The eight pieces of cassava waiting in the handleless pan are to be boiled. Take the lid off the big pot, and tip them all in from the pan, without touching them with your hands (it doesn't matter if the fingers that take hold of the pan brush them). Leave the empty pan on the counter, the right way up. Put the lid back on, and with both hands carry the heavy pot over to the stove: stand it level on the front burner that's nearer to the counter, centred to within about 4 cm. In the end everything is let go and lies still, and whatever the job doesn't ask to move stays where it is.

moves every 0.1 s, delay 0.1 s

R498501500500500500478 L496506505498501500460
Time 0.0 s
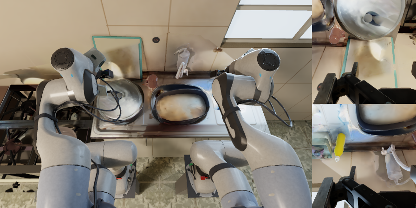C561 R585675384499587550400499500088e574637233 L438675383502587549400504497087e454635234

R495502500500499500478 L491512510496501499460
R489505500499498499479 L478529522490503499460
R482507501498496499500 L466542534486506498463
R472510501498494498500 L452553542482507498480
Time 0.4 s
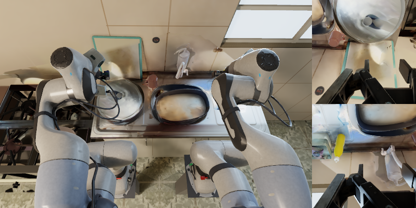C561 R585675384499587549400499500066e574637233 L436680384504589545400506497050e453632238

R465512502497493499500 L444558546479508498486
R455516502496492499500 L437560543478508499500
R448519503495491499500 L433560539478509500500
R439523504495490499500 L429558529480508500500
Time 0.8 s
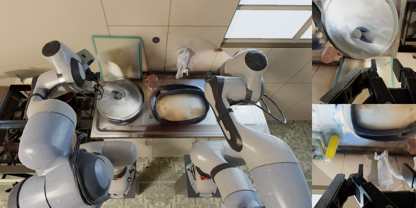C561 R574680383498589546401503490066e577635235 L419701393511596525401511503033e446616264

R433526505494489498500 L428556520481508499500
R427529506493488498500 L428553508482508498500
R424531507493487498500 L429550500483507497500
R422532508492486498500 L428547493484507497500
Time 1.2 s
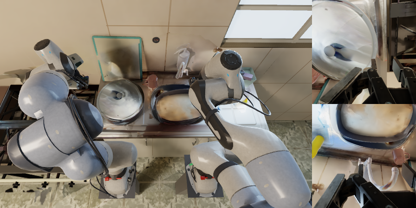C561 R557687384497591541402506479066e580631239 L400717395513599508401512507033e442610289

R421533510492486498500 L428545488485506498500
R421532511491486498500 L427543482487506498500
R419530514491486498500 L426542477488505498500
R419529516491487498500 L426541471488505497500
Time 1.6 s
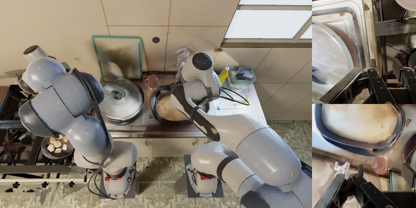C561 R533699385495594533408509461066e580621254 L376733387514599491402515511033e438613314

R418530517490487498500 L427540467489505497500
R417531518490487498500 L427538465490504497500
R416532519490487499500 L428537464491504497500
R416533520490487499500 L428537463491504497500
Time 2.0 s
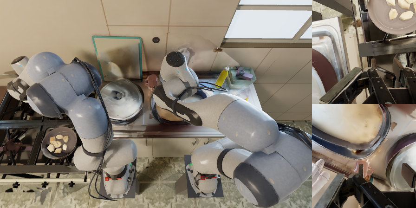C561 R514707387495596527414509449066e575613270 L358744376515597481402518512033e433620329

R417533521490487498500 L428537463491504497500
R418533522491487497500 L428537464491504497500
R419533524492486497500 L429538466491504497500
R420534526492486496500 L429540467492504496500
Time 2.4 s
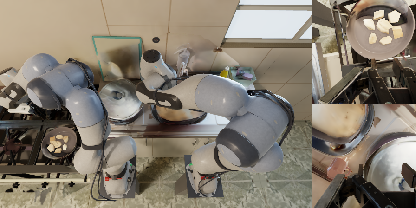C561 R492717390494598517423506436066e565610293 L337755362516595471403520513033e422631340

R421535526492486496500 L429541466492504496500
R421535526492487496500 L436547469493504496500
R422535525491487495500 L442553471493504497500
R424533525492488495500 L462560480495503497500
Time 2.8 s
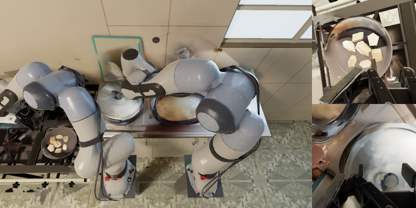C561 R467729396495600508436503423066e553616319 L316769347516591462404523514033e406648346

R426532525492488495500 L479565488497503497500
R439525522494490496500 L492554498499502498500
R453519518495492496500 L497540504
R472509514497495497500 L497520507
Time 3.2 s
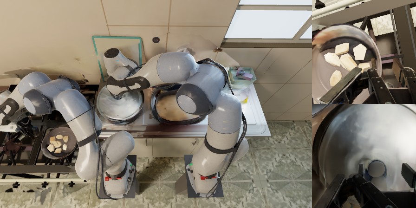C561 R450738400497600502444500417066e543626334 L312786342518589458404526514033e398661347

R487500511499497497500 L496506508
R496495508500498498500 L495498508
R500492505501498498500 L495497507
R501493504501498498500 L496497506
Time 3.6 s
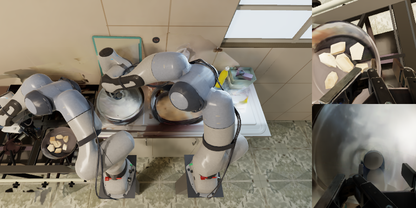C561 R445741402498600499445498416066e538631339 L312790343517589457405526515033e398664348

R502494503501498497500 L498498504
R501495502 L500499502
R500497501
L502500501
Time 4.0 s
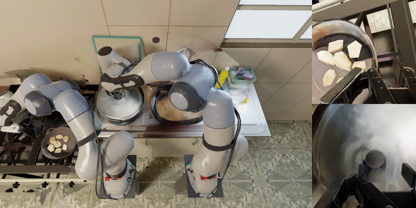C561 R445739403500600500446500416066e538631339 L311789344517590459404525514033e397664348

L502500501
L502499501
L501499500
L501498500
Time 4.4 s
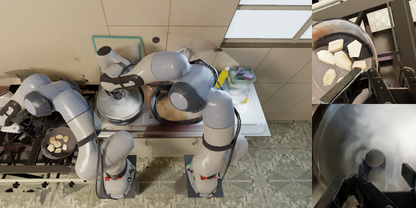C561 R445739403500600500447500415066e538631339 L311789344518590459405526515033e397664348

L501498499
hold
hold
hold
hold
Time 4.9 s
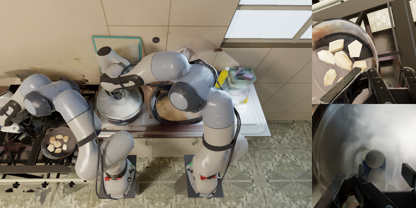C561 R445739403500600500447500415066e538632339 L311789344518590459405526515033e397664347

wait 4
R500508501 L504501489500489500495
R501516502 L507501478500478500495
R502524502 L509512477500478500495
R501528503 L508523480499482501500
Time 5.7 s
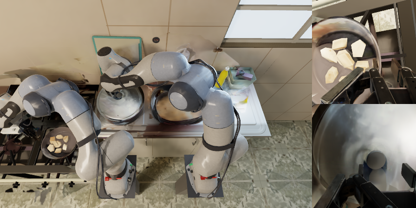C561 R446741403501600500447500415066e538632340 L313789342523590462404527506028e396664346

R501530502 L510533490499489501500
R501529502 L513541498498494502500
R501525500 L510542501497497502500
R501521500 L507540501497498503500
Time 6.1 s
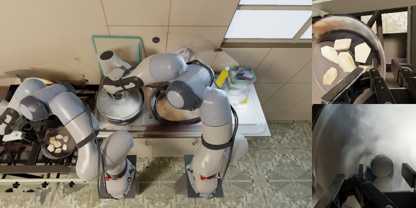C561 R446750405501600499447500415066e536636343 L317797338528589465404529496028e393666344

R501514499 L503531499498498503500
R501509498 L500523499498498504500
R500505498 L497515499498498504500
R500502497 L496510499498498503500
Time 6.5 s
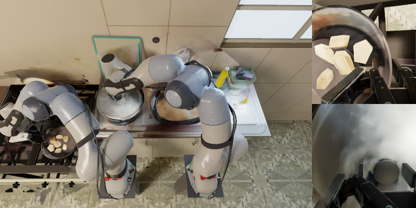C561 R447754405501600499447500415066e535638344 L319803338528589465404529496028e393670345

R500501497501501501460 L496508499498498503472
R500501497501501501460 L496508499498498503472
R500501497501501501460 L496508499498498503472
R500501497501501501460 L496508499498498503489
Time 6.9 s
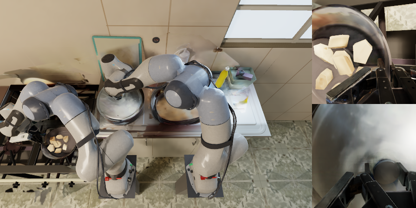C561 R446754405501600499447500415044e535638344 L318803338528589465404528495007e393670345

R501501497501501501460 L497507499499498503495
R501501497501501501460 L497507499499499502495
R502501497500501501460 L497507499499500502495
R503501497 L497507499
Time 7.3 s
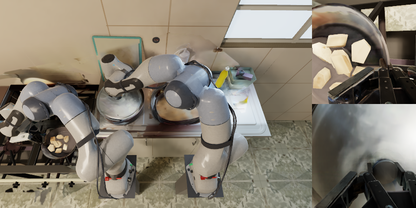C561 R446754405500600500447500415040e535638344 L318803338528589465404527493004e393670345

R503501497 L497507499
R503501496 L497507499
R503501496 L497507499
R503491496 L496501499
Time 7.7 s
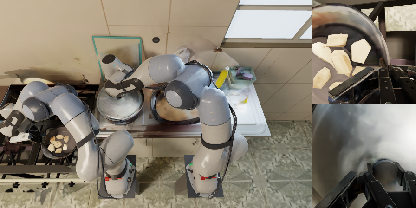C561 R446754405499600501447500415040e536637344 L318803338528589465404527493004e393670345

R503482497 L496495499
R503466497 L496489499
R503451497 L496483499
R512436494499502499490 L496474500
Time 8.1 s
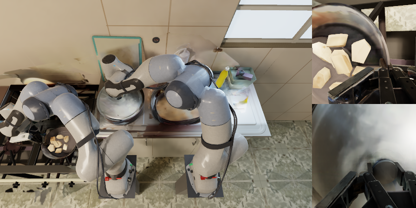C561 R447752405500600501447501415040e537635342 L318803338528589465404527493004e393670345

R521428489499503500490 L497466502
R543439478498506500490 L500452507
R564455468498508501490 L503440513
R582471461498509500490 L508430517
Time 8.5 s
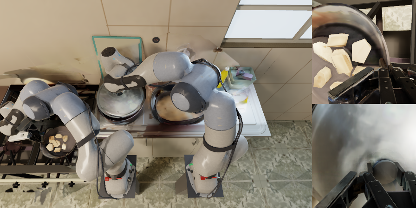C561 R452739403500600501443501418040e541628336 L316800340525590465403525493004e394668346

R589480458498510501490 L513424517
R590484457499510501490 L517422515498502497495
R588483457500509502490 L520422511498503496495
R586482461502509502490 L523423510498503496495
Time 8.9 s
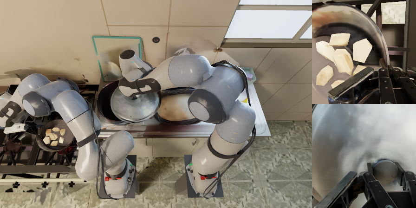C561 R481737391502600498432500427040e554615318 L315785349523591466403522493004e398660346

R584481464502509502490 L526425511498503496495
R585480470503510502490 L531428513497504496495
R585480475503510503490 L535430516497504496495
R585480483503510503490 L540435519497504496495
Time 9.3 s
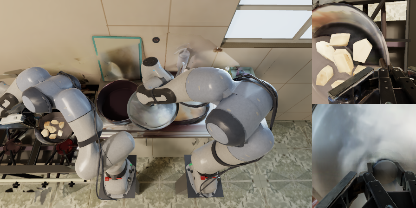C561 R504737381503600497424500435040e563610301 L318773356523591466403522494004e403653346

R585481488503510503490 L543438520497504496495
R584481495503510503490 L546443521498505496495
R583482500503510503490 L549446521498505496495
R583482503503510503490 L550449521498505497495
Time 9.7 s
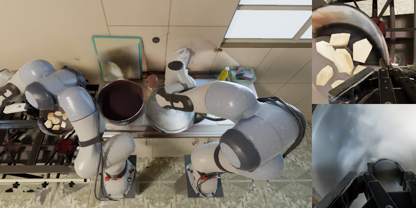C561 R535736376502600498415501448040e571610284 L328761369523591465403523497004e410646347

R584482506503510503490 L552450521498505497495
R579481508503509502490 L549452519498505497495
R575481509503507500490 L546454516498504496495
R557481509503504499490 L537459508498504496495
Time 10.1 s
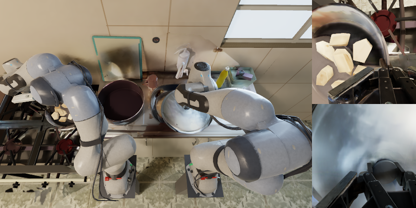C561 R559736376499600498408498460040e573611276 L340754380522591464403523499004e417641348

R542481509502502499490 L529464501498504496495
R524481509 L519469493498503497495
R513481509502498498490 L514472488498503497495
R508481509502496498490 L511473486498502497495
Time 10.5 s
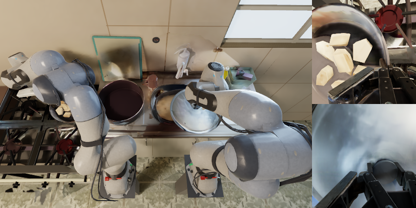C561 R568737376498600498407498465040e573611274 L344752384522591464403523500004e420639348

R506481509502496498490 L511474485498503497495
R506481509502496498490 L511473486498503497495
R506481509502496498490 L511473486498503497495
R506481508502497499490 L510474490500502497495
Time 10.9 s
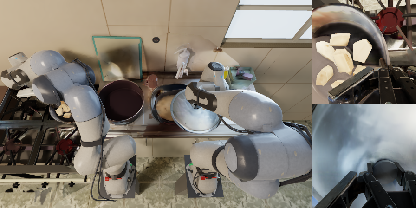C561 R568736377499600499407499463040e573612273 L345751381522589461403524500004e420638347

R505484506 L507478496
R503490504 L504484500
R501496502 L501491502
L499498502
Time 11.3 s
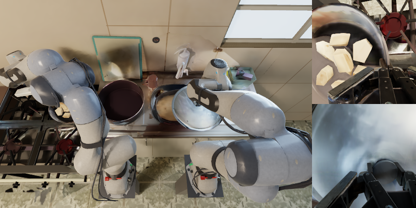C561 R570731378499600501408500462040e573612271 L348744380524589462403526501004e421634344

R499504500 L497503501
R499504500 L496505501
R499504500 L496505501
R499504500 L495504502
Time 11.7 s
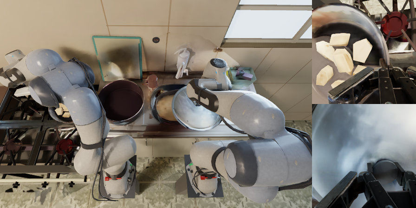C561 R570731378500600501408500461040e573612271 L348744379524589462404527501004e422633343

R499504500 L495504502
R499504500 L496503503
R499504500 L496503503
R499503500 L496501503
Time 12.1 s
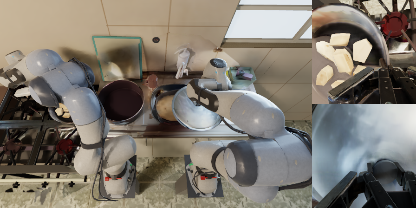C561 R570731378500600500408500461040e573612271 L348745379524589462404527502004e421634344

R499502501 L497500503
L497499503
R499500502 L498498502
R499499502
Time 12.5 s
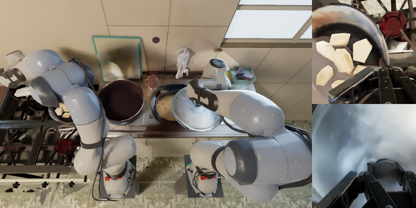C561 R570732378500600499408499461040e573612272 L347745380523590462403526502004e421634344

R499499502
R499499502
R499499502
R499499502
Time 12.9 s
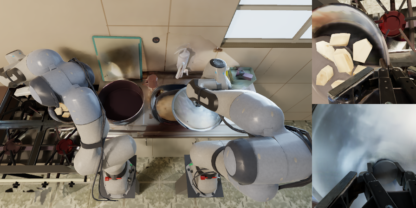C561 R570732378500600500408500461040e573612272 L347745380523590462403525502004e421635344

hold
hold
hold
hold
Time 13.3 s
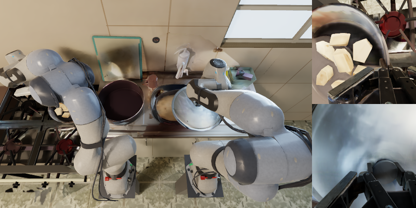C561 R570732378500600500408500461040e573612272 L347745380523590462403526502004e421635344

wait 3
R506500500 L505497505
R512500500500501500490 L510495510
R530500501500504500490 L523487523500501500495
R548500501500506500490 L536481535500502501495
R568500502500507500490 L554474547501503502495
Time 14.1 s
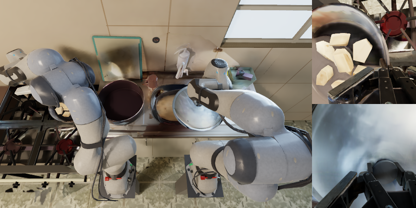C561 R574732378499600500406500466040e572612272 L350743383523589461404526504004e423634345

R581500501499507499490 L568470553501503503495
R587501500499507499490 L580470550502503505495
R588502499499508499490 L585471542502502507495
R587503498499508500490 L588478529503503510495
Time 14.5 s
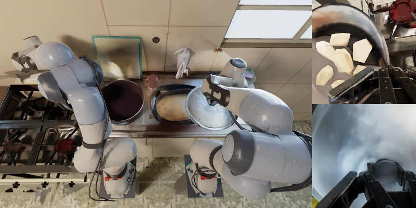C561 R597731379499600501403500476040e573611275 L369736402518590461403523508004e432630345

R587504497498507500490 L591485517503503513495
R587504494498507499490 L591491509505504516495
R588504492498507499490 L593494505507505517495
R587505490498507499490 L582492501509505521495
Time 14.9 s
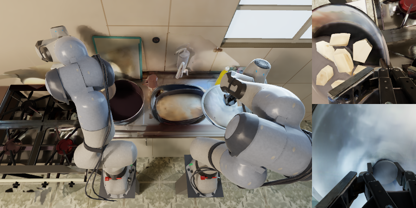C561 R621731378499600502401499486040e575610282 L395732410504592461401510512004e443623339

R587504487498507499490 L571490499511506525495
R587504485497507499490 L550486497513506528495
R586504483497507499490 L535484496514506528495
R585504482498507499490 L524483496515506528495
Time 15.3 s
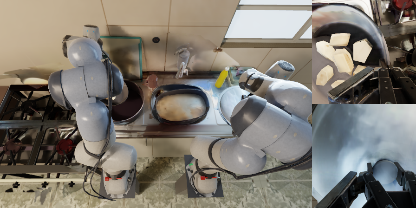C561 R646731374500600502400500497040e580609291 L411730412476591467403481518004e450617328

R583505481498507500490 L518483497516506527495
R581505479499507501490 L520482497516507527495
R581504478499508501490 L525482497516508526495
R581504476499508502490 L532481495517509526495
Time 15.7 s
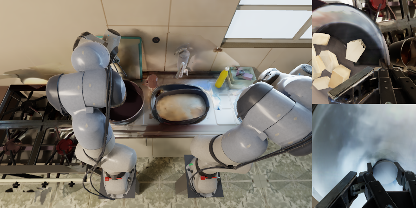C561 R667731369501600501400501505040e586610300 L413725411451584476413455518004e453614321

R580504475498508502490 L536479493517509526495
R574504475498507502490 L539477490517509527495
R568503477498506502490 L539476489516509527495
R551503483498504503490 L539478489517510527495
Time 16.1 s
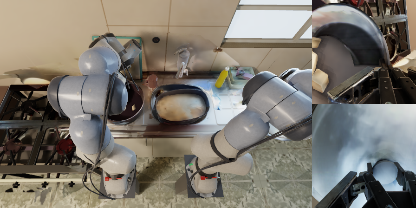C561 R693731361502600501401502516040e594614312 L422720409425565489434427515004e456612316

R537502487499502503490 L538481489517510527495
R520501493499500503490 L536487488517510526495
R509500496 L535492488517510526495
R502499497500499503490 L534498489517511526495
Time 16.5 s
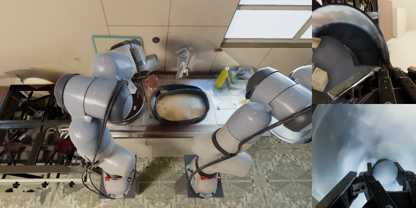C561 R702732359502600499402502519040e599617318 L431715405411546499454412508004e460612315

R499498497501499503490 L534502490516511526495
R498498496501499503490 L534505491516511526495
R500498496 L534506492515511526495
R501499496 L533506493515511525495
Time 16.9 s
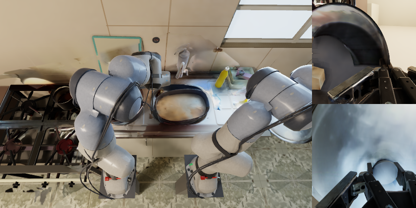C561 R702732359501600500402501519040e600617319 L439714400403521507478402496004e467615320

R501499498 L532505494514510524495
L529504497512510520495
L525502500511509517495
L520502503508508512495
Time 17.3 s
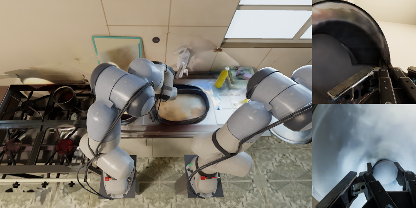C561 R702732358500600500402500518040e600617319 L446715396401497513501401486004e477620328

L515501503506507509495
L511501504504507505495
L508500504503506503495
L506500504503506502495
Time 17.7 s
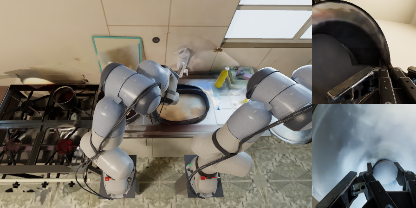C561 R702732358499600500402500518040e600618319 L449715396402488514510402482004e482624332

L506501503502506501495
L505502503502506501495
L505502503502507501495
L505503501501506501495
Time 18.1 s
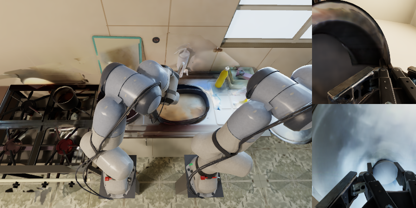C561 R702732358500600500402500518040e600618319 L450714397402487515510402480004e483625332

L503503499501505501495
L500502497
L498501498
L497500499
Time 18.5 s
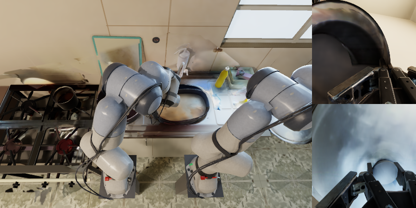C561 R702732358500600500402500518040e600618319 L451715397403485520510403479004e483625332

L498499500
hold
hold
hold
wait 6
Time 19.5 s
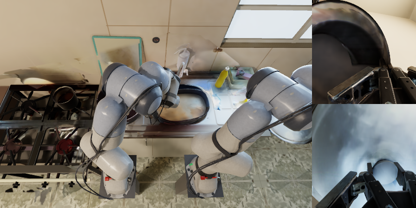C561 R702732358500600500402500518040e600618319 L451715397403485520510403479004e483625332

hold
hold
hold
hold
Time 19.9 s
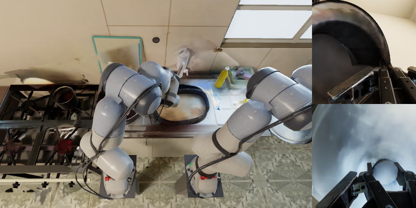C561 R702732358500600500402500518040e600618319 L451715397403486520510403478004e482624331

hold
L495491501496499494495
L491482504492498489495
L482462508487497478495
L474444510483496469495
L468431510481495463495
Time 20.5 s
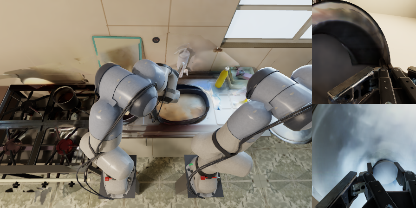C561 R702732358500600500402500518040e600618319 L448710401402501518497401490004e474618322

L466425507480494459495
L482440497482493458495
L501458492483492457495
L539493482488490462495
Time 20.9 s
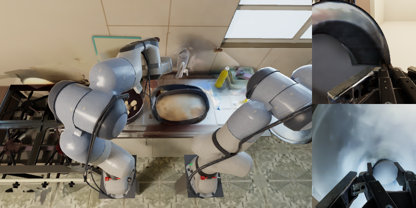C561 R702732358500600500402500518040e600618319 L438689400410543505457410506004e456609302

L569521478491488467495
L589541475493486471495
L598549473494485473495
L600549472495484474495
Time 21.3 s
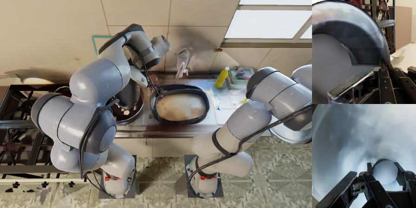C561 R702732358500600500402500518040e600618319 L455696389430571490428431506004e452609295

L599547473496483475495
L598544472496482474495
L598542471496481474495
L599542471496481474495
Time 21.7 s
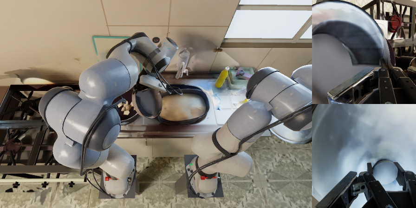C561 R702732358500600500402500518040e600618319 L478709379450584479414449498004e454609298

L599543470496481474495
L601544475496482475495
L603544479497482476495
L605542489498483478495
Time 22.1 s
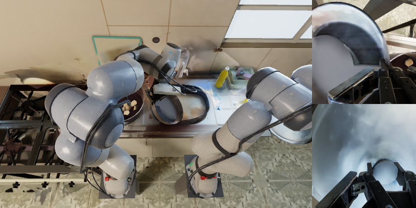C561 R702732358500600500402500518040e600618319 L507723369481593469404475484004e458609301

L608541496499483480495
L610538506499484483495
L612537513500484484495
L615534521500485486495
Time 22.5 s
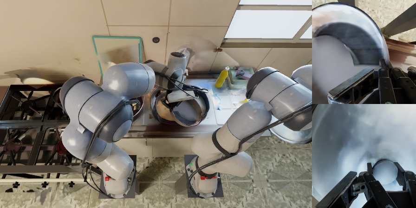C561 R702732358500600500402500518040e600618319 L534734366502595470404493472004e465611308

L618533528500486486495
L620533530499486487495
L621534531499486486495
L621535531499486486495
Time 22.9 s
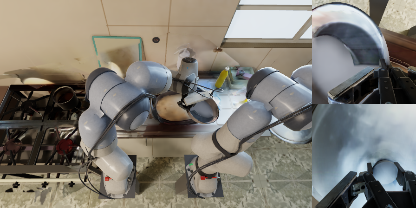C561 R702732358500600500402500518040e600618319 L561743372515595474407505464004e478618319

L621535530499485486495
L620536528499485486495
L619536527499485486495
L611541521498486486495
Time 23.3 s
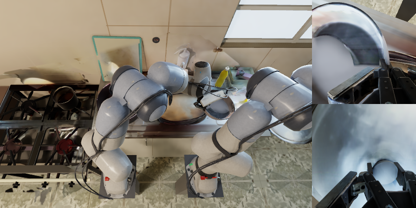C561 R702732358500600500402500518040e600618319 L590753379527594479411516457004e492630330

L603546515498486487495
L587550507497487490495
L574552500496487492495
L557542498496489494495
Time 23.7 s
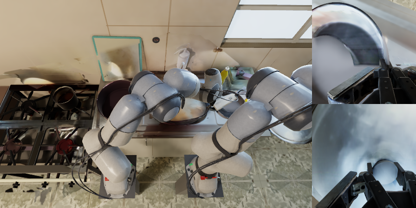C561 R702732358500600500402500518040e600618319 L611766381535592483415523452004e504643335

L544532498496490494495
L532523502496491495495
L524518505497491495495
L520517506497492495495
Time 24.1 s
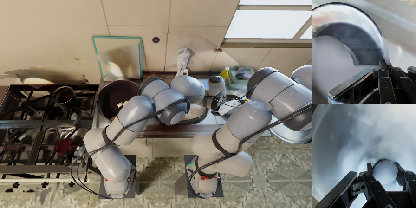C561 R702732358500600500402500518040e600618319 L618774379536592483417524450004e510652337

L518519506497492495495
L518521504496493496495
L518523504496493496495
L519518504496493495495
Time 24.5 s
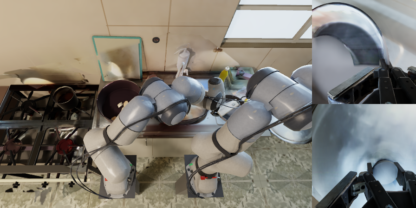C561 R702732358500600500402500518040e600618319 L618777380536592484417524449004e511654337

L518515503496494495495
L516514501496494496495
L515514501496494496495
L514514500496494496495
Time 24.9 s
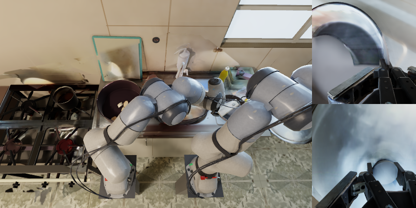C561 R702732358500600500402500518040e600618319 L619778380537591484418525449004e512655338

L514514500496494496495
L513513501497495497495
L509511501498497498495
L504508501
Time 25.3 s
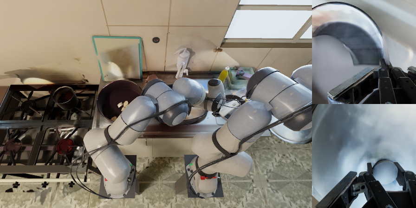C561 R702732358500600500402500518040e600618319 L622779380541590484421526445004e512657338

L500505500
L498502499
L497499499
L497498499
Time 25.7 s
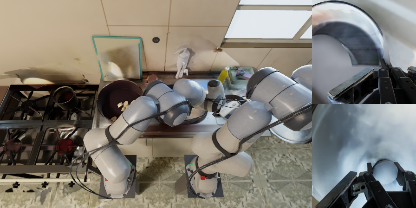C561 R702732358500600500402500518040e600618319 L623782381542589484422526444004e513660339

L497498499
L497498499
L497498499
L497498499
L497498499
L497498499
L497498498499500501532
L497498498499500501532
L497498498499500501532
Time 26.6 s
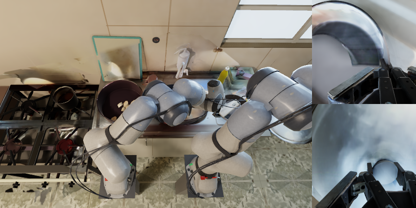C561 R702732358500600500402500518040e600618319 L623781381542589484422526444016e513660339

L497499498500500501520
L497502497500500501507
L497504496
L497505496
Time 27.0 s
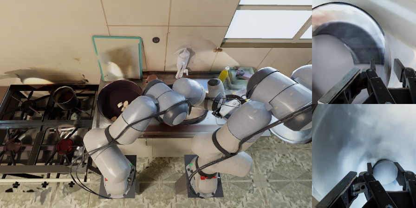C561 R702732358500600500402500518040e600618319 L623780381542589483422526444037e513659339

L498503497
hold
hold
hold
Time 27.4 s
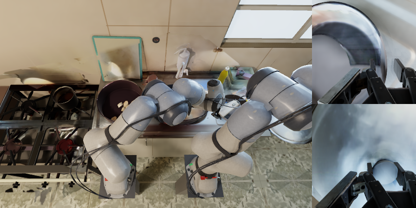C561 R702732358500600500402500518040e600618319 L622781380541590483421525444037e513658339

hold
L498490500
L496481499
R493500502500499500490 L489463496
R487500504500498500490 L483448492
R468500511500496500490 L465440489502502501500
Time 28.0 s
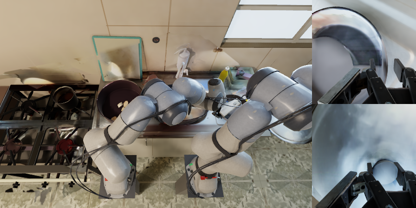C561 R701732359499600500402499518040e599617318 L622774379542589484422526444037e510652337

R451499517500494500490 L448437486503504501500
R431498523499491499490 L427442484504506502500
R417497527500489499490 L413447483506509502500
R409496528501488499490 L406451481507510502500
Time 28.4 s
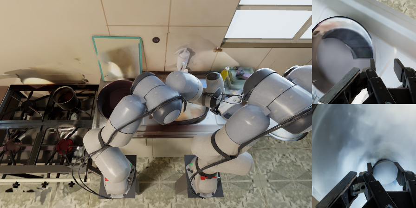C561 R686733365499600499401500511040e593614312 L608756377540591486419528448037e499636330

R406495526501488500490 L404452481508511502500
R407495521501488499490 L406453482508511501500
R409494518501488499490 L408453483508511501500
R411495515501488498490 L408456488506512500507
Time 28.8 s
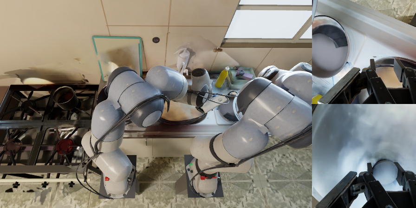C561 R657733374498600499400498499040e585610300 L581743373537593490414529458037e482619319

R412495513501487498490 L408457492505513500507
R412495510501487498490 L408462501502514500507
R413494508500487498490 L408465508500515500500
R413494505500488498490 L410471517497516499500
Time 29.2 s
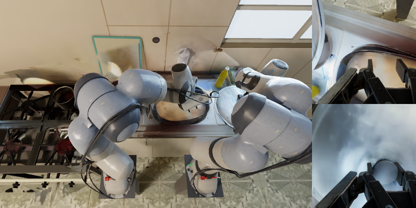C561 R632733378498600500401498487040e580609290 L557735371534593489410529468044e467611307

R414494503500488497490 L413476525495516499500
R414494500500488497490 L415483532494517499500
R414494498500488497490 L416488538494518500500
R413494496500488498490 L418492543495518501500
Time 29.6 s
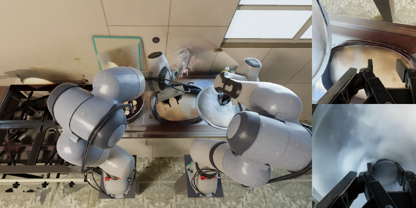C561 R601733380499600500404499472040e576610280 L525729377532592477406528481044e457609300

R412493494500488499490 L420494548496518501500
R410493493500488500490 L421498553498517501500
R409493492500489501490 L421503556499517501500
R409493493500489501490 L420508558499517501500
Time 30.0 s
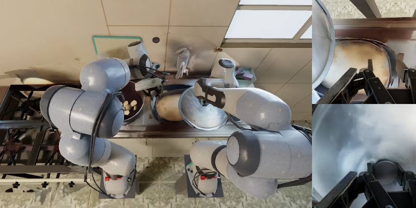C561 R573733379500600501409500459040e575611274 L500727387529591470404528494044e454610305

R409494495499489500490 L419510560500517501500
R409494500499488500490 L417511560500518501500
R409495505499488500490 L415511559501518501500
R407496514499488501490 L413510556501518501500
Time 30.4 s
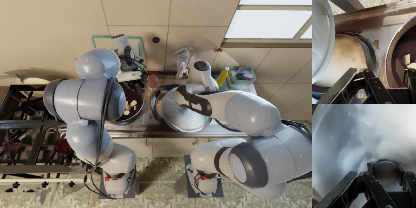C561 R547732376501600502415502447040e575611274 L476730399526591468405530508044e454612315

R405499521498489501490 L410509553502517502500
R402503528496489501490 L407507549502518502500
R400506532495489501490 L405505545502518502500
R398509536495488501490 L403504540502518503500
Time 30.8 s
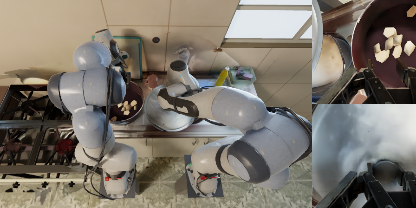C561 R522730379501600505422503437040e572610284 L451732410521592468407529523044e452615326

R397510539495488501490 L402503537503518503500
R398511541495488500490 L400502532503518503500
R400511543496488499490 L399501528503518503500
R401511543496488499490 L400500525503518503500
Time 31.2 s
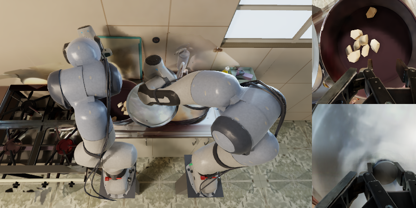C561 R494731387499600504431502427040e562610303 L423733416516594470411527538044e447619333

R403511542495488498490 L402499523503518504500
R404511541495488498490 L420500520502515504500
R404511541496488498490 L438500518501512504500
R413522538496490498490 L461501516499509503500
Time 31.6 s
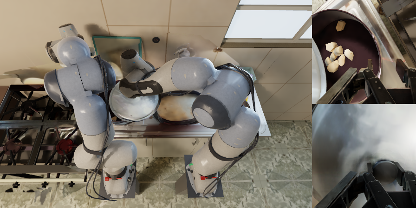C561 R467731396498600503442502419040e551617322 L400733419512596473416524549044e442622337

R423534535496491498490 L476501514498507503500
R446544527496495498490 L484501512498506503500
R466550521496497498490 L487500510498505503500
R483542516497499497490 L488500508498505503500
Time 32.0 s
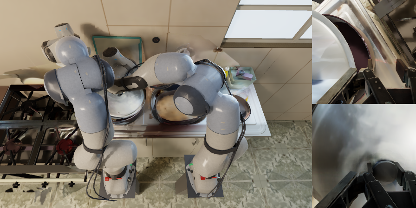C561 R448740401498600501449500414040e540627334 L397733420511596473418524552044e441624340

R492531513498500498490 L489499508498504503500
R495518512 L491498508499502502500
R495509510 L494497507
R496506509 L497497504
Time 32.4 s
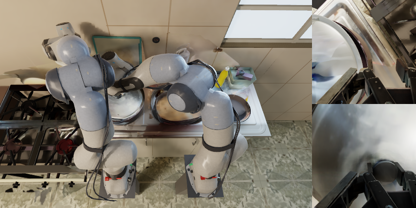C561 R447746402499600500449499414040e537632339 L395734422508595471419523554044e441625342

R496506509 L498498501
R497507508 L499498499
R497507508 L500499498
R497508507 L501499498
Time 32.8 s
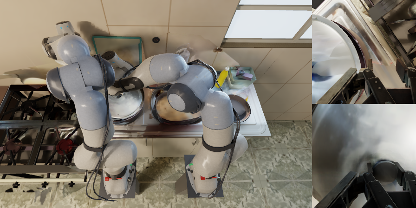C561 R447746403499600500449500414040e537632339 L394733423507595471419523554044e440626343

R498507506 L502499498
R499506503 L502499498
R500502501 L502499498
L502499498
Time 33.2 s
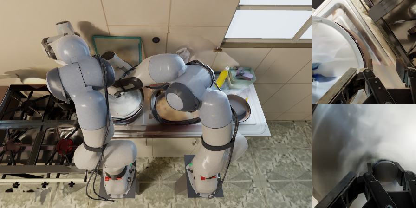C561 R446748405499600500449500414040e536634341 L393733423507595471419523554044e440626343

R502497499 L502499498
R502496498 L502499498
R502497498 L502499498
R502498497 L502499498
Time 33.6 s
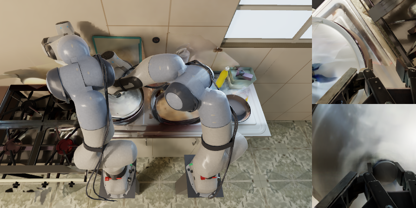C561 R446748405500600500449500414040e535635341 L393733423507595471419523554044e440626343

R502498497 L502499498
R502498497 L502500498
R502498498 L502500498
R502498498
R503498498
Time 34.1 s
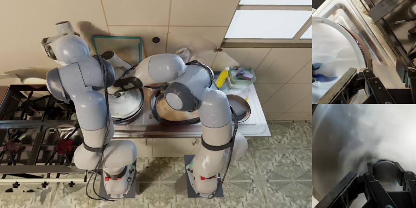C561 R446748405500600500449500414040e535635341 L394733422508595471419523554044e440626342

R503499499
R503499499 L500501502
R503500498 L500501502
R502500498 L500501502
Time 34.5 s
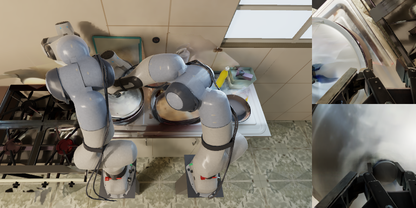C561 R446747405500600500449499414040e536634341 L394733422508595471419523553044e440626342

R501501498 L500501502
L500501502
L500501502
L500501502
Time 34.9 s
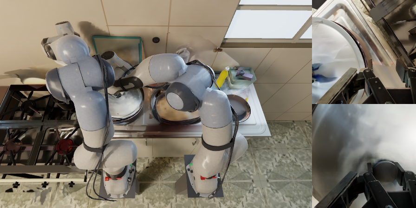C561 R447747404500600499449500414040e536634341 L394733422508595471419523553044e440626342

L500501502
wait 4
R499505501
R499510501
R499515501
R499519502
R499522503
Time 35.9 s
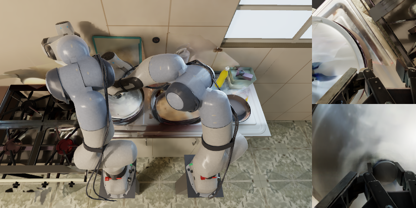C561 R447749404500600500449500414040e536634341 L394733422508595471419523554044e440626342

R498524504
R497520505
R497516505
R496511505500501500514
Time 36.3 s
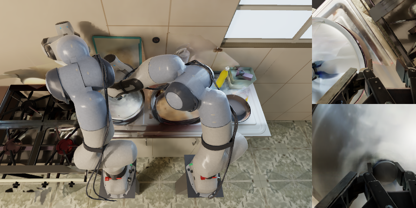C561 R447753403500600499449499414040e536635342 L394733422508595471419523554044e440626342

R496508505501501500513
R496507505501501500513
R496507505500500500507
R497507504
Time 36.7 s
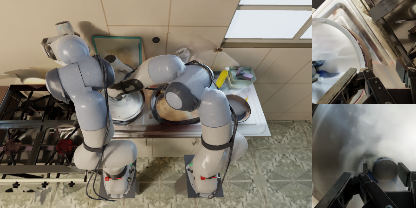C561 R447753403500600500449500414053e535635342 L394733422508595471419523554044e440626342

R497507503
R497507502
R496505502
R497503501
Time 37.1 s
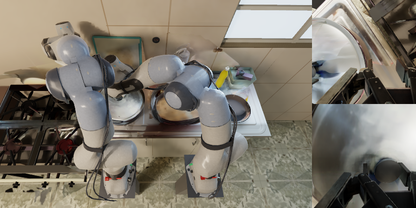C561 R447755404500600499448499414053e535636343 L394733422508595471419523554044e440626342

R498500500
hold
R498496495
R497495491
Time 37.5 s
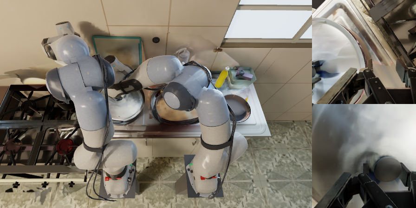C561 R446755404499600500448499414053e534637343 L394733422508595471419523554044e440626342

R491494480502500502500
R485493470503500504500
R481492460504501506500
R482493452505501508500
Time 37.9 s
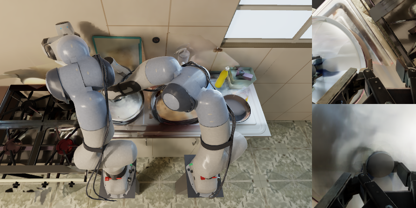C561 R440755400496600502450499414053e533637341 L394733422508595471419523554044e440626342

R484492447506502509500
R487492446506502509500
R490491447506502509500
R492492449506502508500
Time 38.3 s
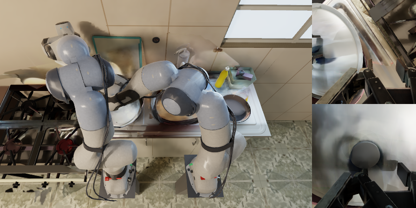C561 R430755387486599507450499414053e531634336 L394733422508595471419523554044e440626342

R498492459505502507500
R503492469504502505500
R510493483503502503500
R514493493502502501500
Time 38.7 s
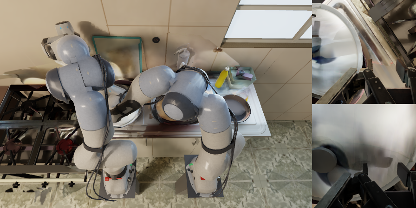C561 R425754377480597510450499413053e531631332 L394733422508596471419523554044e440626342

R517473499 L503502501
R519453502 L505503502501500500500
R535444504499513502500 L512506505503500499500
R552443504497523503500 L518510508505500499500
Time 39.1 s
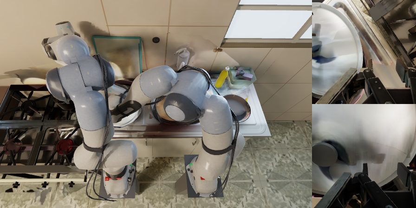C561 R425747379478597513448500415053e534628329 L395733423508596472419522554044e441626342

R570462502494535505500 L525514509507500498500
R583482499492543505500 L531517508508500498500
R588497497492547506500 L533519506508500498500
R588504498492549508500 L535519504509500498500
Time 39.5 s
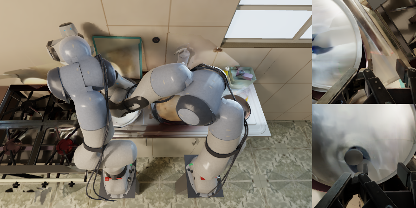C561 R438738383478596516425494434053e542620323 L400737428510597478419520555044e441626343

R586505498492550509500 L534519501508500498500
R585503499493550510500 L532519499508500498500
R584501500493551510491 L528519495506500498500
R583500499493551510491 L525520493506500498500
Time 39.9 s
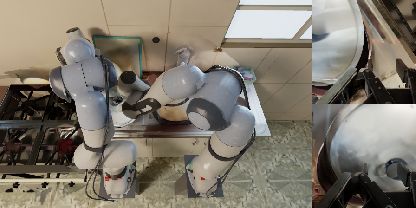C561 R459741386479596520404484477053e550615317 L408745433512598486419517556044e443626343

R581506500493551510492 L521522491504500499500
R578512500494550510500 L518524490503501499500
R557529500496539508500 L514524489
R537544500497527506500 L511523490
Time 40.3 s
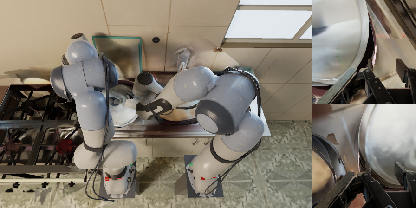C561 R480745390482595524408475531044e555613314 L413752432513599490419516556044e443626344

R518543498498515503500 L508519491
R506540498498508502500 L506515492
R502527498498505502500 L505509493
R500514499499503502500 L504504494502503500500
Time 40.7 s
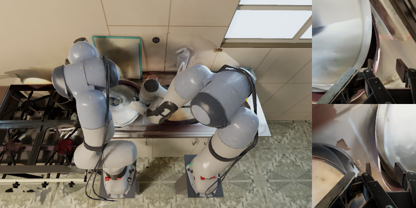C561 R484757390483595524413474541044e553615319 L414757432513599490418516555044e444627345

R500504499 L504501494502503500500
R501499499 L504500493502503500500
R503498498 L505500492501503500500
R503498497 L505500492501503500500
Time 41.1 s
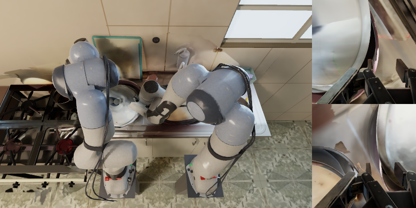C561 R484758390482595524413473541044e552616322 L414758432513599491418516555044e444628345

R504499497 L505499492
R504499496 L504497494
R504499496 L503495495
R504499496 L501495497
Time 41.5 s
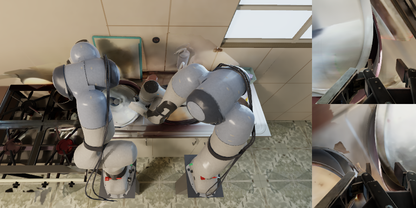C561 R484758390482595524414472543044e552616322 L416759431513599491420515557044e444627345

R503499496 L499496498
R503498497 L498498499
R502497498 L498501500
R502496499 L498502500
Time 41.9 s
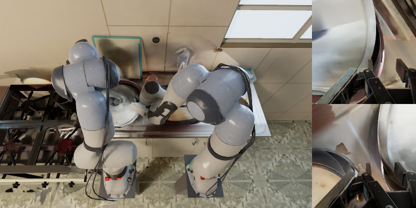C561 R484759389482595524414473543044e552616322 L416757430513599492420515557044e444626343

R501496500 L499502501
R501497500 L499502501
L500502502
L499502502
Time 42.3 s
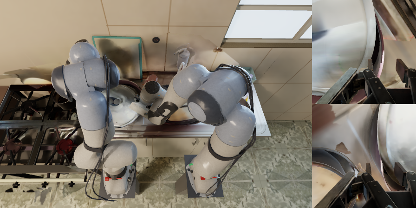C561 R484758389481595525414472543044e552616321 L416757430513599491420515557044e444626343

L499502502
L499502501
L499502501
L503490496500500501500
L506479491501500502500
L516460477503500504531
L526443462504500506531
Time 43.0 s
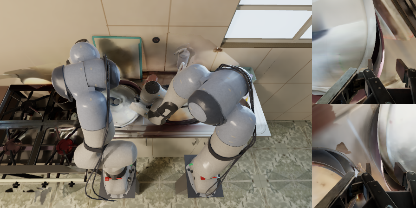C561 R484758389481595525414472543044e552616321 L417755430512599492420514558044e445623339

L537443442505499508530
L545449427505499508517
L551466417505499507500
L552481412505499506500
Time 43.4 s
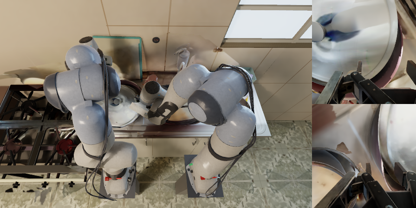C561 R485758389482595524414472543044e552616321 L428742416506600495419507558074e448614322

L547496419505499506500
L542506428505500506500
L527516451504500505500
L514522471503500504500
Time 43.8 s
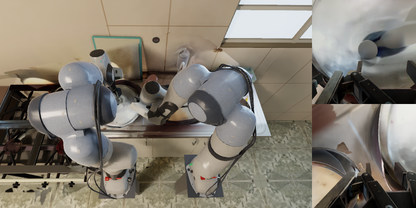C561 R485758389482595524414472543044e552616321 L442743395503600498419503558075e449609303

L503526488502499504500
L498528497501499504500
L497524502500499503500
L498520503500500503500
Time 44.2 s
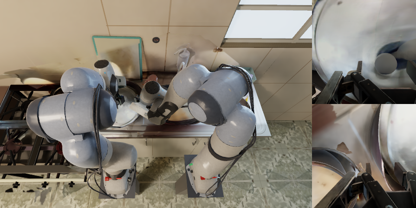C561 R485758389482595524414472543044e552616321 L443751391502600500419502558075e449609302

L499512504
L500506504
L500501504501500502460
L500498504501500502460
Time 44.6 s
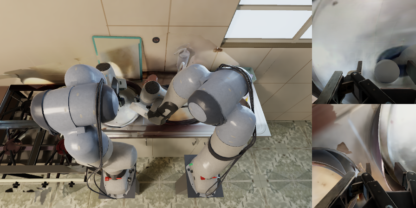C561 R485758389482595524414472543044e552616321 L443755391501600500419501558074e450610306

L501498504501500501460
L501498503500500501460
L501498503500500501460
L501498502500500501461
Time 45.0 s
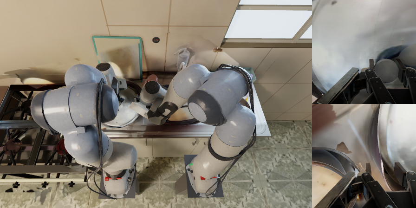C561 R485758389482595524414472543044e552616321 L443754392501600500419501558039e450610306

L500498502500500501461
L499498502500499501461
L498499502
L497499502
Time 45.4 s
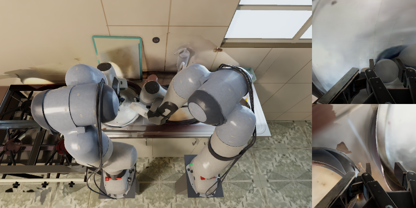C561 R485758389482595524414472543044e552616321 L444754392500600500419500558039e450610306

L497499502
L497499502
L490495493
L484492484
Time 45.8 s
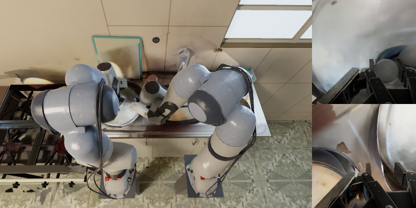C561 R485758389482595524414472543044e552616321 L443754392500600500418500558039e450610306

L479492476
L476492468
L475493462
L476493458
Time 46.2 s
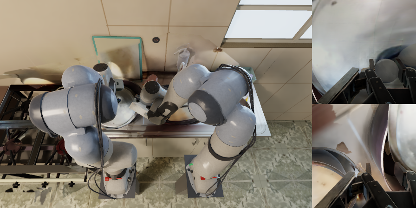C561 R485758389482595524414472543044e552616321 L436754389498600499417499556039e449610304

L483495464501503498490
L491498471502503498490
L499498480502503498490
L503497487502503498490
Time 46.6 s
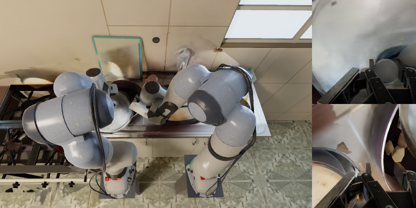C561 R485758389482595524414473543044e552616321 L430754381498600498417499556039e448609299

L504497491502503498522
L503497492502503498522
L503497492502503498522
L503497492502503498517
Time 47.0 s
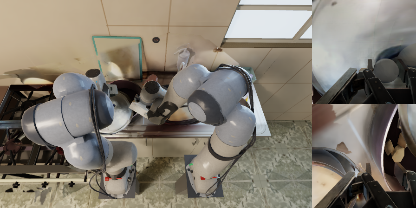C561 R484758389482595524414473543044e552616321 L430754380498600498417500556058e447609297

L504497491502502498500
L505498492
L505499495
L504500498
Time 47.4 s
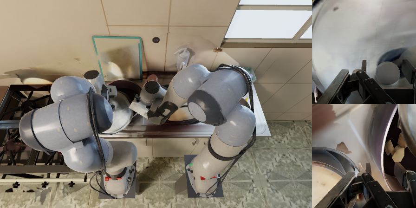C561 R484758389482595524414473543044e552616321 L430753378499600500418500558061e447609295

L502501501
L501501503
L499502503
L499502503
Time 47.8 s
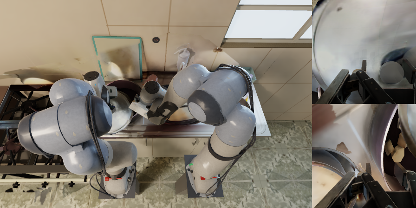C561 R484758389482595524414473543044e552616321 L431753378500600501419500558061e447609292

L499479503
L499456502
L493445521498499499500
L487440539498499498500
L480459563497500497500
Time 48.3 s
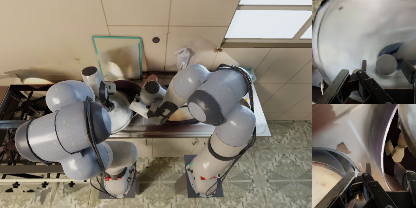C561 R484758389482595524414473543044e552616321 L429742382501600500419500558061e447609290

L476483580495500495500
L472506592493500494500
L469522600490500494500
L468535602489501495482
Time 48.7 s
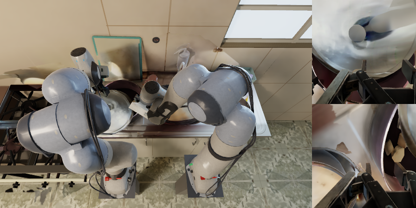C561 R484758389482595524414473543044e552616321 L423733403508600502418505557061e446611302

L470541602489501495482
L479556580491501496483
L487568558492501497500
L495564532494501497500
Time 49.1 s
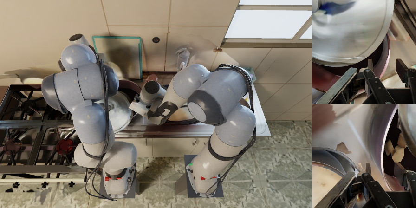C561 R484758389482595524414473543044e552616321 L415745427510599495419511557044e447619331

L502552515496500497500
L503531509498500497500
L504515506
L503506506500500497500
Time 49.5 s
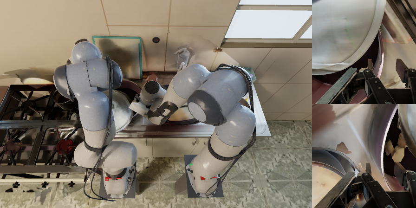C561 R484758389482595524414473543044e552616321 L415756429510599491419514557044e447625343

L503505506
L504506505500500497500
L505506504500500497500
L504506503
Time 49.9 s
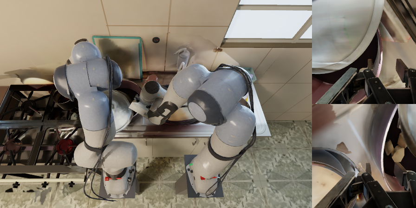C561 R484758389482595524414473543044e552616321 L415756430511599492420514558044e446626343

L502506502
L500505502
L500504501
L500502501
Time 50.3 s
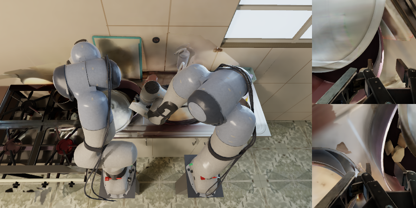C561 R484758389482595524414472543044e552616321 L415757430513599492420515558044e445626344

hold
hold
hold
hold
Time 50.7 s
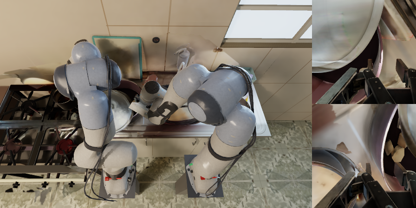C561 R484758389482595524414473543044e552616321 L416758431513599491420516558044e445627345

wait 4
R498500496500503500500 L503499501500502500500
R497500492500506500500 L506499503500505500500
R493508490500508500500 L507506502500505500500
R491515489500508499500 L507514500500505500500
R489522490501507499484 L504522496500502501484
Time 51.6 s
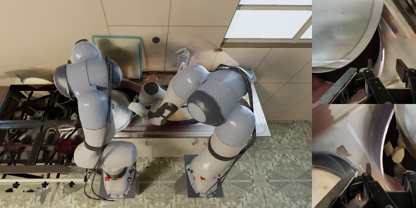C561 R483759387482595525417472548044e550617321 L417758431513599491422516561044e446627345

R487527493501506499484 L500529493500499501484
R484529495501506500485 L496531489501497501484
R482529495501506500500 L493531486501495501500
R483524496501505500500 L493525485501495501500
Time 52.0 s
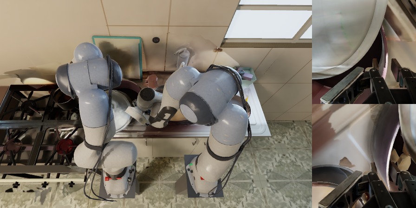C561 R481765384485596525419473553028e545619322 L417764429513599490421517559028e445629347

R485519497502504500500 L493519486501495501500
R490511500502503500491 L496512491502497501491
R494505502502502500491 L498507494502498501491
R497502503502501500487 L500505496502499501487
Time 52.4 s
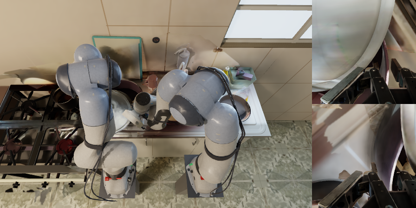C561 R477771382486596525421474556020e538622324 L415769426514599490419517556019e445630348

R498500504502500500495 L501504497502500501495
R499500503502500500490 L501504497501500501490
R500501502502500500494 L501505497501500501494
R500501501502500500486 L501504497501500500486
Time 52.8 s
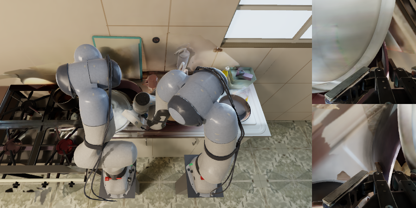C561 R476771382486596525422473556014e537623324 L415770426513599490419516556010e445630348

R500501501502500500487 L500503498501500500490
R500501501502501500487 L500503498501500500490
L500503498501500500490
L500503498
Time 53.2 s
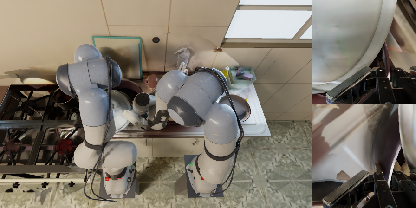C561 R476771382486595527421473555014e537623323 L415770426513599491419516556010e445630348

L500503498
L500503498
L500503497
L500503497
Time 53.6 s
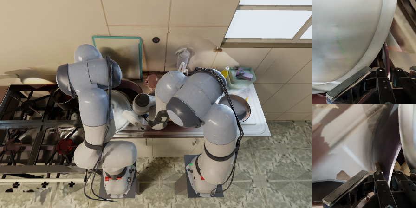C561 R476771383486595527421472555014e536623323 L415770426513599491418516556010e445630348

R501494501 L500496498
R501487501 L500489498
R502480501 L500483499
R502472501499500500490 L500476499
R503465501 L500469499
R504458501 L500463500
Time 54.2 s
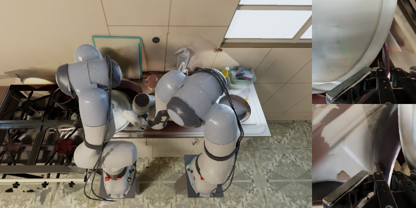C561 R477771382487596526421474556013e537623323 L415770426513599491418516556010e445630348

R504451502 L500456500
R504444503 L499449500
R503445503502499503490 L498451500
R503449502503499503490 L498455499
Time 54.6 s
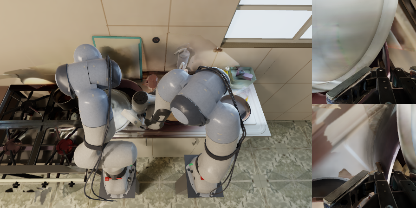C561 R477769382489596525421477557012e540621323 L416767427514599492418516555010e445629347

R503454501503499503490 L497462497
R502459501503499503490 L496467496
R502461501502499503490 L495469495
R502462501502499503490 L495470496
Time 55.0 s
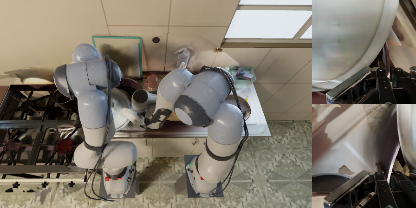C561 R477767382489596525421476557012e542620322 L417765427514599492418516555010e445627345

R502462502503499503490 L495471496
R502464504503498503490 L495474498
R501468506503499503490 L494481500
R500474506503499503490 L493489501
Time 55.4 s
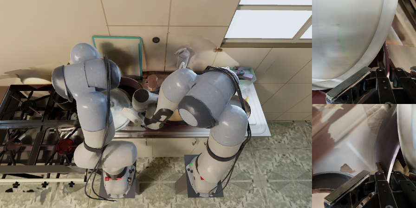C561 R478762381488596525420476556011e545618320 L417758425514599491418517555011e445625342

R498479506503500502490 L492497503
R497483506502501502490 L492502504
R496486507502501502490 L491504505
R495486507502501503490 L490504505
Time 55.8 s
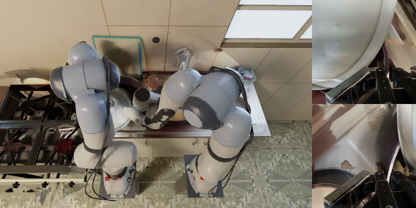C561 R479761381488596525420476555011e547617318 L418756425515599491418517555011e445623340

R495486507502501503490 L490504506
R495486507502501503490 L490504506
R495486507502501503490 L490504506
R495486508502501503490 L490504506
R495486508502501503490 L490504506
R495486508502501503490 L490504506
R495486508502501503490 L490504506
R495486508502501503490 L490504506
R494486502502500503490 L490504499
R493486497502498503490 L489504493500500502490
R483486495502495503490 L474504482500496502490
R472486493502491503490 L459503473501492502490
R457486492502487503490 L437502461502487502490
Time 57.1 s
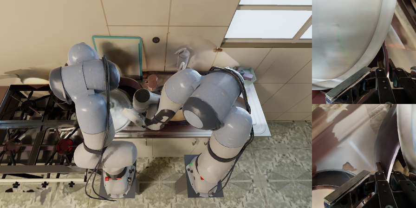C561 R478761378487596524418476552011e547616318 L415757420515598490417518552012e444622338

R444486492503483503490 L421502453502484502490
R433487494503481503490 L410502447503481503490
R427490496502480503490 L405502446504481503490
R423493497502480503490 L404502446505480504490
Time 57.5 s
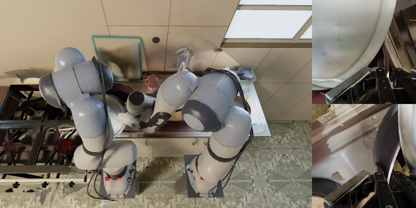C561 R465759372483596521410476536012e544618318 L396757401518598490409520536011e439620332

R422495499501480503490 L405503447505481504490
R420496501501481503490 L407503448505481504490
R419496502501481503490 L408503449504481504490
R417496502501481503490 L409503450505481505490
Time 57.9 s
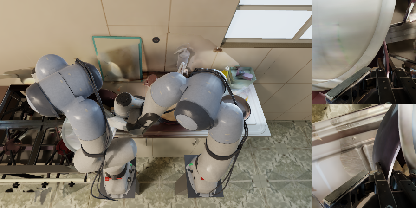C561 R446759366478596517404476516012e538622321 L372757380519598494403520516011e433618326

R415497502501481504490 L410503450504480505490
R412497502501481504490 L410505449504480504490
R408498501500481504490 L409506449503481504490
R404498500500482504490 L408507450502481504490
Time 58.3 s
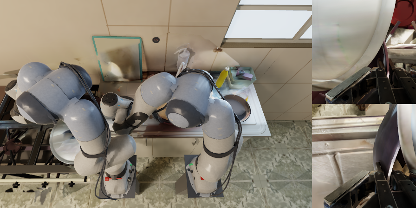C561 R430759363476596513403476497011e531627325 L355756362519598499402519497011e427619323

R400499499499482504490 L407508450502481504490
R397499499499482505490 L407508450501481504490
R395500497499482505490 L408509449501481504490
R395504496498483505490 L410513450501482504490
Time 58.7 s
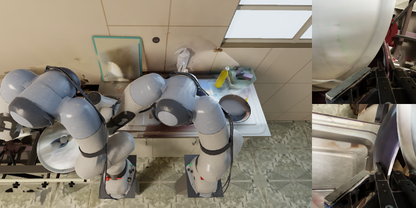C561 R409758360475596508406477477011e522637330 L336756343518598503405519476011e418622322

R395509494498483505490 L412518451501483504490
R409524496498487505490 L424533463500487504490
R423539498498491505490 L435547474500490504490
R444551502498496505490 L452560490500495504490
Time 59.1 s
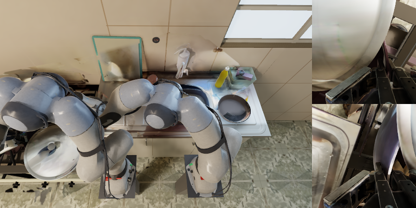C561 R386762355473596502412476458011e511654332 L317759324517598506411518457011e407630323

R461557506499499504490 L465568502501499503490
R472554508499501504490 L474567509501501503490
R476548509500502504490 L477561511502501503490
R476534508501502505490 L478547509502501503490
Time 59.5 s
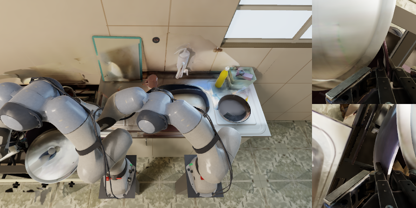C561 R382776355474597499413476457011e505666333 L314773323517598505412518455011e399638326

R475523506502501506490 L477535506503501504490
R474512504502501506490 L477523503503501504490
R475505503502501506490 L478516502503500504490
R476501503502501506490 L479513502503500504490
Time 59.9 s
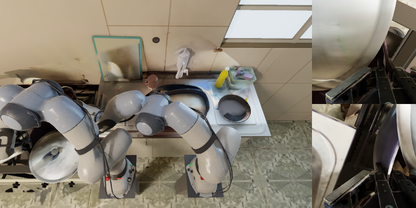C561 R381784356474597499413476457011e503673333 L313781324518598505412518456011e395643327

R478501504502501505490 L480513502503500504490
R479501504502501505490 L482513503503500504490
R479502504502501505490 L482513503503500504490
R480501504501501505490 L483513502502500504490
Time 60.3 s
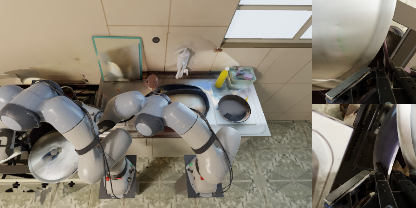C561 R380784356474596499413476457011e503674333 L312781324517598506412518456011e395644327

R483500504501501504490 L486512501
R487496505501501504490 L491509500
R491492506501501503490 L495505500
R495490506
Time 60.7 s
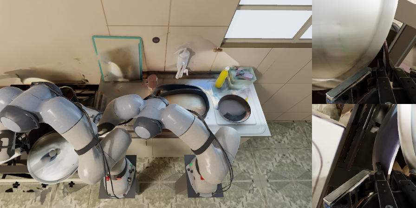C561 R377787355471596500414474457012e501678332 L308784325514599508411516456010e393646327

R497490505 L502499499
R499491504 L504498497
R499492503 L505498496
R500493503 L505499495
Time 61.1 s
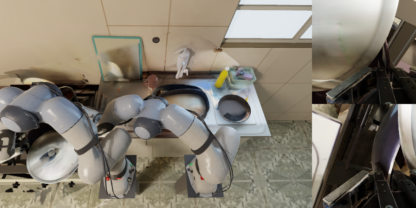C561 R376786356470595500414473457013e501678332 L307784326513599508411515457009e392647328

R500493503 L506499495
R500494503 L506499496
R501495502 L506499496
R502497501 L506499496
R502499500 L506499496
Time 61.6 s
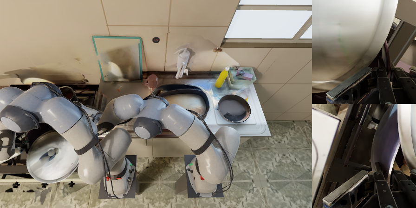C561 R375784357469595501414473457014e501678332 L307784325513599508411515456009e392647328

R503501499 L506499497
R503501499 L506499498
R502501500 L505498499
L504498500
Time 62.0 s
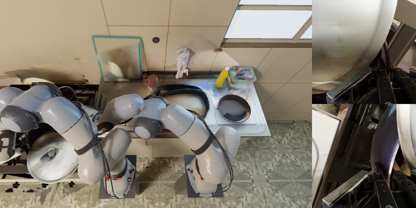C561 R376784357470595501414473457014e501677332 L307785324513599508412515456009e392647327

L503497501
L502497501
L502497501
L502498501
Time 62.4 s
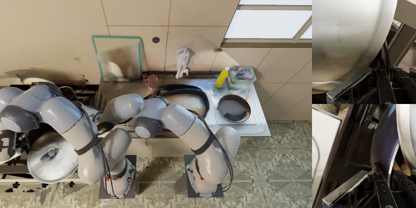C561 R376784357469595501414473457014e501677332 L308784325513599508412515456009e392647327

L502499500
R500502498 L502499499
R500502498 L502500499
R500502498 L502500499
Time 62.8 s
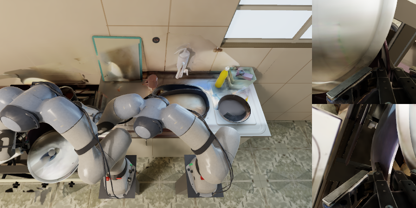C561 R376784357470595501414473458014e501677332 L308784325513599507412515456009e393646328

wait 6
R499505499 L501503501
R499509499 L501508501
R499513499 L501512501
R499517499 L501516501
R499521500 L500520502
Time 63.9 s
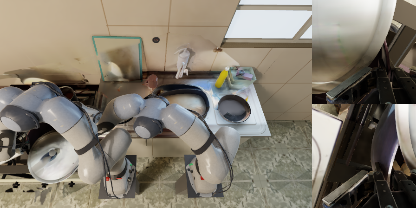C561 R376785357470595501413473458014e501677332 L309785324514599507412515456009e393647328

R498523500 L499523503
R497523500 L498525504
R496523501 L496525505
R494518501 L495521505
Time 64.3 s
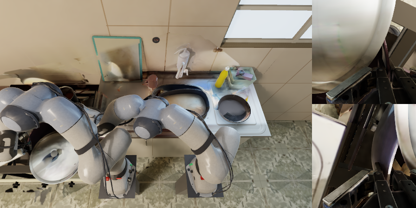C561 R377789356470595500413473458014e501679332 L310788323514599505412515456010e392648328

R493513502 L494516505
R492508502 L493513506
R491506503 L492510506
R491505503501499501515 L492510506503500501518
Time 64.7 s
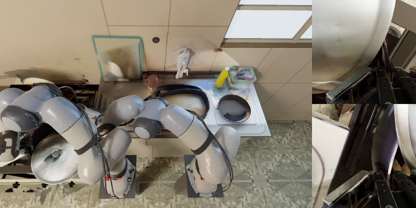C561 R378791356470596500413473459013e501680332 L310790323514599505412515456010e391649328

R491505503501499501515 L492510506503500501518
R492505503501499501515 L492510506503500501518
R499510498501499498506 L495511506502499500510
R506521490499498496500 L500514507
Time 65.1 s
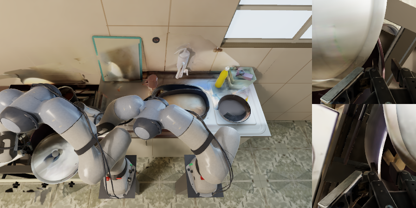C561 R374787360466594502414470459028e501682332 L307789323514599506411515458028e391649327

R508523488499498496500 L503516507
R508519489499498496500 L503515505
R506512493499498497500 L500512501
R505504497 L497507498
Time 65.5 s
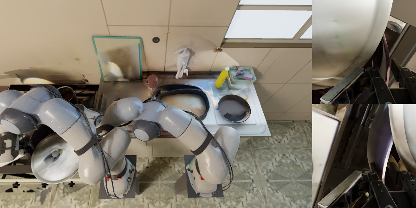C561 R375792357468595501414471458029e500684331 L309791325515599508411517457028e390650327

R504500499 L496502498
R504499499 L497499499
R505479500 L496479498
R506459500 L495462496
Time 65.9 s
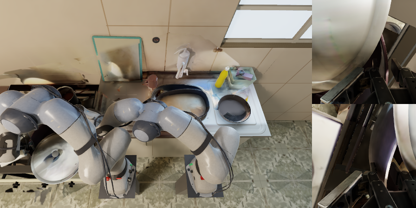C561 R375793357469595501414472457029e500684331 L308793325514599507411516457028e389652328

R508439499 L496441496
R511426498 L501425496499500500500
R523419497498503499500 L517412496498500502500
R533418496498505500500 L533405495496500504500
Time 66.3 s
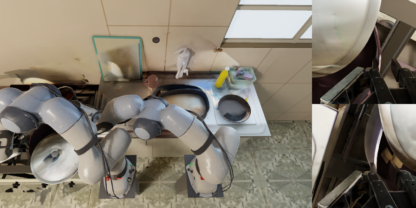C561 R374780359469595502414473457029e501676331 L303781325512599507411514457028e393646327

R560430501497511499500 L570427490496500504500
R585445506497517497500 L600451486497500503500
R605459512497522498500 L619475482498501503538
R616466515498525498500 L628488479498501503538
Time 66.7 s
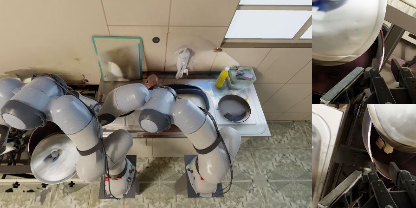C561 R382759361468595504411472464029e509656331 L313760322505600502411505456028e408629323

R622470516499526499500 L624494481499502503537
R623469515499527499500 L618495486501502504524
R622468514499528500500 L589500496504502502511
R620466514500528500500 L563504504506502501500
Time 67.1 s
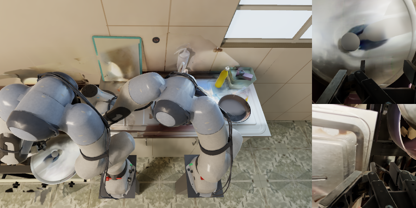C561 R413750369472595511404473488029e526633327 L345760314500600495411498455066e426615309

R611468512500526501500 L538503508506503500500
R602470510500524501500 L521502505503503500500
R581476506500519502500 L513500504501503500500
R562482503500515502500 L510499504501503500500
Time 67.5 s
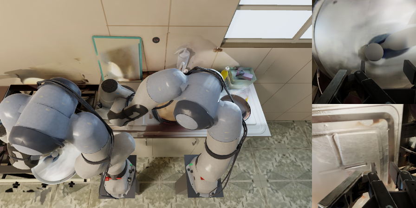C561 R439742374477596516404475509029e540620319 L352761315500600499411500455066e431612302

R541489499500511503500 L510499503
R526494497500508503500 L510499503
R518497497500506503500 L510498502
R514498499500505503500 L508498503
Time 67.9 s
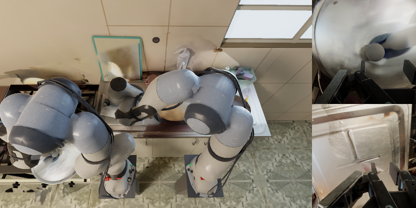C561 R446740374478596518404475514029e546616315 L353762315500600498410499457066e431612301

R513497499500505503500 L506497503
R513497500500505503500 L503496503
R514497499500504502500 L501497501
R512498499
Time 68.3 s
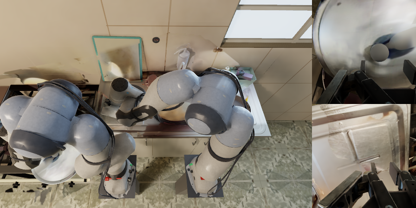C561 R447740375476595518405473517029e547616315 L355761316500600500410500457066e432612299

R508498498
R503499498
L499502499
R498501500 L499502499
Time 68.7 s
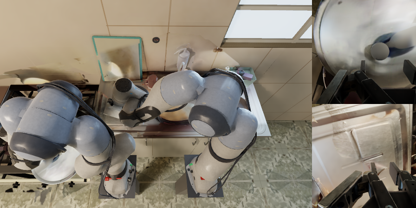C561 R450739374476595519406473518029e549615313 L355760316500600501410500457066e433611298

R497502500 L499502499
R497502500 L499502499
R497502500 L499502499
R497502500 L499502499
R497502500 L499502499
R497502500 L499502499
R497502500 L499502499
R497502500 L500511498
R497502500 L501520498
R497502501 L501527498
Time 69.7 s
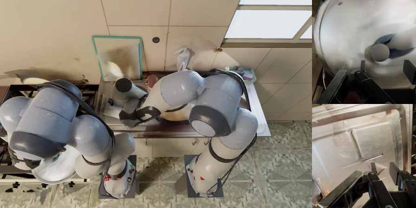C561 R450739374476595519406473518029e549615313 L355762316501600501410501456066e431612301

R497501501 L500533497
R497501501 L500535495
R497500501 L499534493
R498499501 L496527493
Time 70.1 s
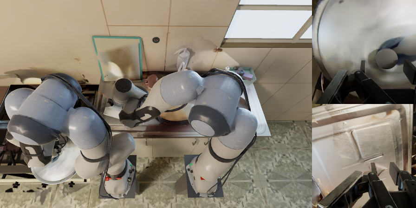C561 R449739374476595519405473518029e548615313 L357771316501600500410501456066e426615310

R498499501 L494519495
L492510497
L491503498
L492500499501501502460
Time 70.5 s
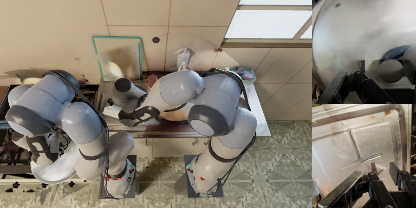C561 R449739374476595519406472518029e548615314 L358776315502600499410501456066e422618315

L493498500502501502460
L494498500502501502460
L494499500502501502460
L497499500501501501460
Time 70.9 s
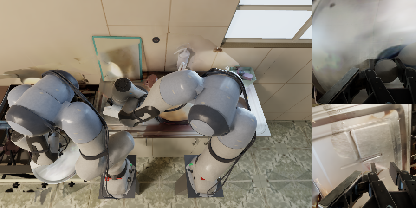C561 R449739374476595519406472518029e548615314 L357776315501600499410500456039e421618316

L497499500501501501460
L497499500500500501460
L498499500
L498499500
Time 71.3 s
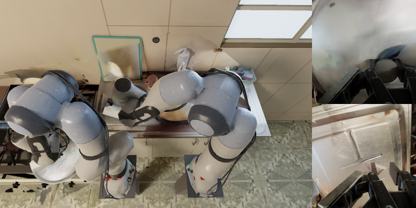C561 R449739374476595519406472518029e548615314 L356776315500600500410500457039e421618315

hold
hold
L493496513
L487492525
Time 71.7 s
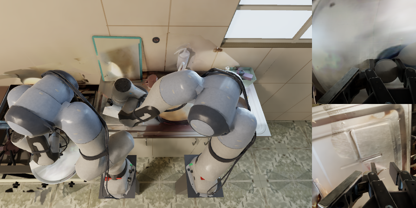C561 R449739374476595519406472518029e548615314 L356776315500600500410500457039e421618316

L482493538
L480495545
L479499546
L478502544498500498490
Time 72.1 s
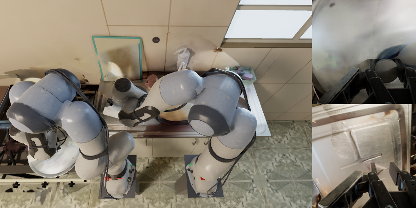C561 R449739374476595519406472518029e548615314 L350773325498600502410499457039e422619318

L479505541497500498490
L479505539497500498490
L484507529497500498490
L489507519497500498490
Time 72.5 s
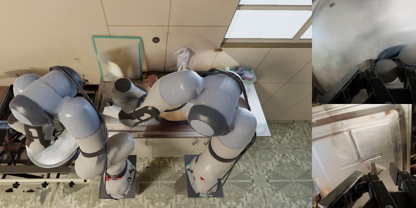C561 R449739374476595519405473518029e548615314 L343774339498600502409499458039e420622325

L495506508497499498490
L500503502498499498490
L502501500498499498490
L502500499
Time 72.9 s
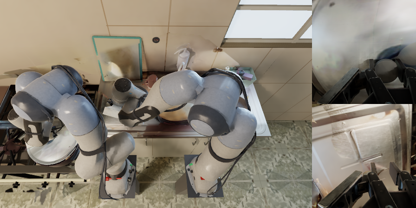C561 R449739374476595518405473518029e548615314 L341776341498600501409499458039e418625328

L502500499498499498526
L502500499498499498526
L502499499498499498526
L501499499499499499521
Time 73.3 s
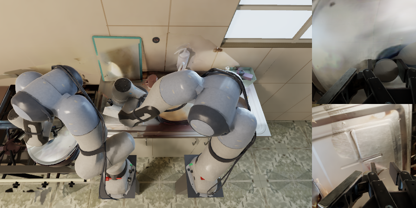C561 R449739374476595518405473518029e548615314 L342776342499600501410500457051e418625328

L502500497499500499507
L502501496
L502501497
L501500498
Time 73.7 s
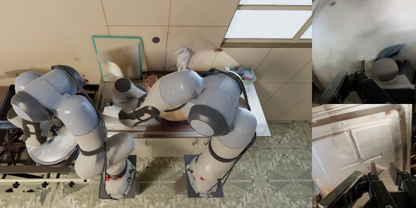C561 R449739374476595518405473518029e548615314 L342775341500600500410500457065e418625328

hold
hold
hold
hold
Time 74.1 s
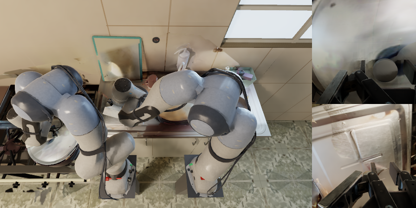C561 R449739374476595518405473518029e548615314 L342775341500600500410500457065e418625328

L502478499
L502455497
L503435498
L506421502504499500500
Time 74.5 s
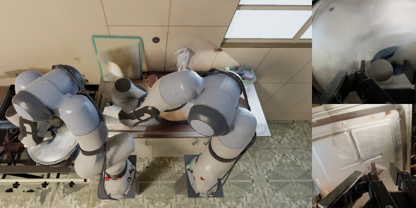C561 R449739374476595518405473518029e548615314 L341771339500600496409498458065e420623326

L510430504506499500500
L513445504507500499500
L515468504506500499500
L513484504504500499500
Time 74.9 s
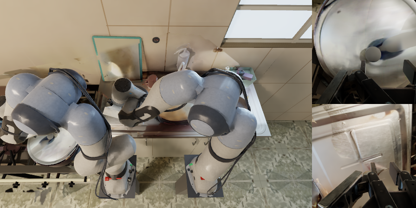C561 R449739374476595518405473518029e548615314 L340751339500600497410498457065e429615314

L510494504
L508497505
L506497505
L504496504
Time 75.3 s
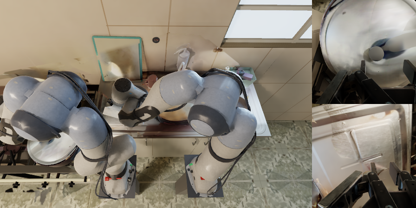C561 R449739374476595518405473518029e548615314 L342751339500600498410499456065e430614310

L503496503
L503496502
L503496502
L502497502
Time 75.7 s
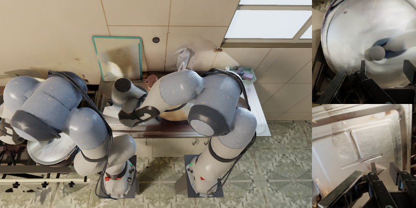C561 R449739374476595518405473518029e548615314 L342750340500600499410500457065e430613309

L501498501
hold
hold
L498502499
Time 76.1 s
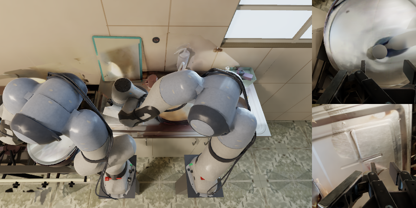C561 R449739374476595518405473518029e548615314 L343749340500600500410500457065e431613308

L498502499
L498502499
L498501499
L498501499
L498501499
L498501499
L498501500
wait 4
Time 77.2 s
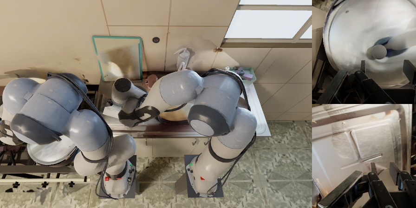C561 R449739374476595518405473518029e548615314 L343749340500600500410500457065e431613308

L498501500
L498501500
L498501500
hold
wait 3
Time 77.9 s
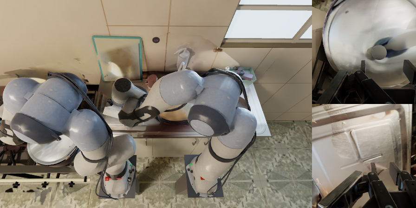C561 R449739374476595518405473518029e548615314 L343750340500600500410500457065e431613308

hold
hold
hold
hold
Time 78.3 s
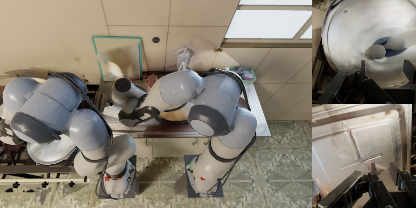C561 R449739374476595519405473518029e548615314 L342750340500600499410499457065e431613309

hold
hold
hold
hold
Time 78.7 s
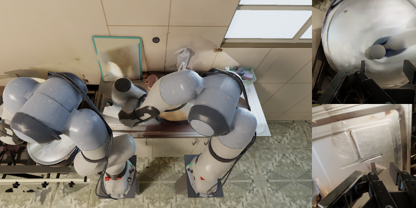C561 R449739374476595519405473518029e548615314 L342750340500600499410499457065e431613309

done
